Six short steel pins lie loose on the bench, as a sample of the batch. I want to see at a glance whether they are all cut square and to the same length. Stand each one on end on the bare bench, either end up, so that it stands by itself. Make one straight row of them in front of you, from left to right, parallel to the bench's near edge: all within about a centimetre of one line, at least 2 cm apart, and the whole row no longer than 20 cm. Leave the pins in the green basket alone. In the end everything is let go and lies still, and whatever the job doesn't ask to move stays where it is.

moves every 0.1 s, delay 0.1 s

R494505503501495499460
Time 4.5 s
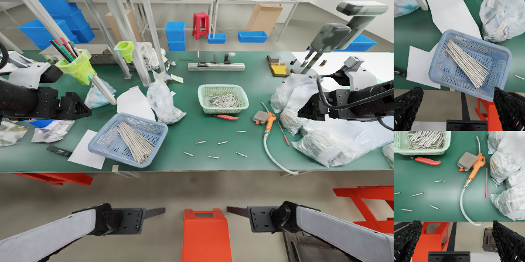C558 R587566309499590544600502500094 L409564307499589546600501502094

R488510507503491497460
R472522508501481497472
R460526508501473496490
R446529508499463495495
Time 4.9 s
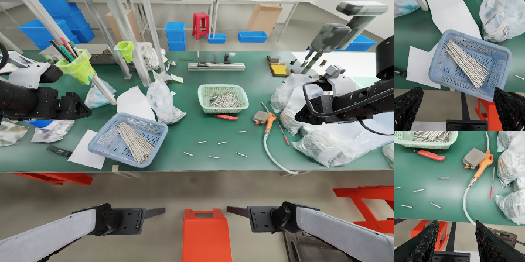C558 R580575310494592539599501513046 L409564307499589546600501502094

R438532509497457495500
R428536510494451493500
R424544512489448491500
R421549511487445487500
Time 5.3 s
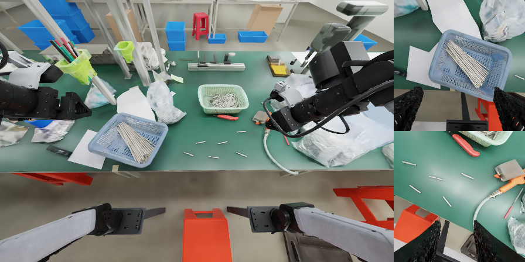C558 R557586312484596525581498558046 L409564307499589546600501502094

R421548510487444484500
R424539513491444482500
R427534513494445481500
R435533510496449478500
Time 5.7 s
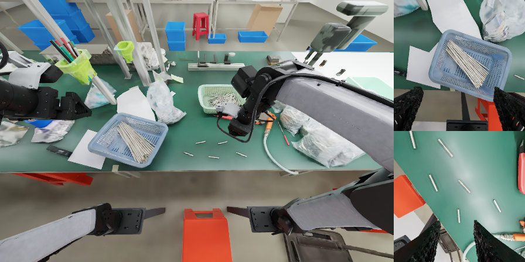C558 R528604317491600504535499594046 L409564307499589546600501502094

R443534505495452476500
R454533503497459475500
R463532502498465476500
R478530499499475478500
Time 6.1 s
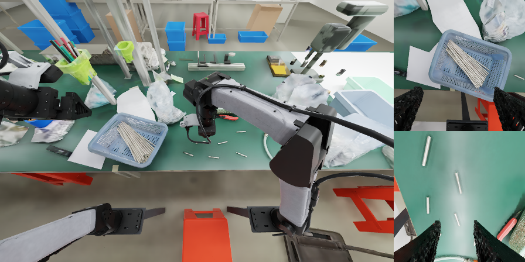C558 R504617321509600505491496599046 L409564307499589546600501502094

R488527498500482481500
R501525496499490484500
R507522496498495488500
R510519496497498491500
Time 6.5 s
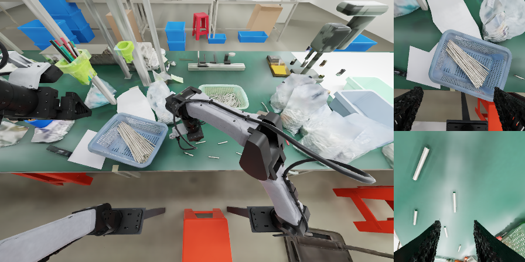C558 R499626321519598509478496597046 L409564307499589546600501502094

R511517496497499493500
R510517495496499494500
R511517494496499493500
R510513495497499494500
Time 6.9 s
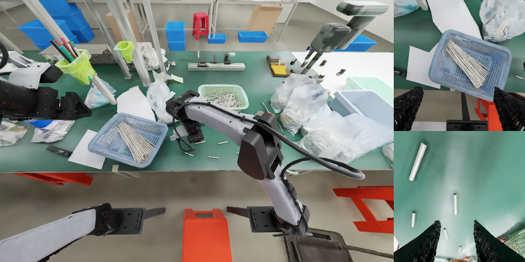C558 R499628321521597508477496597046 L409564307499589546600501502094

R510512495497499494500
R510511495496499494500
R509509495497499495500
R508508495497499495500
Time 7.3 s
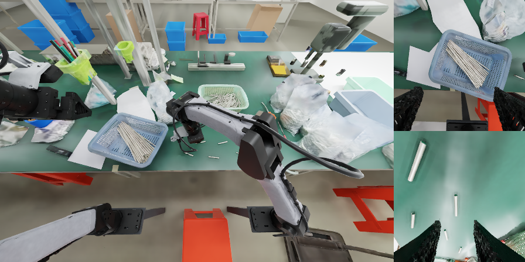C558 R499629321521597508477497597046 L409564307499589546600501502094

R508508495497499495500
R508507496497499495500
R507506496497499495500
R506503496497499496500
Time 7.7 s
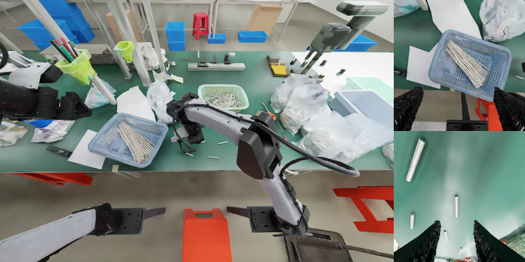C558 R500631321523597507477498597046 L409564307499589546600501502094

R505500496498500497500
R504496497
R502495498
R501496499
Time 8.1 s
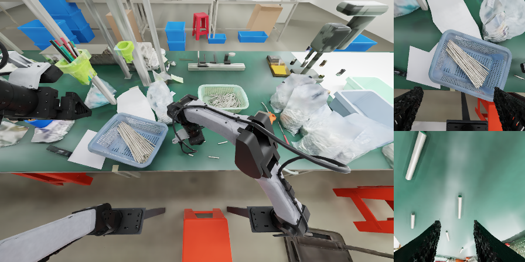C558 R502632320526596505477501597045 L409564307499589546600501502094

R499496500
R499496501
R498496502
R497497502
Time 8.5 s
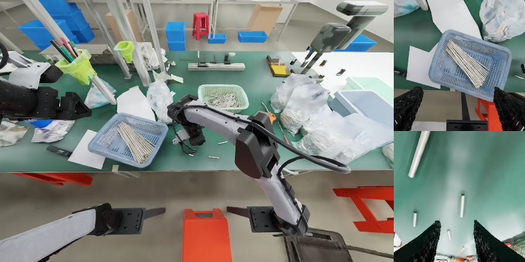C558 R502632319527596505477502597045 L409564307499589546600501502094

R497497502
R498498501
hold
hold
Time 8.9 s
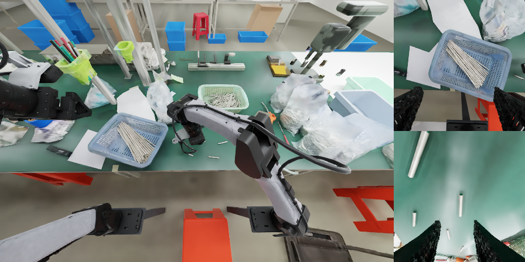C558 R502631320526596505477501597045 L409564307499589546600501502094

hold
R500504504501500501500
R500508507501499502500
R502515509
R502521510
R504527509
R503529508
R501528505
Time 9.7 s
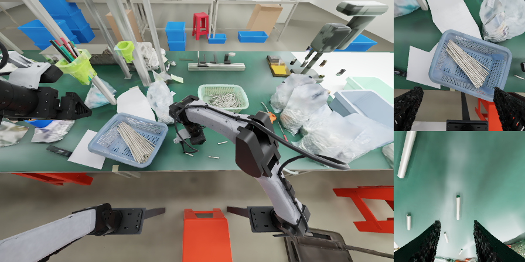C558 R503635321526596505477501597045 L409564307499589546600501502094

R498526503501499501500
R498523501
R498521499500500500500
R499519499
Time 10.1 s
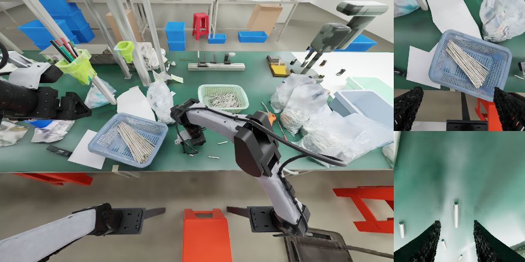C558 R503638322525597506477500597045 L409564307499589546600501502094

R500517500
R500516500
R500516500
R500515500
R500515500
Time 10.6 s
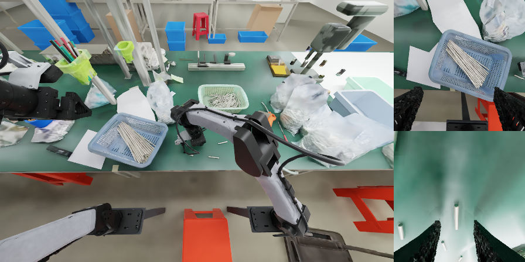C558 R503639322525597506477500597045 L409564307499589546600501502094

R500514500
R500509500
R499505500
R499505500
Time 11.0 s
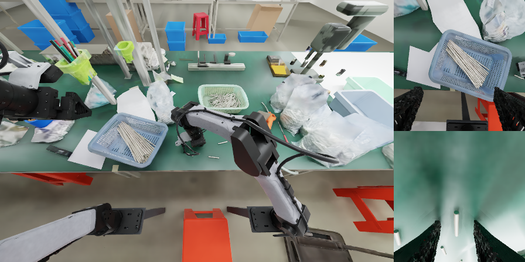C558 R503641322526596506477500597045 L409564307499589546600501502094

R500504500
R499502500
R499502500500500500460
R499502500500500500460
R500502499499500500477
R500502499499500500495
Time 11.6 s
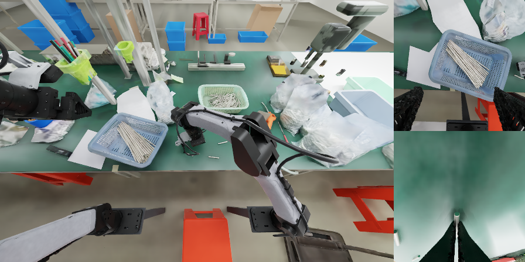C558 R503641322526596506477500597005 L409564307499589546600501502094

R500502499
R500502499
R500493498
R500484497499500501496
R497474498499503506496
R494464498498506510496
R488453506499515521496
R481442513501523532496
R478433529506533545496
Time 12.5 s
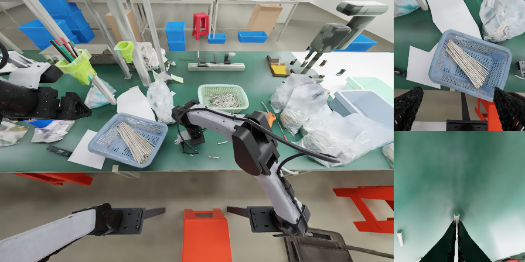C558 R502639322518598501486502599005 L409564307499589546600501502094

R474428541512539555496
R476435547517542560496
R475441552521543562496
R477443552527542561496
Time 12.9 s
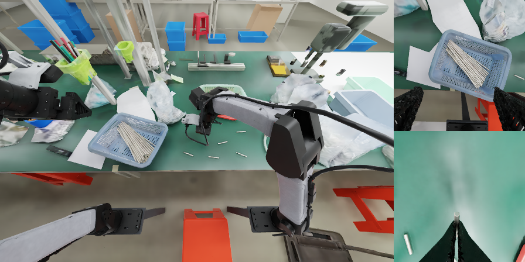C558 R505629332478597512530495595005 L409564307499589546600501502094

R478436555533542561496
R482425552540541559496
R487413552545542559496
R495406547551541556496
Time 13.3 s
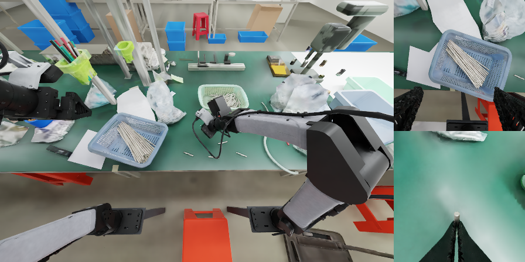C558 R506629338455577544567497574005 L409564307499589546600501502094

R503403540555542554496
R504411531554536548496
R505419524553530543496
R505440519546522536496
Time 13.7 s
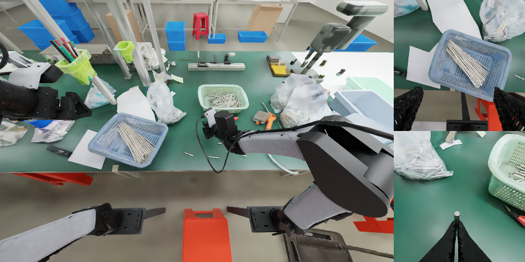C558 R506622344455544578586499551005 L409564307499589546600501502094

R507465514537515528496
R507477509527510520496
R504474509521506516496
R501469509517504513496
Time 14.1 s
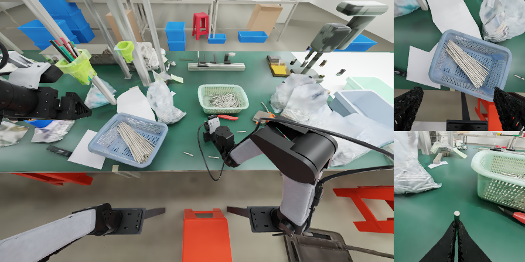C558 R509630346461526588591500541005 L409564307499589546600501502094

R501477508513503510496
R501484507508502507496
R501486506506502505496
R499482506506502505496
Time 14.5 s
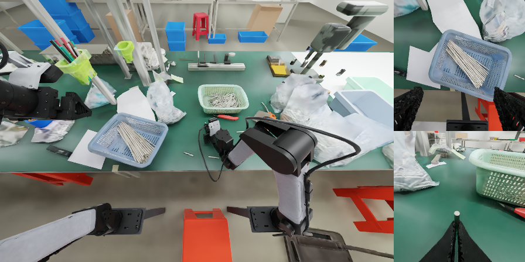C558 R510634346461525589592500540005 L409564307499589546600501502094

R499483506505501504496
R500487505503502503496
R501491505501502502496
R501496503500502500496
R502501503498502499496
R502501503498502499496
R502501503498502499496
R502501503498502499496
R502501503498502499496
R502501503
R502500503
R502500503
R502500503
R500487505503502503496
R498473507508501507496
R498471507509501507496
R497468508510501508496
R497468507510501508496
R497468507510501508496
R497470507510501507496
R497472507509501507496
R498477506507501505496
R499482506505501504496
R499485505504501503496
R499488505503501503496
R499488505503501503524
R499488505503501502524
R501491501499501500516
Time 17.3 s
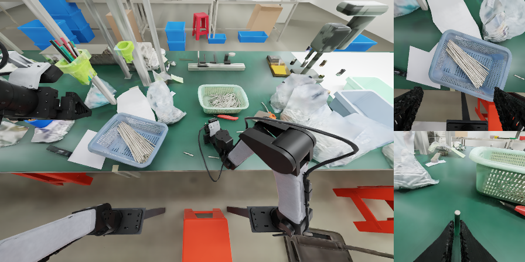C558 R510636345462527588592499540028 L409564307499589546600501502094

R503490497497501499500
R506487489488501495500
R509480483480501492500
R509473477473499489500
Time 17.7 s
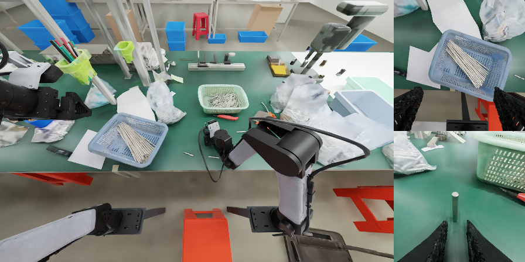C558 R512638342466543584592497539028 L409564307499589546600501502094

R507472473470496488500
R503479466465488484500
R501484458461481482500
R507487447458471477500
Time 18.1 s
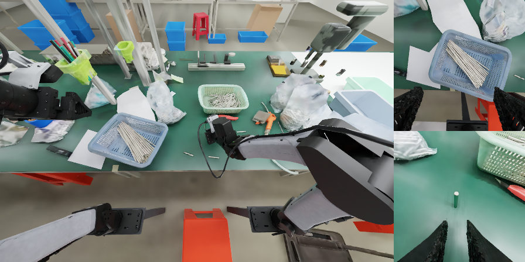C558 R514632336471571564589496545028 L409564307499589546600501502094

R513487437457464473500
R518484433458460469517
R519483433460459467518
R518489437464459463509
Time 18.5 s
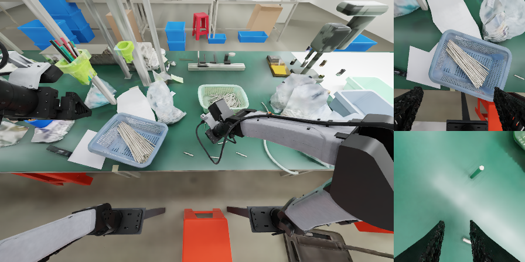C558 R517627324483595525569494572044 L409564307499589546600501502094

R517496437467458460500
R512501443476458464500
R510502453485460469500
R508505467492468479500
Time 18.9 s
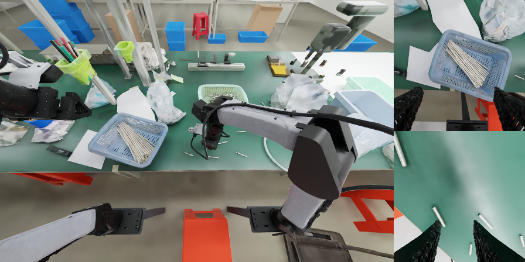C558 R517630308514599496534499594045 L409564307499589546600501502094

R504508480497475487500
R503510492499485494500
R506515495499492497500
R505518498500496498500
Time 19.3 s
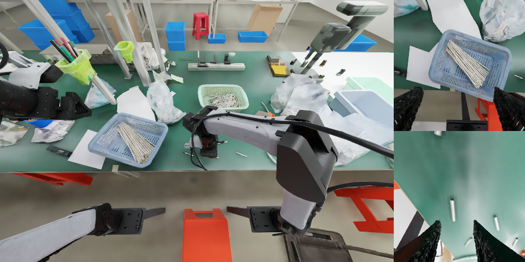C558 R518634302525597496516500599045 L409564307499589546600501502094

R502519501501498500500
R499516504
R499513504502498501500
R499509503
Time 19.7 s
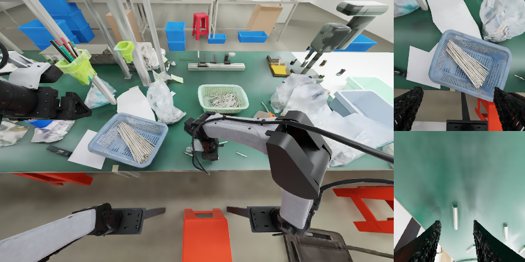C558 R519639301527596495516501599045 L409564307499589546600501502094

R500507502
R500504502
R499502502
R499500503
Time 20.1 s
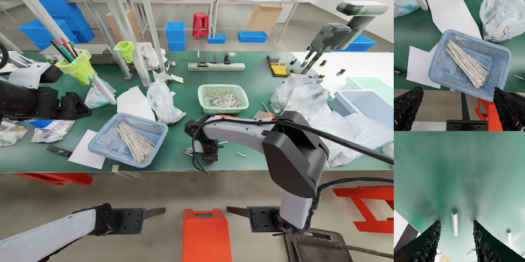C558 R519641301527596495516501599045 L409564307499589546600501502094

R499500503
R499500502
hold
hold
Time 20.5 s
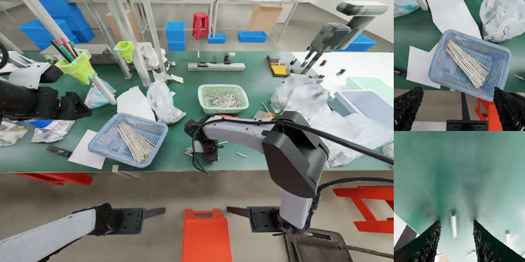C558 R519641302526596496515500599045 L409564307499589546600501502094

hold
R500498501
R500497501
R500497501500500501460
R500498501500500501460
R500498500499500501478
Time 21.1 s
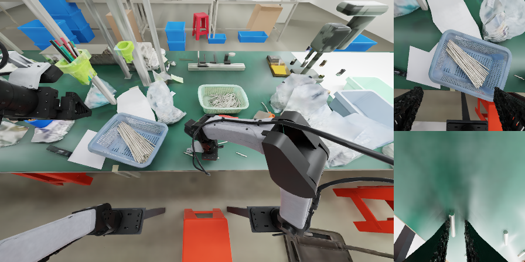C558 R519641302527596497514499599005 L409564307499589546600501502094

R499498499499500501495
R499497499
R498498498
R496494499499502504496
R493490500500503507496
R486480511504510519496
R478470522508518531496
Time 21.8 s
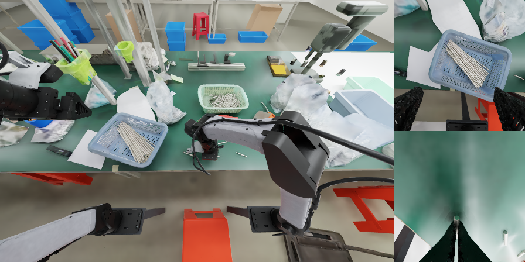C558 R519641302524597496515500599005 L409564307499589546600501502094

R474455544517528546496
R469443563525535556496
R470436575533538560496
R470431582539539562496
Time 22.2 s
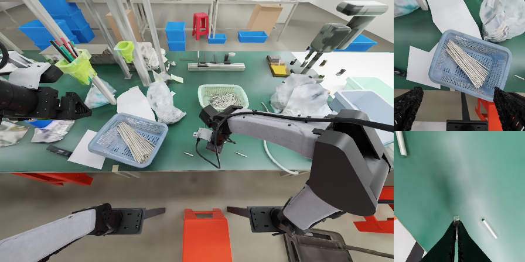C558 R519630315485598513546496588005 L409564307499589546600501502094

R474431580545538560496
R479428577549537558496
R484425569551534554496
R490418565555533552496
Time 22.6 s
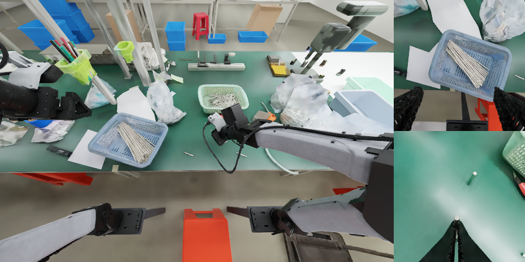C558 R517625329459575552576496565005 L409564307499589546600501502094

R496419558557530548496
R500422553559527545496
R501448544551521537496
R502472534543515530496
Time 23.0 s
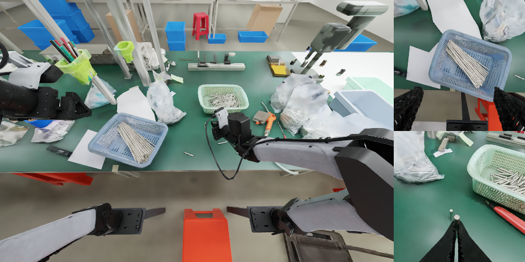C558 R517619342458541581588498547005 L409564307499589546600501502094

R503484525534511524496
R503487518527507519496
R503483513520505515496
R503478511516504511496
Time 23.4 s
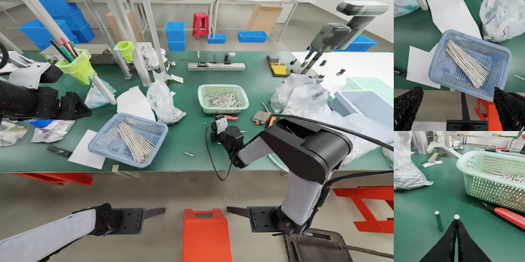C558 R518630345460527588591498542005 L409564307499589546600501502094

R502479509511503509496
R503488508507503506496
R503491507504503505496
R502493506503503504496
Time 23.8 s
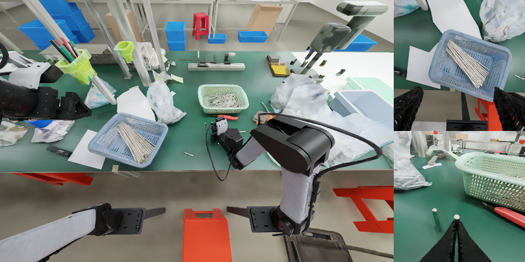C558 R518632346460525588591499541005 L409564307499589546600501502094

R502495506502503503496
R502499505500503502496
R503503504498503501496
R503506503497503501496
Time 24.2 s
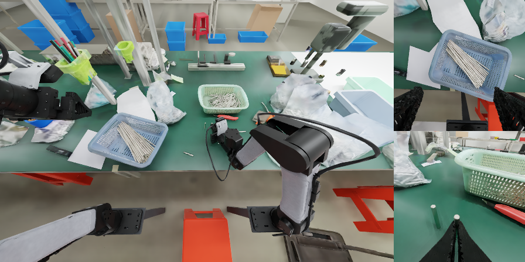C558 R518633345461527588591498541005 L409564307499589546600501502094

R503502504499503502496
R503501504499503502496
R502501504499503502496
R503501504499503502496
R502501505499503502496
R502501504499503502496
R502501504499503502496
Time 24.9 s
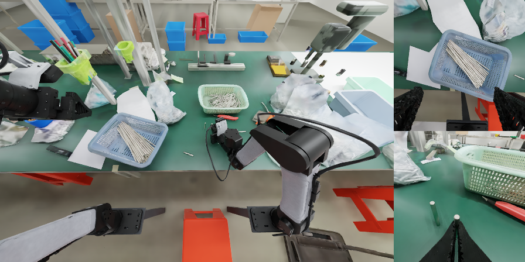C558 R519634345461528588591499541005 L409564307499589546600501502094

R502501504
R502501504
R502501503
R501501502
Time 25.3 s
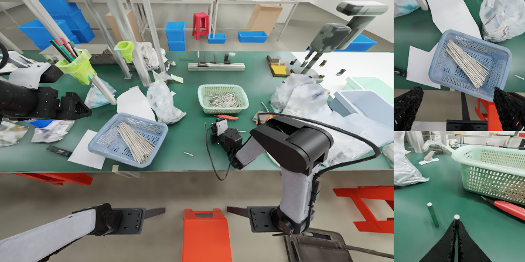C558 R519634346462528588592501539005 L409564307499589546600501502094

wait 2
R499485504507500503496
R497470506513500507496
R496466506514500507496
R496464506515499507496
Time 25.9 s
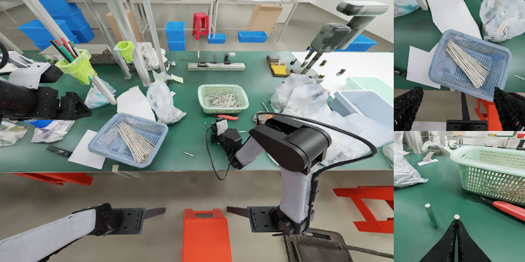C558 R519634346463526589592501538005 L409564307499589546600501502094

R495463506514499507496
R495464505513498507496
R494468504512498506496
R494472503510498505496
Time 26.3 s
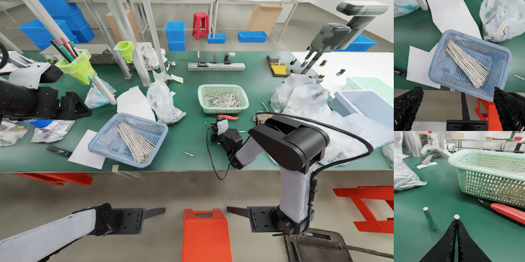C558 R520633347464525590593501537005 L409564307499589546600501502094

R494477502508498504496
R494482502506498503496
R495485501505498502496
R495488501504498502496
R495488501504498502524
R495487501504498502524
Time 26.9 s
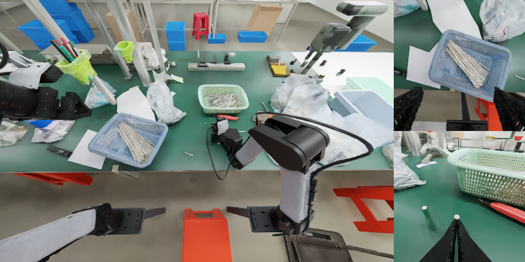C558 R520633347464526590593501537011 L409564307499589546600501502094

R496488497501498500517
R498490494498498499500
R501489486489498495500
R503484479482497492500
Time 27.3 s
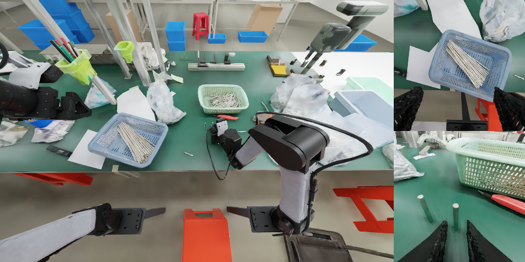C558 R521638345466536587593499537028 L409564307499589546600501502094

R504473475476493490500
R505476472471490488500
R509488472465480483500
R512495471462471480500
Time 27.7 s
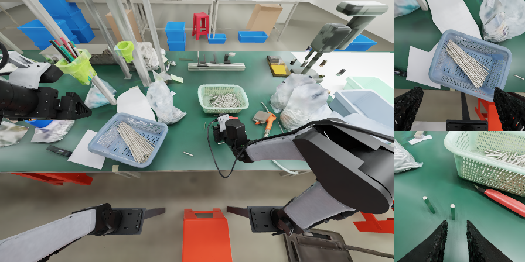C558 R524629342469559575592497539028 L409564307499589546600501502094

R523499468461462476500
R529500462460455475500
R535498461461450472517
R539501461460447469517
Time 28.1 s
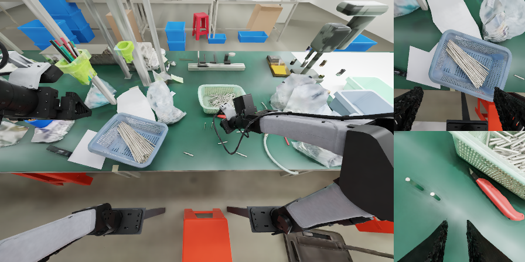C558 R536625344474587542576492564036 L409564307499589546600501502094

R541505462462447464509
R544501466465447461500
R543499476475448460500
R542498486482448462500
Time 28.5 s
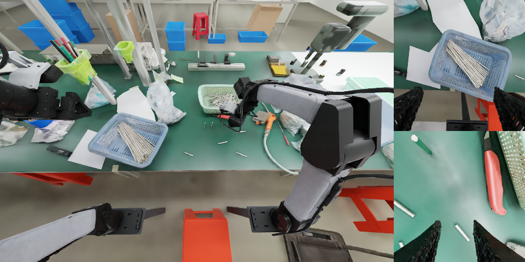C558 R549627344499600508538493592045 L409564307499589546600501502094

R534504487488454470500
R525509491492459477500
R514513490495470486500
R507519489496479493500
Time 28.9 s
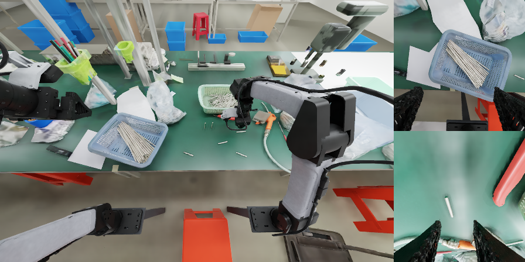C558 R559630341525597502500498600045 L409564307499589546600501502094

R501518494498487498500
R497515500501493501500
R495515502502496502500
R496518499501497502500
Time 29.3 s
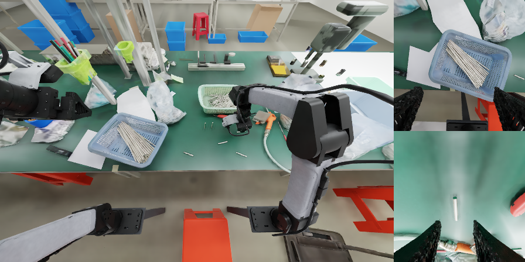C558 R561635340527596502494500600045 L409564307499589546600501502094

R496518497500497502500
R496517497499496502500
R496514497499496502500
R496511496499496502500
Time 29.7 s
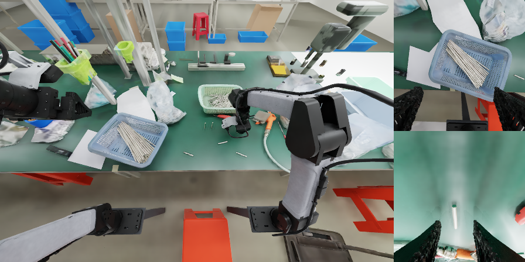C558 R561639340527596502494500600045 L409564307499589546600501502094

R496509496499497502500
R495507496499497502500
R495506496499497501500
R495506496499497501500
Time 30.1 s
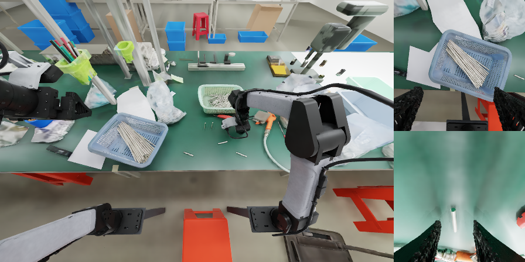C558 R561639340527596502493499600045 L409564307499589546600501502094

R496505496499497501500
R496504496499497501500
R496502497499497502500
R496501499
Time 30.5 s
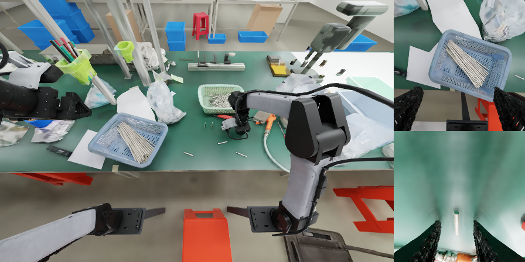C558 R561641339527596502492501600045 L409564307499589546600501502094

R496499500
R496499500
R497499499
R497499499
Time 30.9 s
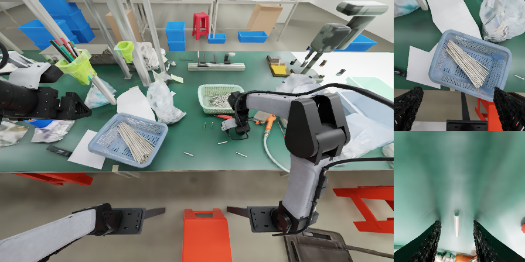C558 R561641339527596502490501600045 L409564307499589546600501502094

R498498499
R499498500
R499498500
R500498500
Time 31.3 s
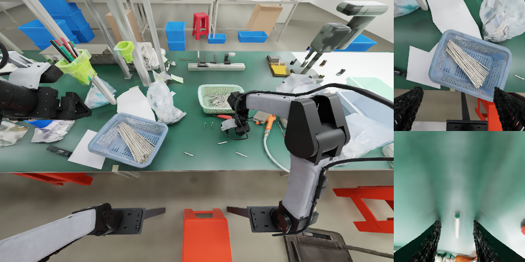C558 R560641339526596502490501600045 L409564307499589546600501502094

R500498500
R500498500
R500498500
R500498500
R500498500
R500498500
R500498500
R500498500
R500498500
R500498500500501500460
R500498500500501500460
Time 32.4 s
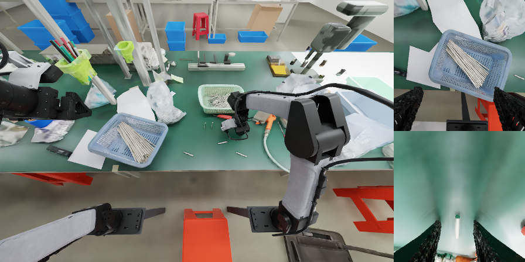C558 R560641339526597502490501600034 L409564307499589546600501502094

R500498500500501500477
R500498500500500500495
R501498500
hold
R499495498499502502496
R497491496498503504496
R490482498499510512496
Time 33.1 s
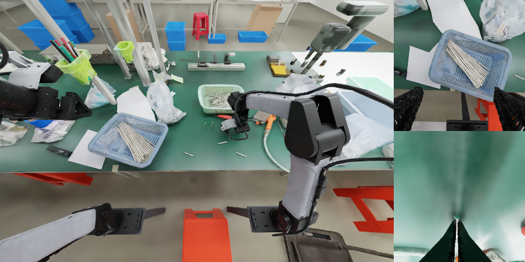C558 R560641338525597501490501600005 L409564307499589546600501502094

R484474501500517520496
R475463515506526531496
R470457526510534539496
R466453535516538545496
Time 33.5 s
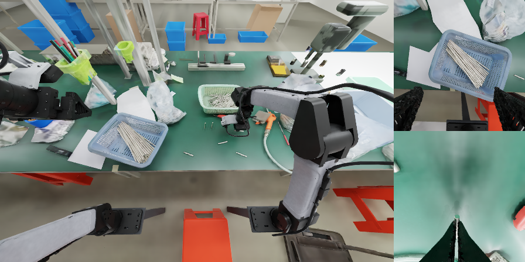C558 R555634340502600501510499599005 L409564307499589546600501502094

R462452543522540549496
R460454545529540550496
R462457545533540551496
R465458542536537548496
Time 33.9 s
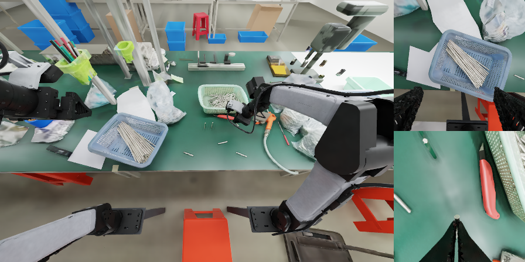C558 R546624345467590527551493586005 L409564307499589546600501502094

R469453543540536545496
R472445539544534542496
R472437535547532540496
R473433527550531539496
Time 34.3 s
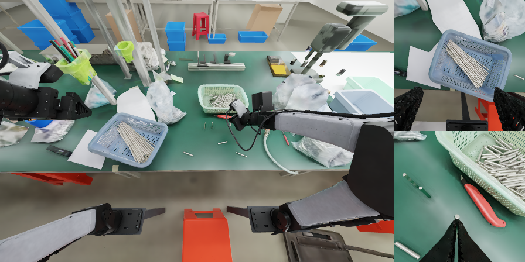C558 R539622347455567558577496564005 L409564307499589546600501502094

R478430521553531538496
R480439514551528535496
R479448508550524533496
R483471504540518527496
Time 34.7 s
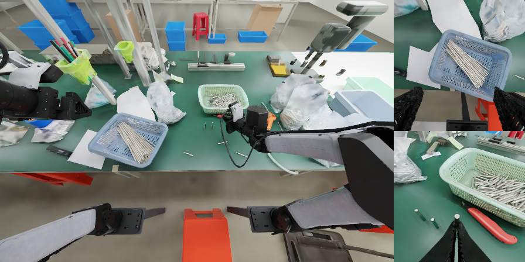C558 R530615348455537581587497549005 L409564307499589546600501502094

R487493500531513521496
R496498501524510516496
R504493505519509512496
R509485509516508508496
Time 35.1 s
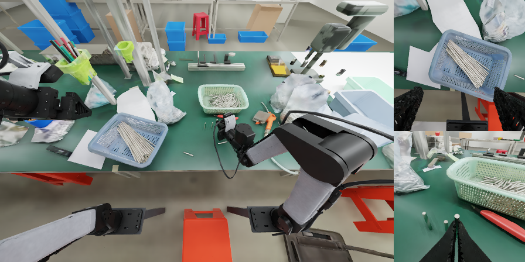C558 R525625346457525587590500544005 L409564307499589546600501502094

R510490509512507505496
R509500506506505503496
R509505505503505502496
R508503505502505501496
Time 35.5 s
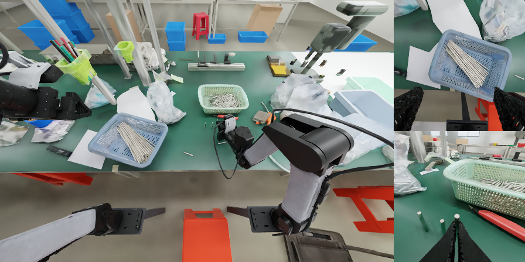C558 R526627347458521589591500542005 L409564307499589546600501502094

R507505504501505501496
R508509504500505500496
R509512503498505499496
R509516502496505498496
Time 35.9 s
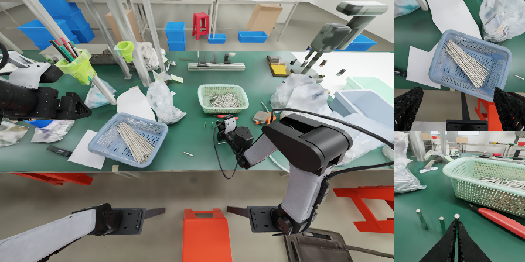C558 R526628346459523588591500542005 L409564307499589546600501502094

R510518502495505498496
R509514503497505499496
R508508504500504500496
R508504505502504501496
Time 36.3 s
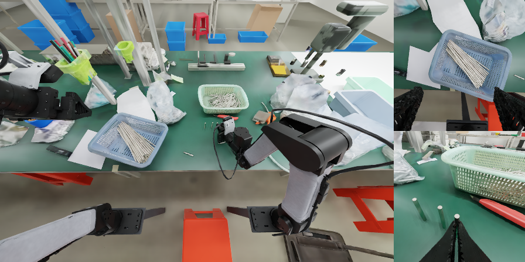C558 R527632345460529587591500542005 L409564307499589546600501502094

R507502505502504501496
R506502504502504501496
R506502504502504501496
R506502505502504501496
R505502504502503500496
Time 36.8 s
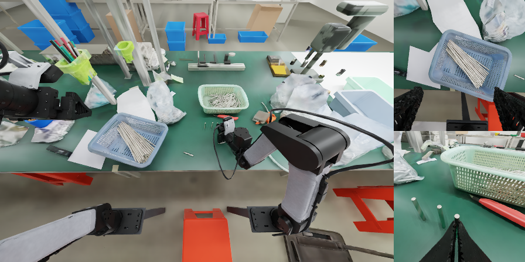C558 R527632346460528587591500541005 L409564307499589546600501502094

R504502503
R504502502
R503502502
R503502501
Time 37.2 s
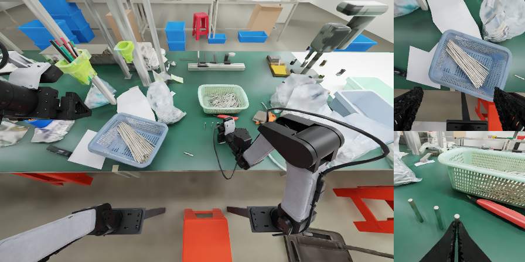C558 R528632346462526589592500540005 L409564307499589546600501502094

R502502501
R501502501
hold
hold
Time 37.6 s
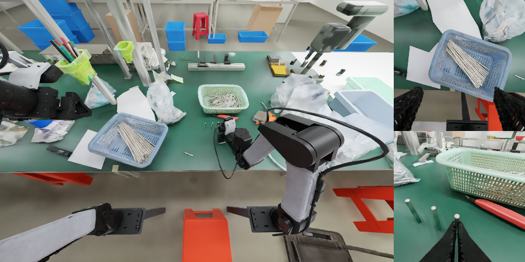C558 R528632347462526589592500539005 L409564307499589546600501502094

R500502499
R499502499
hold
R500502499
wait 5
R499503499
R499504499
R500505499
R500505499
R500505499
R500505499
R500505499499500500524
R500505498499500500524
R500503498499500500517
R498489502503500502500
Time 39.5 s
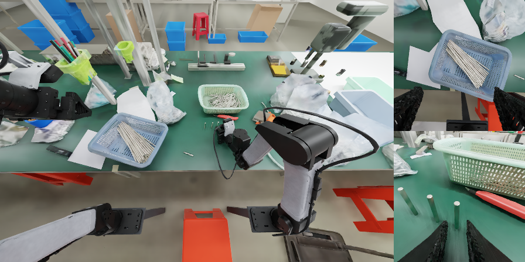C558 R529638346463532587592500539028 L409564307499589546600501502094

R497483503505500503500
R498483503505500503500
R499486499502500501500
R501489494498500499500
R505491484488500495500
R510497476478500491500
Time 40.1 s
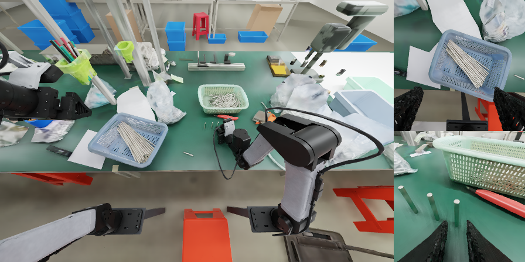C558 R529636345464534587592500539028 L409564307499589546600501502094

R509497471471497487500
R508502466465493485500
R504510462460484480500
R500511460458475478500
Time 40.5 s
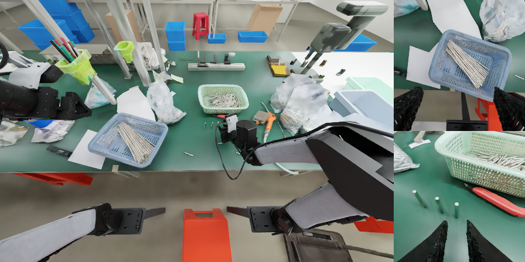C558 R531628340466555576591499541028 L409564307499589546600501502094

R502512455457465475500
R504512447456457472500
R508509445457452468517
R510509445458449465517
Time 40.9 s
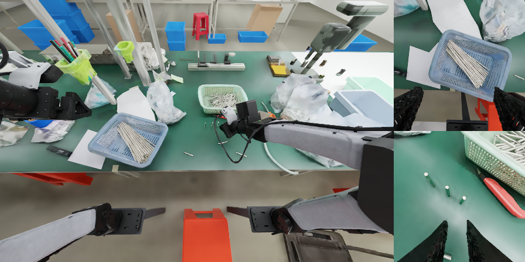C558 R531625338466580549577493564032 L409564307499589546600501502094

R513513445461449460509
R517512445464450456500
R513509451473450454500
R511505460480449454500
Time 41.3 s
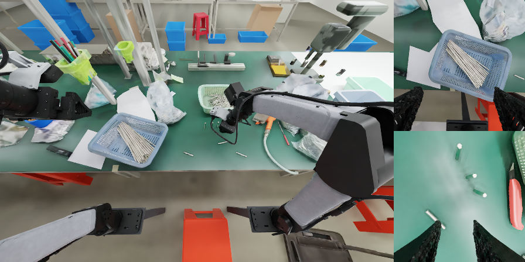C558 R530625332490599512532492594044 L409564307499589546600501502094

R510509467487453460500
R510513473492456466500
R511520477494466475500
R510525480494474482500
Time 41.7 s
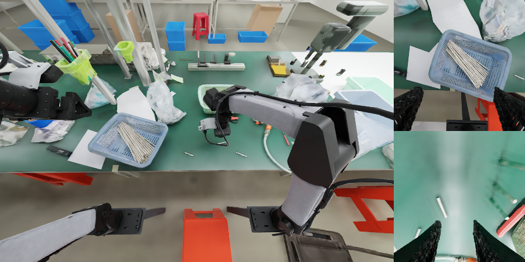C558 R528627327515598511486491599044 L409564307499589546600501502094

R512532481493485487500
R511532486494492492500
R510528489494496494500
R509524489494498494500
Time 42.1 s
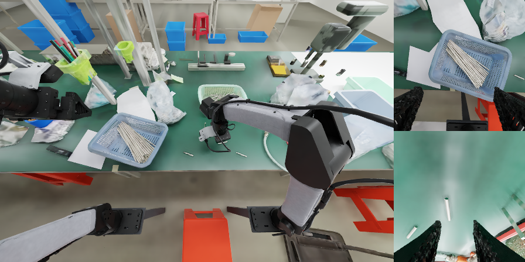C558 R530634324521597511476494597045 L409564307499589546600501502094

R508518490494499495500
R509514489494499495500
R509511488494499495500
R509511488494499495500
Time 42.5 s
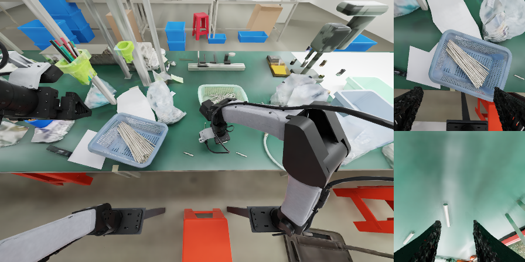C558 R529635324521597511476494597045 L409564307499589546600501502094

R509510488494499495500
R509510488494499495500
R508509489494499495500
R507506491495499496500
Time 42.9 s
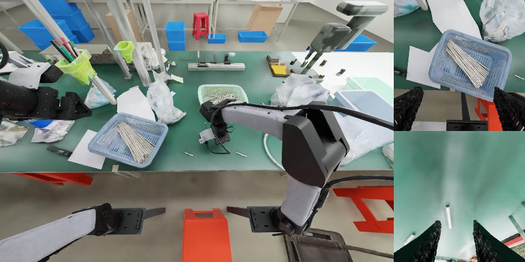C558 R530637323522597509475496597044 L409564307499589546600501502094

R506502492496499497500
R505499493497499497500
R504499494498500498500
R502499496
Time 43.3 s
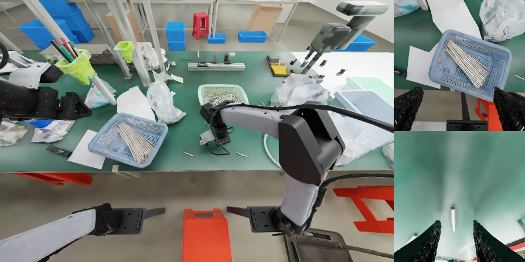C558 R532638322525597507475499597045 L409564307499589546600501502094

R500499498
hold
hold
hold
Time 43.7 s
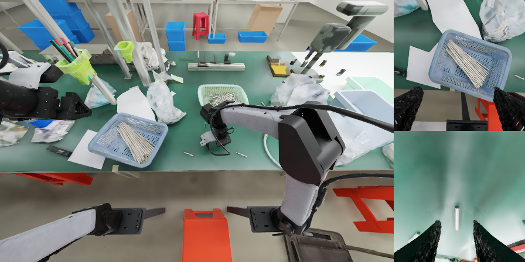C558 R532638321526597506475501597045 L409564307499589546600501502094

R499499501
R499499501
R499499501
hold
hold
R499499501
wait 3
R498501501
R498502502
R498504502
R498506502
R499508502
R499509502
R499510502
R498509503
R498508503
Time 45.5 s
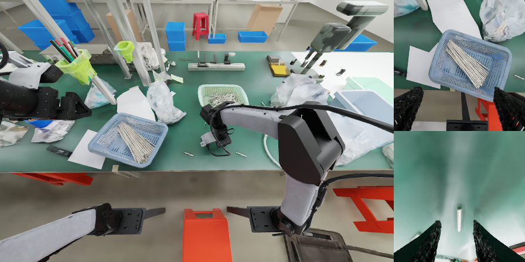C558 R532639320526596505475502597045 L409564307499589546600501502094

R497508504
R497507504
R497507505
R497507504
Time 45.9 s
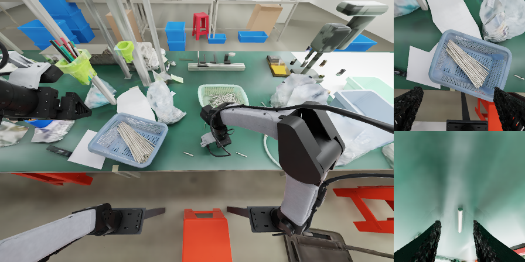C558 R532639320526596506475501597045 L409564307499589546600501502094

R498506503
R499505502
R499503501
hold
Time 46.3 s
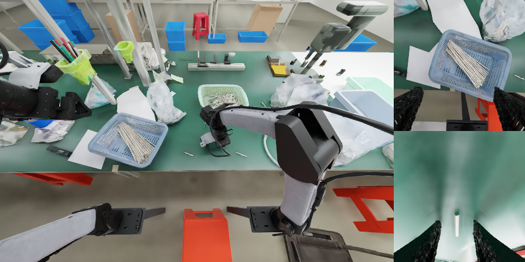C558 R532641321525597506475500597045 L409564307499589546600501502094

hold
hold
hold
R500499499499500500460
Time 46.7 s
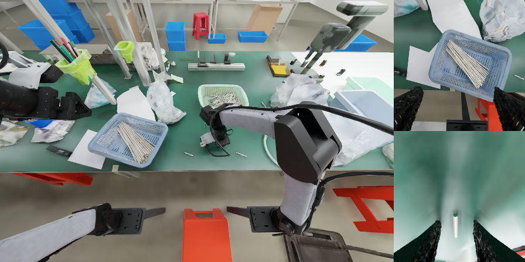C558 R532641321525597507475500597045 L409564307499589546600501502094

R500500499499500500460
R500500500499500500478
R500499499499500500495
hold
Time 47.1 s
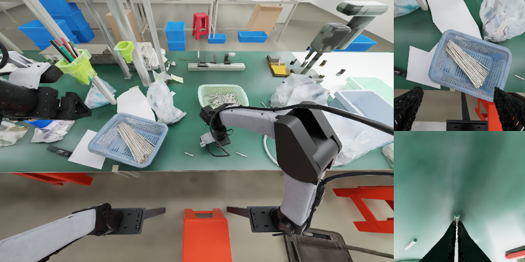C558 R532641321525597507475500597005 L409564307499589546600501502094

hold
R499496498498501503496
R497492496497503505496
R493483501496511516496
R488473507495519527496
R483460523499530544496
R480448538505538555496
R481436555516541561496
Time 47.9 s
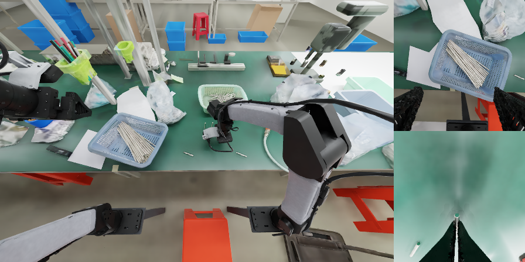C558 R533637325499600499501501600005 L409564307499589546600501502094

R482429563525542564496
R487431560532539562496
R491432560537537560496
R493432553541533554496
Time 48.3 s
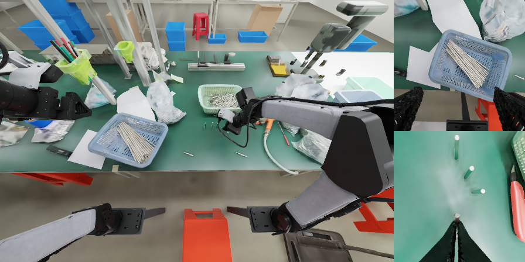C558 R536628337458586529549495587005 L409564307499589546600501502094

R494426550545530549496
R496420543548525545496
R499414538552522542496
R501417530553518539496
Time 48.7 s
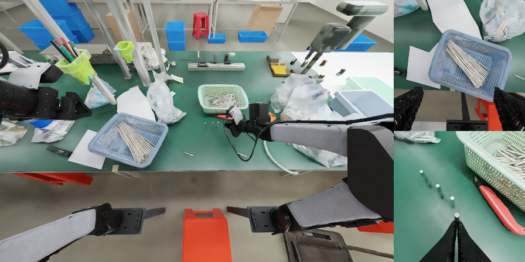C558 R536626343448560560573496568005 L409564307499589546600501502094

R504421524554515536496
R506445519546510529496
R508472513538507523496
R507484508530505516496
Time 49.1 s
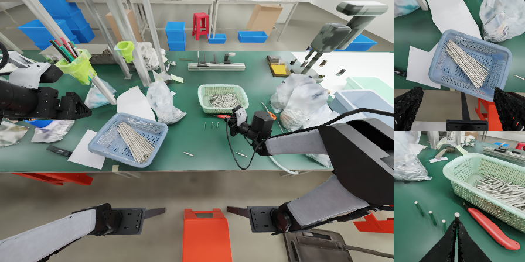C558 R535623347444532577580498559005 L409564307499589546600501502094

R506484508525503511496
R503476508521502507496
R501474508518501504496
R501477507513501503496
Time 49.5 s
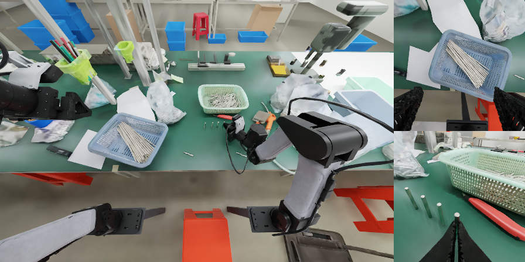C558 R536632347444525579582500558005 L409564307499589546600501502094

R502483505509501502496
R503484506507501502496
R503486506506501501496
R503490504504501501496
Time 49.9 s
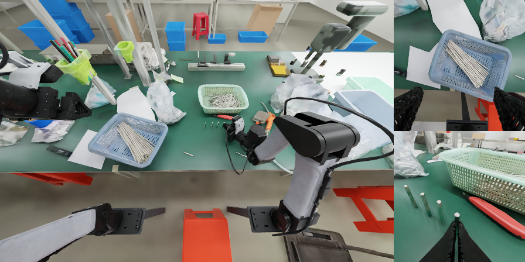C558 R536633347444525579582500558005 L409564307499589546600501502094

R503494504502501500496
R503499502500501500496
R504504501497501500496
R504503501
R504503501
R503503501
R503503501
R503503501
R503502501
R503502501
R503502501
R502489504505501501496
R501476506511501502496
R501474506512500502496
R501472506513500502496
R501471506513500502496
R499471506513500502496
R498474505512500502496
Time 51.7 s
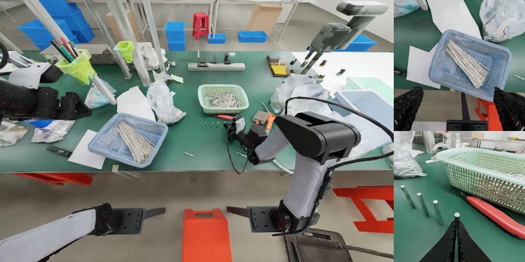C558 R537633347445525580582500557005 L409564307499589546600501502094

R498476505511500501496
R498480504509500501496
R498485503507500501496
R498488502506500501496
R499490502504500500496
R499491502504500500524
R499491502504500500524
R500493498501499499517
R501489496500499498500
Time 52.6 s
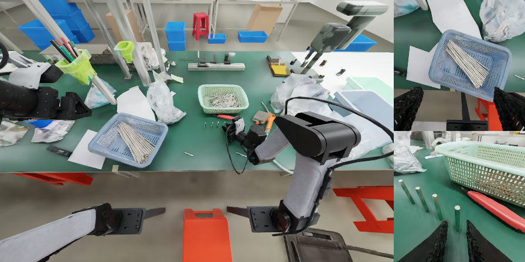C558 R537636346445530578582502557028 L409564307499589546600501502094

R505486490494499493500
R509480485489499489500
R510471484487498485500
R509474482484497482500
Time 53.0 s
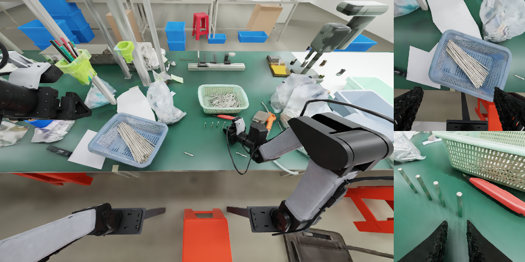C558 R539634341448547571583506556028 L409564307499589546600501502094

R509483479479494478500
R509486479477491476500
R512489469474486473500
R514492458471482470500
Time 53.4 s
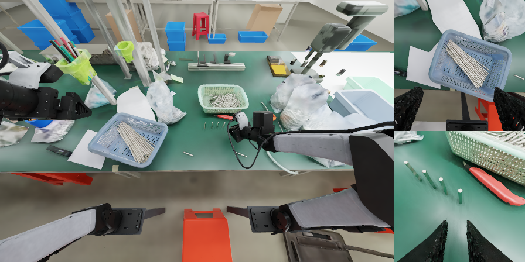C558 R543630336458573554581504558028 L409564307499589546600501502094

R516492452470478467517
R518489450470476466517
R520488452471475464509
R522493452470476462500
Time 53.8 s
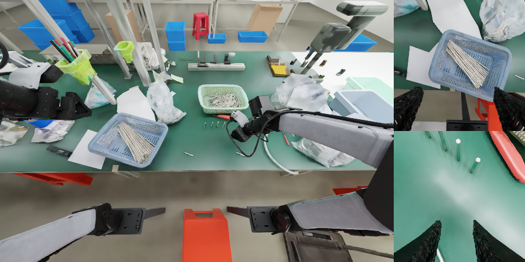C558 R547626324477595521570501571044 L409564307499589546600501502094

R521500455473476462500
R519501460477476464500
R515506468484477471500
R511510477490478477500
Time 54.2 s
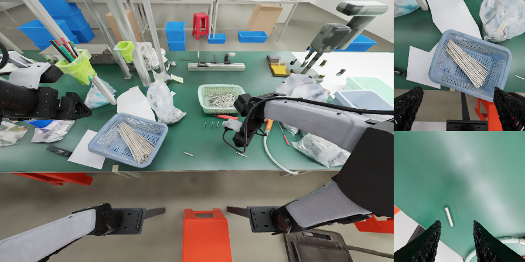C558 R551628311510599492553502585045 L409564307499589546600501502094

R507514487496482486500
R504519494499486492500
R504523497500491495500
R501525503502495498500
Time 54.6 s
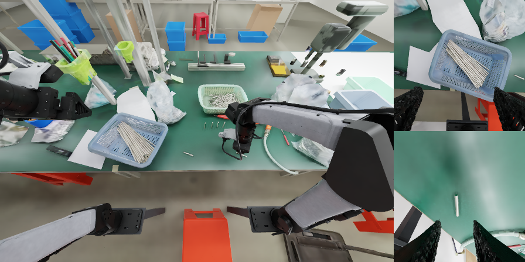C558 R553630305522597487544502590045 L409564307499589546600501502094

R497524508504496500500
R496523510505497501500
R495521511505497501500
R495520510505497501500
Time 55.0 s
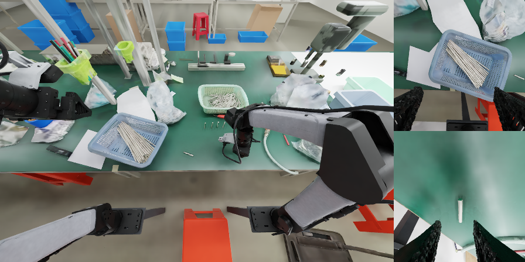C558 R554636304524596484543504590045 L409564307499589546600501502094

R496516510505497501500
R496513508505497501500
R496510509505497501500
R496509509505497501500
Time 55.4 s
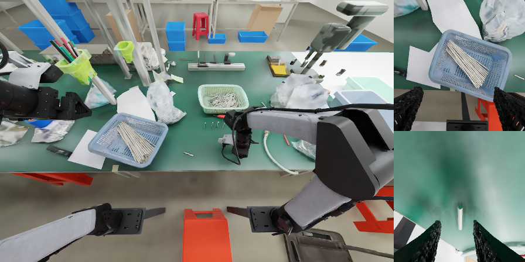C558 R554639304524596485543504590045 L409564307499589546600501502094

R496508509505497501500
R496508508504497501500
R496508508504497501500
R496508508504497501500
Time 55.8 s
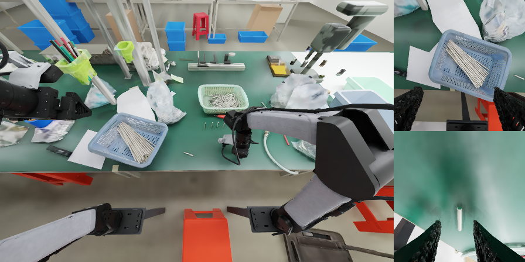C558 R554639304524596485543503590045 L409564307499589546600501502094

R497507507504497501500
R497504506503497501500
R497502505502497501500
R498500503
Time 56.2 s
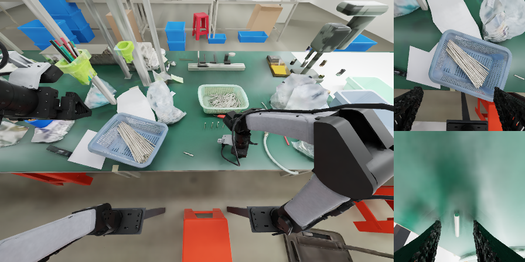C558 R553641306524596489541501591045 L409564307499589546600501502094

hold
hold
hold
hold
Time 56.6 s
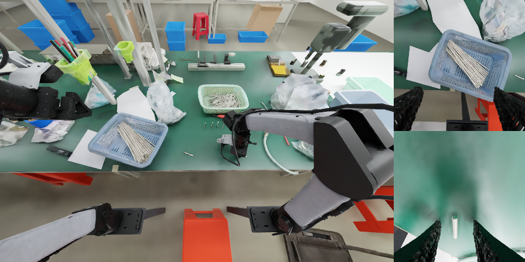C558 R553641306523597489540500592045 L409564307499589546600501502094

R500499500500501499460
R500500500500501499460
R500499500500501500478
R500499500500501500495
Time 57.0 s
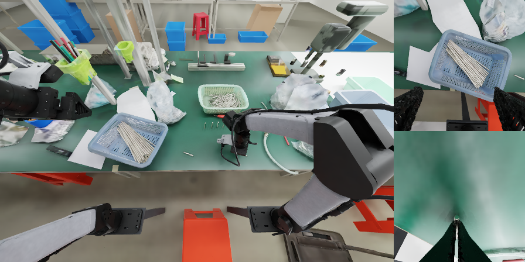C558 R553641306524597490540500592005 L409564307499589546600501502094

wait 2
R498496500500501503496
R496492500501501505496
R491483510506504515496
R486474520511508524496
R481461539522512537496
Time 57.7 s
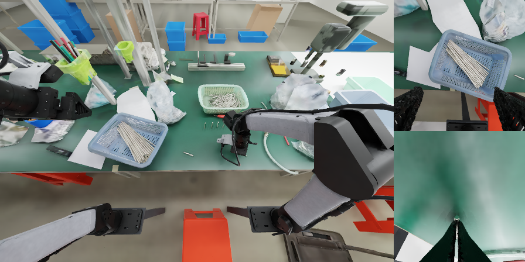C558 R553640307518598490543501590005 L409564307499589546600501502094

R477452554531515545496
R476446565538515549496
R475442573544514550496
R477441575548514550496
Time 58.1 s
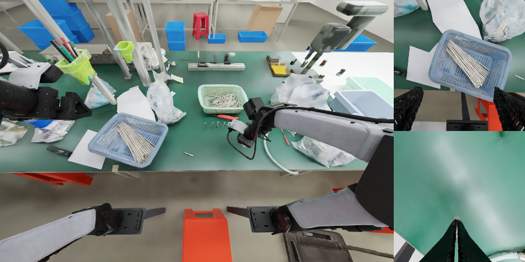C558 R552628321481596520560496580005 L409564307499589546600501502094

R480437575553513549496
R482436567553512545496
R484431560554510541496
R486427552554507536496
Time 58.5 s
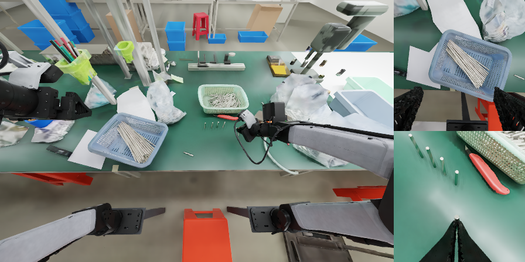C558 R551626334459575552575495566005 L409564307499589546600501502094

R488424545555505534496
R490435538552503530496
R491447529548501528496
R492465522540499523496
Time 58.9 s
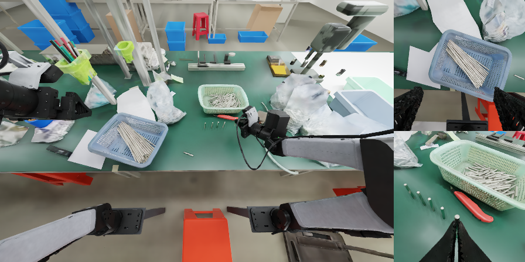C558 R548620345450540577583494556005 L409564307499589546600501502094

R493477517534497518496
R494482512528497513496
R495482506522496508496
R495474504519496505496
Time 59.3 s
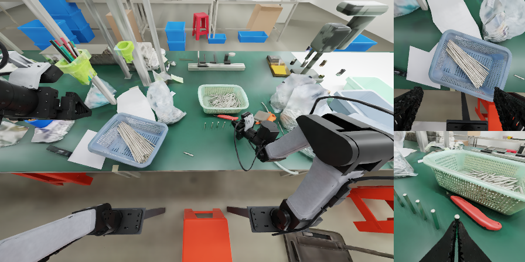C558 R547629348448527581584497554005 L409564307499589546600501502094

R495478502514496503496
R495486501509496503496
R496490500506497502496
R497490500505497502496
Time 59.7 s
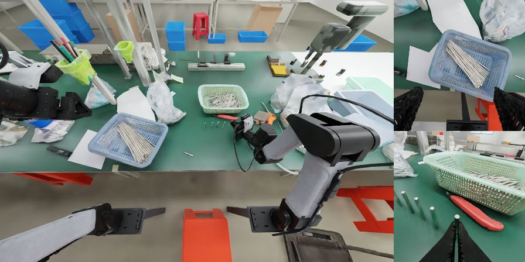C558 R547630348448524582584497554005 L409564307499589546600501502094

R497489500504497502496
R498492500502497502496
R498496499500497502496
R498499498499497502496
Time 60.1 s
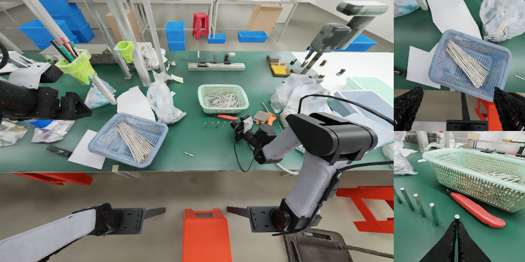C558 R547632348448525582584497554005 L409564307499589546600501502094

R497503497497497502496
R497503497497497502496
R497503497497497502496
R497503497497497502496
R497503497497497502496
R497503497497497502496
R497503497497498502496
R498503498498498501496
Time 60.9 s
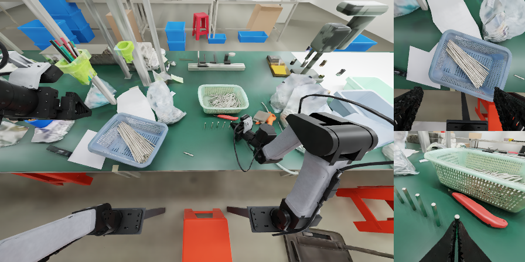C558 R546632347446525580583499556005 L409564307499589546600501502094

R499502498
hold
hold
hold
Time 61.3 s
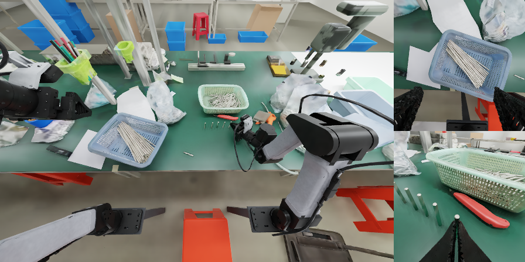C558 R546632347445525580582500557005 L409564307499589546600501502094

R500491502504501500496
R500481504509501501496
R500478505511501501496
R500477505512501501496
R500476505512501500496
R500476505512501500496
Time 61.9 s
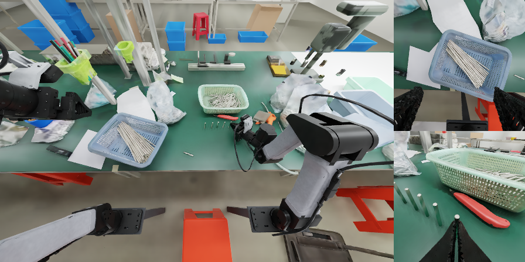C558 R546632347445525580582500557005 L409564307499589546600501502094

R501478505511501500496
R501480505510501500496
R501485504508501500496
R501489503506501500496
R501492502504501500496
R501494501503501500496
R501495501503501499524
R501495501503501499524
R502492498501500499517 L506506503501506500460
R503485496502500499500 L513511505503511500460
R507475490497500497500 L527524503501521501470
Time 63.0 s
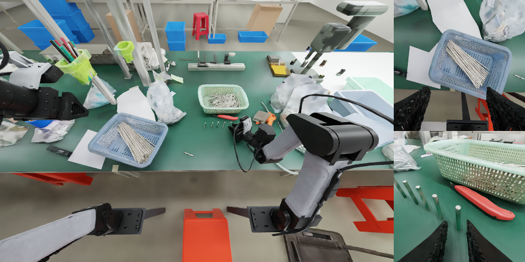C558 R546637345445533577582506557028 L409566307499590545600501500055

R510462486495501494500 L541530501500531501490
R519443485493506491500 L556535500498541502495
R526440482491510488500 L563539500496546503500
R536444475485518485500 L571543499493552506500
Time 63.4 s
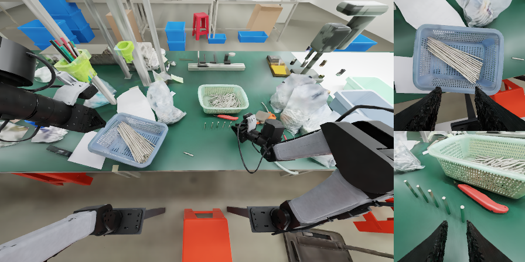C558 R549622339448543574584509554028 L424579306512593536593501464046

R545449471481524483500 L574547499490556509500
R553443469480529483500 L577552500488559513500
R559437465480533484500 L576557499488560517500
R559437466483534487500 L572556498490559521500
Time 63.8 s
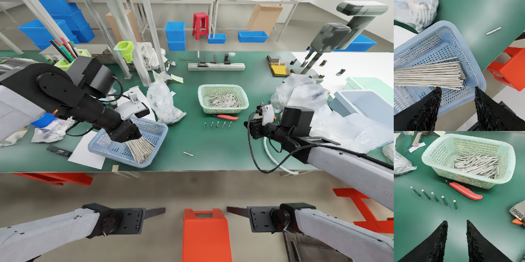C558 R560603330470562573594507533028 L451594304518598512554500416046

R556438468486533490500 L568552500494558523500
R545446480493526492500 L564544505499554523500
R535450491500520494500 L560539508503550523500
R524463498505513495500 L551537507505543522500
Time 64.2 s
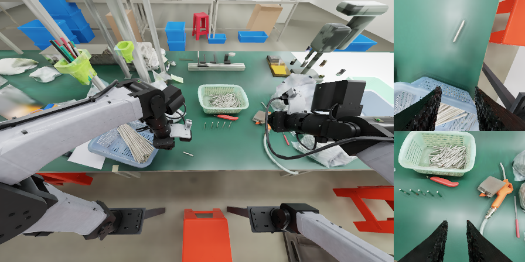C558 R572588322491574567599505509028 L476612303499600499497499400046

R517471503507509495500 L543537507506537521500
R513476507509506495500 L528535506506526518500
R511473511511505495500 L519533507506517515500
R510470514513504495500 L507529506505509512500
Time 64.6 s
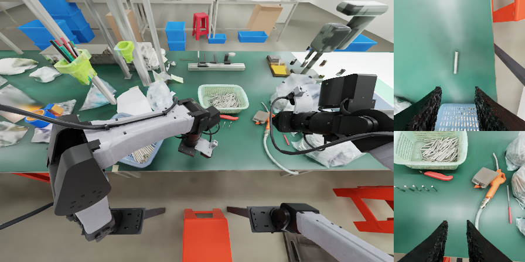C558 R573588320494578563600504505028 L490624303483598506465500406046

R510469515514504496500 L502527506504504509500
R508471514513503496500 L497523505502501506500
R506476513512502497500 L494522503501500505500
R504481512510501498500 L491519499499500505500
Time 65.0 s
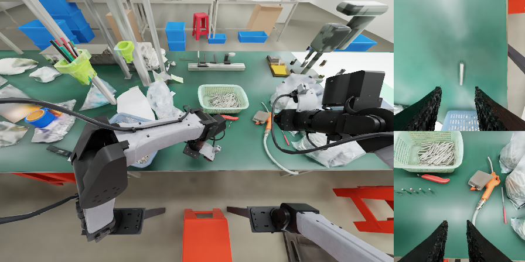C558 R575585321497575566600501502028 L492629305481598510463502407046

R502487510508501499500 L487519496498500507500
R501492508505500500500 L487516495497500507500
R500495505503500500500 L488514495497500507500
R499497502 L488513495497500507500
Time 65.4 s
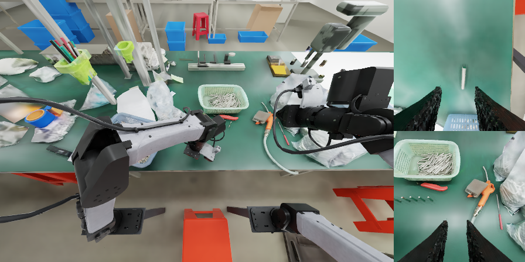C558 R576581323499570571600500501028 L492631305481598511463503407046

L488512495497500507500
L488512495497500507500
L488511495497500507500
L489510495498500506500
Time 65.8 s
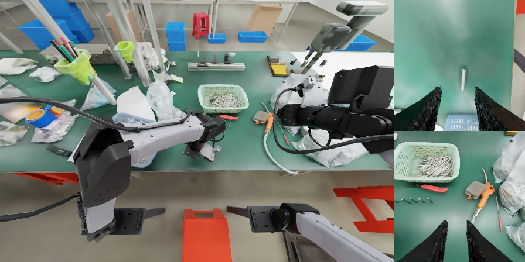C558 R576581324499570572600500501028 L492632305480597510463502407046

L491505495498500505500
L494501497499500503500
L496499498
L496499498
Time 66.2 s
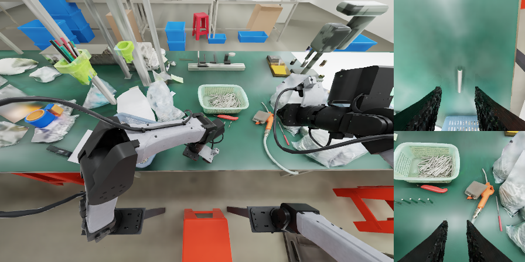C558 R576580324499570572600500501028 L490634304477597509463500407046

L497499498
R500502499 L498499498
L499499498
hold
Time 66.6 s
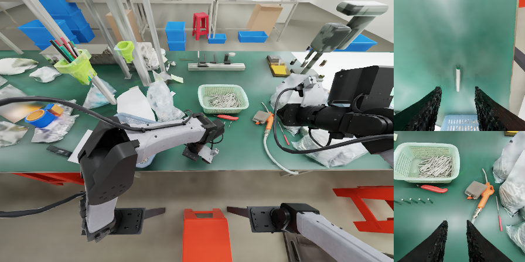C558 R576580324499570572600500501028 L489634304475597509463499407046

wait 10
L501502501
L502504502
L502508502
L502511502
L502514502
L503516503
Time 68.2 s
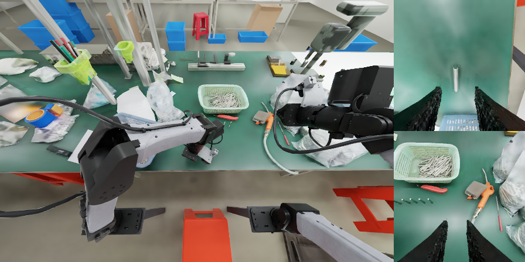C558 R576580324499570572600500501028 L488635303474596508463498407046

L505516504
L506515504
L507512504
L506510504
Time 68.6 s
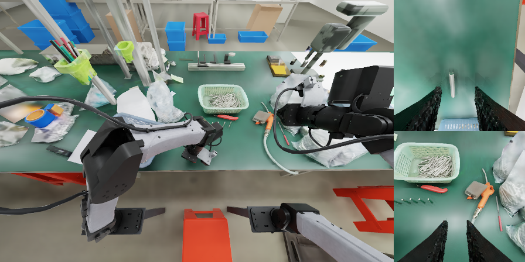C558 R576580324499570572600500501028 L488638303473596507463497407046

L506509504
L506508505
L506506505
L507506505
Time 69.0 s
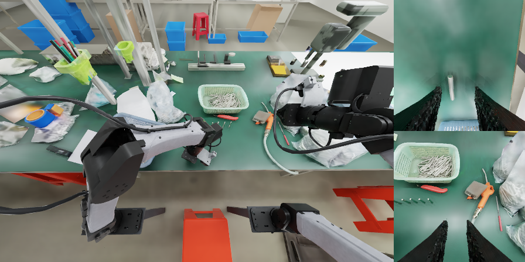C558 R576580324499570572600500501028 L487639303474596507463497407046

L507506505
L506505505
L505505504
L504502503
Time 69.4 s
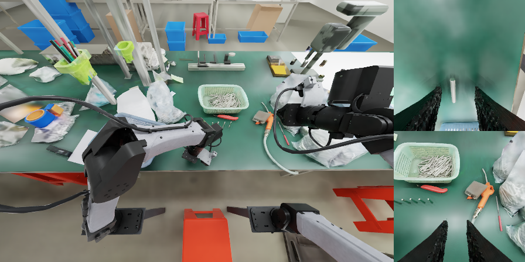C558 R576580324499570572600500501028 L488640303474596508463498407046

L503501502
hold
hold
hold
L501500500500500500460
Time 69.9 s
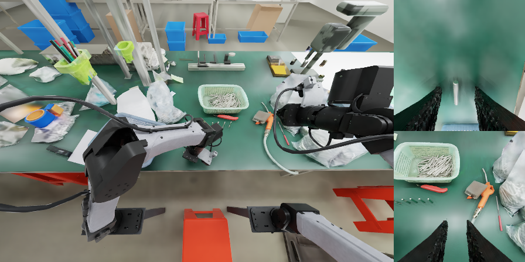C558 R576581323499570572600500501028 L489640304475597509463499407046

L501500500500500500460
L500500499499500501476
L500500499499500500495
hold
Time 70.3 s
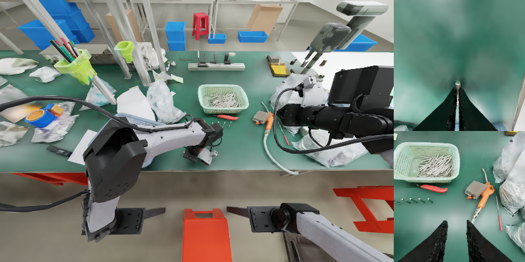C558 R576581323499570572600500501028 L489640304476597509463499407005

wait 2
L500496497498499499496
L501492496497497498496
L506482499495490491496
L511473503494482484496
L519463517496469472496
L526453529498460462496
L534443545505453452496
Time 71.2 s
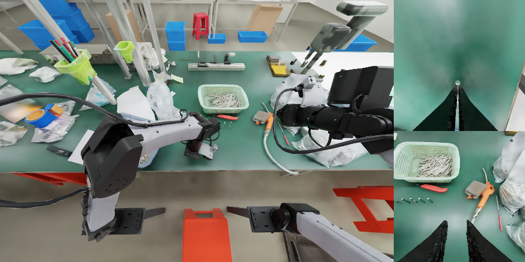C558 R576581323499570571600500501028 L490639306486599500481497402005

L543432559513449444496
L541432563520447441496
L537437563523447441496
L532440561529447442496
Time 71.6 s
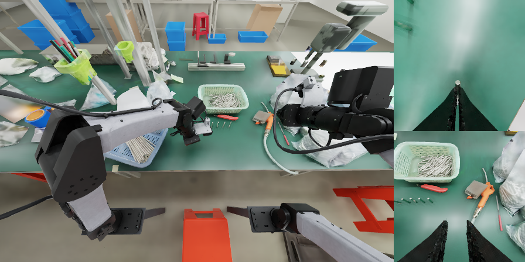C558 R576581323499570571600500501028 L496628321529594517540504408005

L528435563534446442496
L521428561541445445496
L514420562546442447496
L513419554550446452496
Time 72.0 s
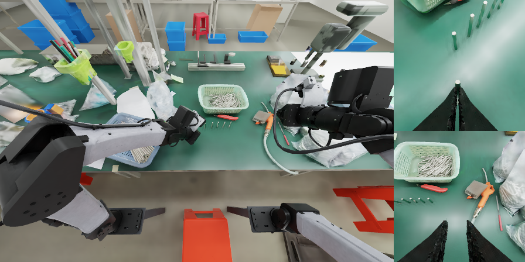C558 R576581323499570571600500501028 L499628332540572556580502440005

L509421547551450457496
L505439540546459464496
L499459532539467472496
L494471524530477478496
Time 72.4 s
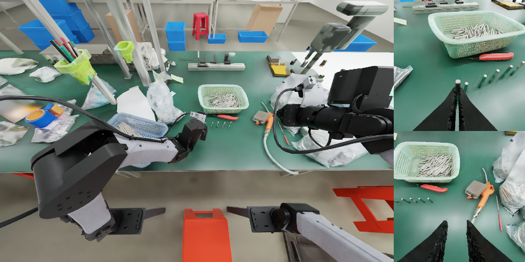C558 R576581323499570571600500501028 L505622341529539587595498469005

L496472520525485481496
L499469516520491484496
L501471513517494486496
L500476511513496490496
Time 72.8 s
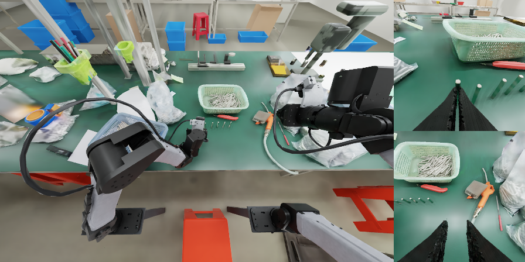C558 R576581323499570571600500501028 L503629345520525595598495481005

L499483510510497494496
L499484508507497496496
L500483506506497496496
L500483505505498497496
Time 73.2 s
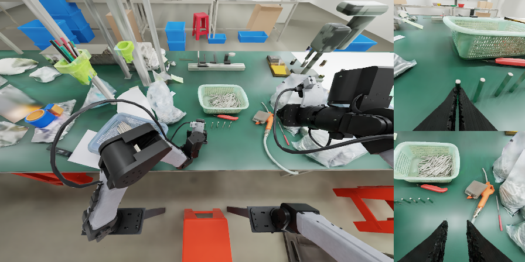C558 R576581323499570571600500501028 L503632345520525595598497481005

L499487505504498499496
L499490504502498500496
L498494503501498502496
L497498502499498503496
L496503501498498505496
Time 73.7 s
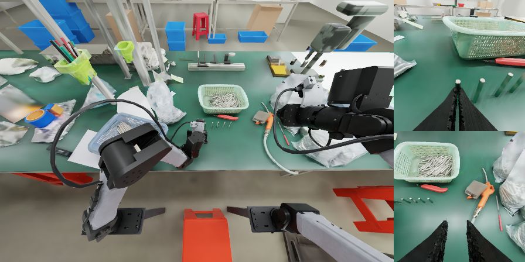C558 R576581323499570571600500501028 L504632346519525595598497481005

L495503501498498504496
L495502500498498504496
L495502499499498504496
L495502500499498503496
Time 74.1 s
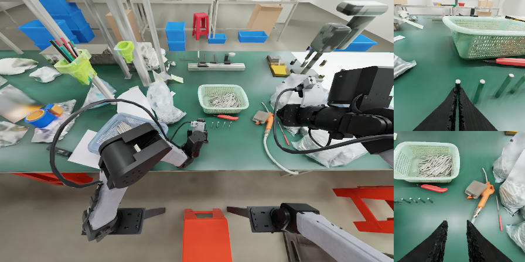C558 R576581323499570571600500501028 L504632346519525595598498481005

L495501500499498503496
L495502500499498504496
L496501500499499503496
L496501499499499503496
L496501499
L496501499
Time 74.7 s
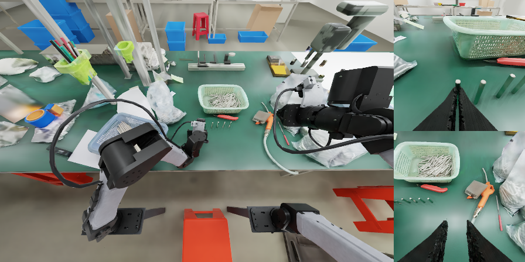C558 R576581323499570571600500501028 L503632346518526595598499482005

L500495501501499499496
L503489502503500497496
L504486503504500495496
L505483503505500494496
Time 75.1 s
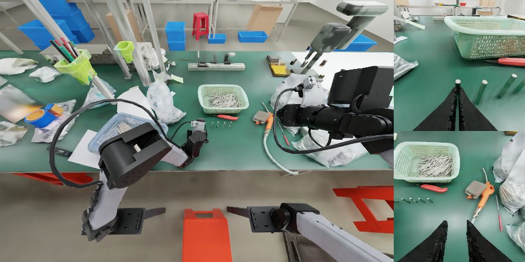C558 R576581323499570571600500501028 L503632346517526595598499483005

L505484503505500494496
L504484503505500494496
L504483503505500494520
L505483503505500494520
L504479500505500494515
L503473498505500494500
L502463493501500495500
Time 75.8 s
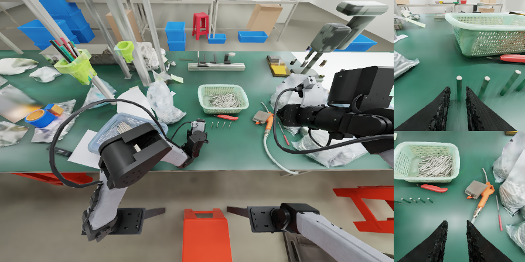C558 R576581323499570571600500501028 L502634346516528595599501483024

L500453489498500496500
L493433485496501495500
L487422483494502494500
L467423481491502495500
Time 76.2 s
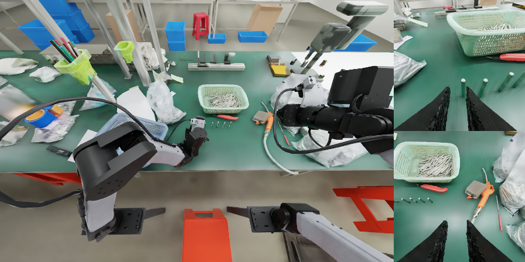C558 R576581323499570571600500501028 L499622342514535593598505483024

L454431480488504496500
L442441481488503497500
L438447483488503497500
L453455486493503495500
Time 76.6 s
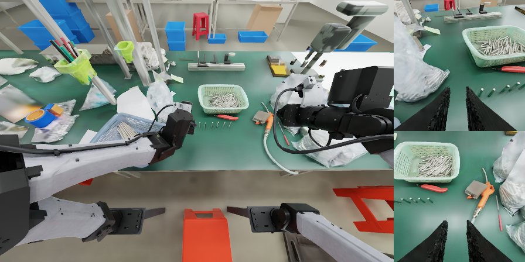C558 R576581323499570571600500501028 L481599338513544589599503484024

L467460490498502493500
L487474494501503493500
L500482497502504493500
L506484499504504493500
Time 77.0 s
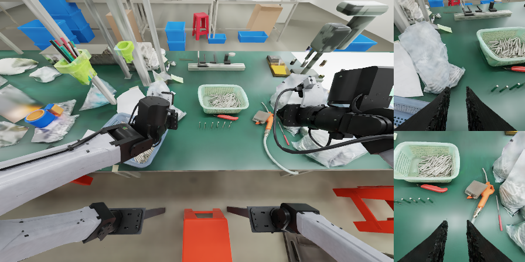C558 R576581323499570571600500501028 L471594335511549586599503486024

L507481501505504492500
L506478502506503492500
L506477503507503491500
L505478503507502492500
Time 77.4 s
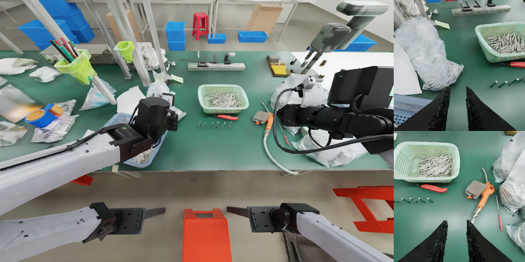C558 R576581323499570571600500501028 L471594334514551585599501484024

L505481503507501493500
L504486504505500495500
L503492503503500497500
L502495502502500498500
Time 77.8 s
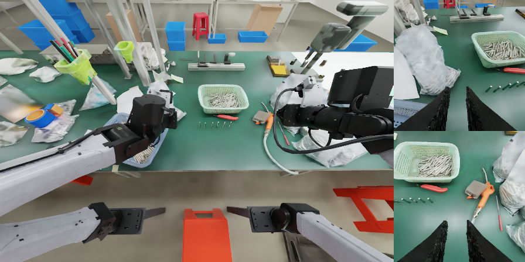C558 R576581323499570571600500501028 L472590335516546587598498483024

L501497502
hold
hold
hold
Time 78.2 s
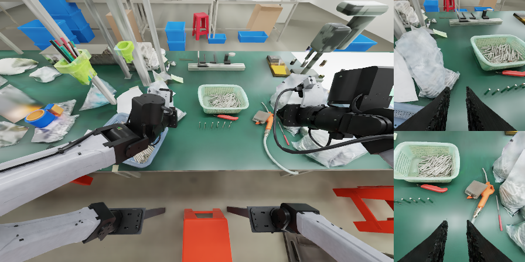C558 R576581323499570571600500501028 L473589335517544588598497483024

hold
hold
hold
hold
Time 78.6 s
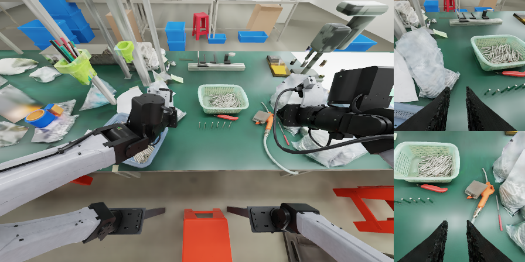C558 R576581323499570571600500501028 L472589335517544588598497483024

hold
hold
hold
hold
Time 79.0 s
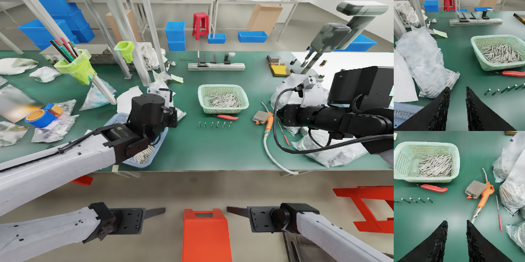C558 R576581323499570571600500501028 L472589335517544588598497483024

hold
hold
hold
hold
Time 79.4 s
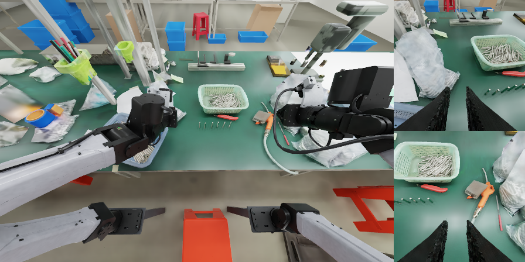C558 R576581323499570571600500501028 L472589335517544588598497483024

done
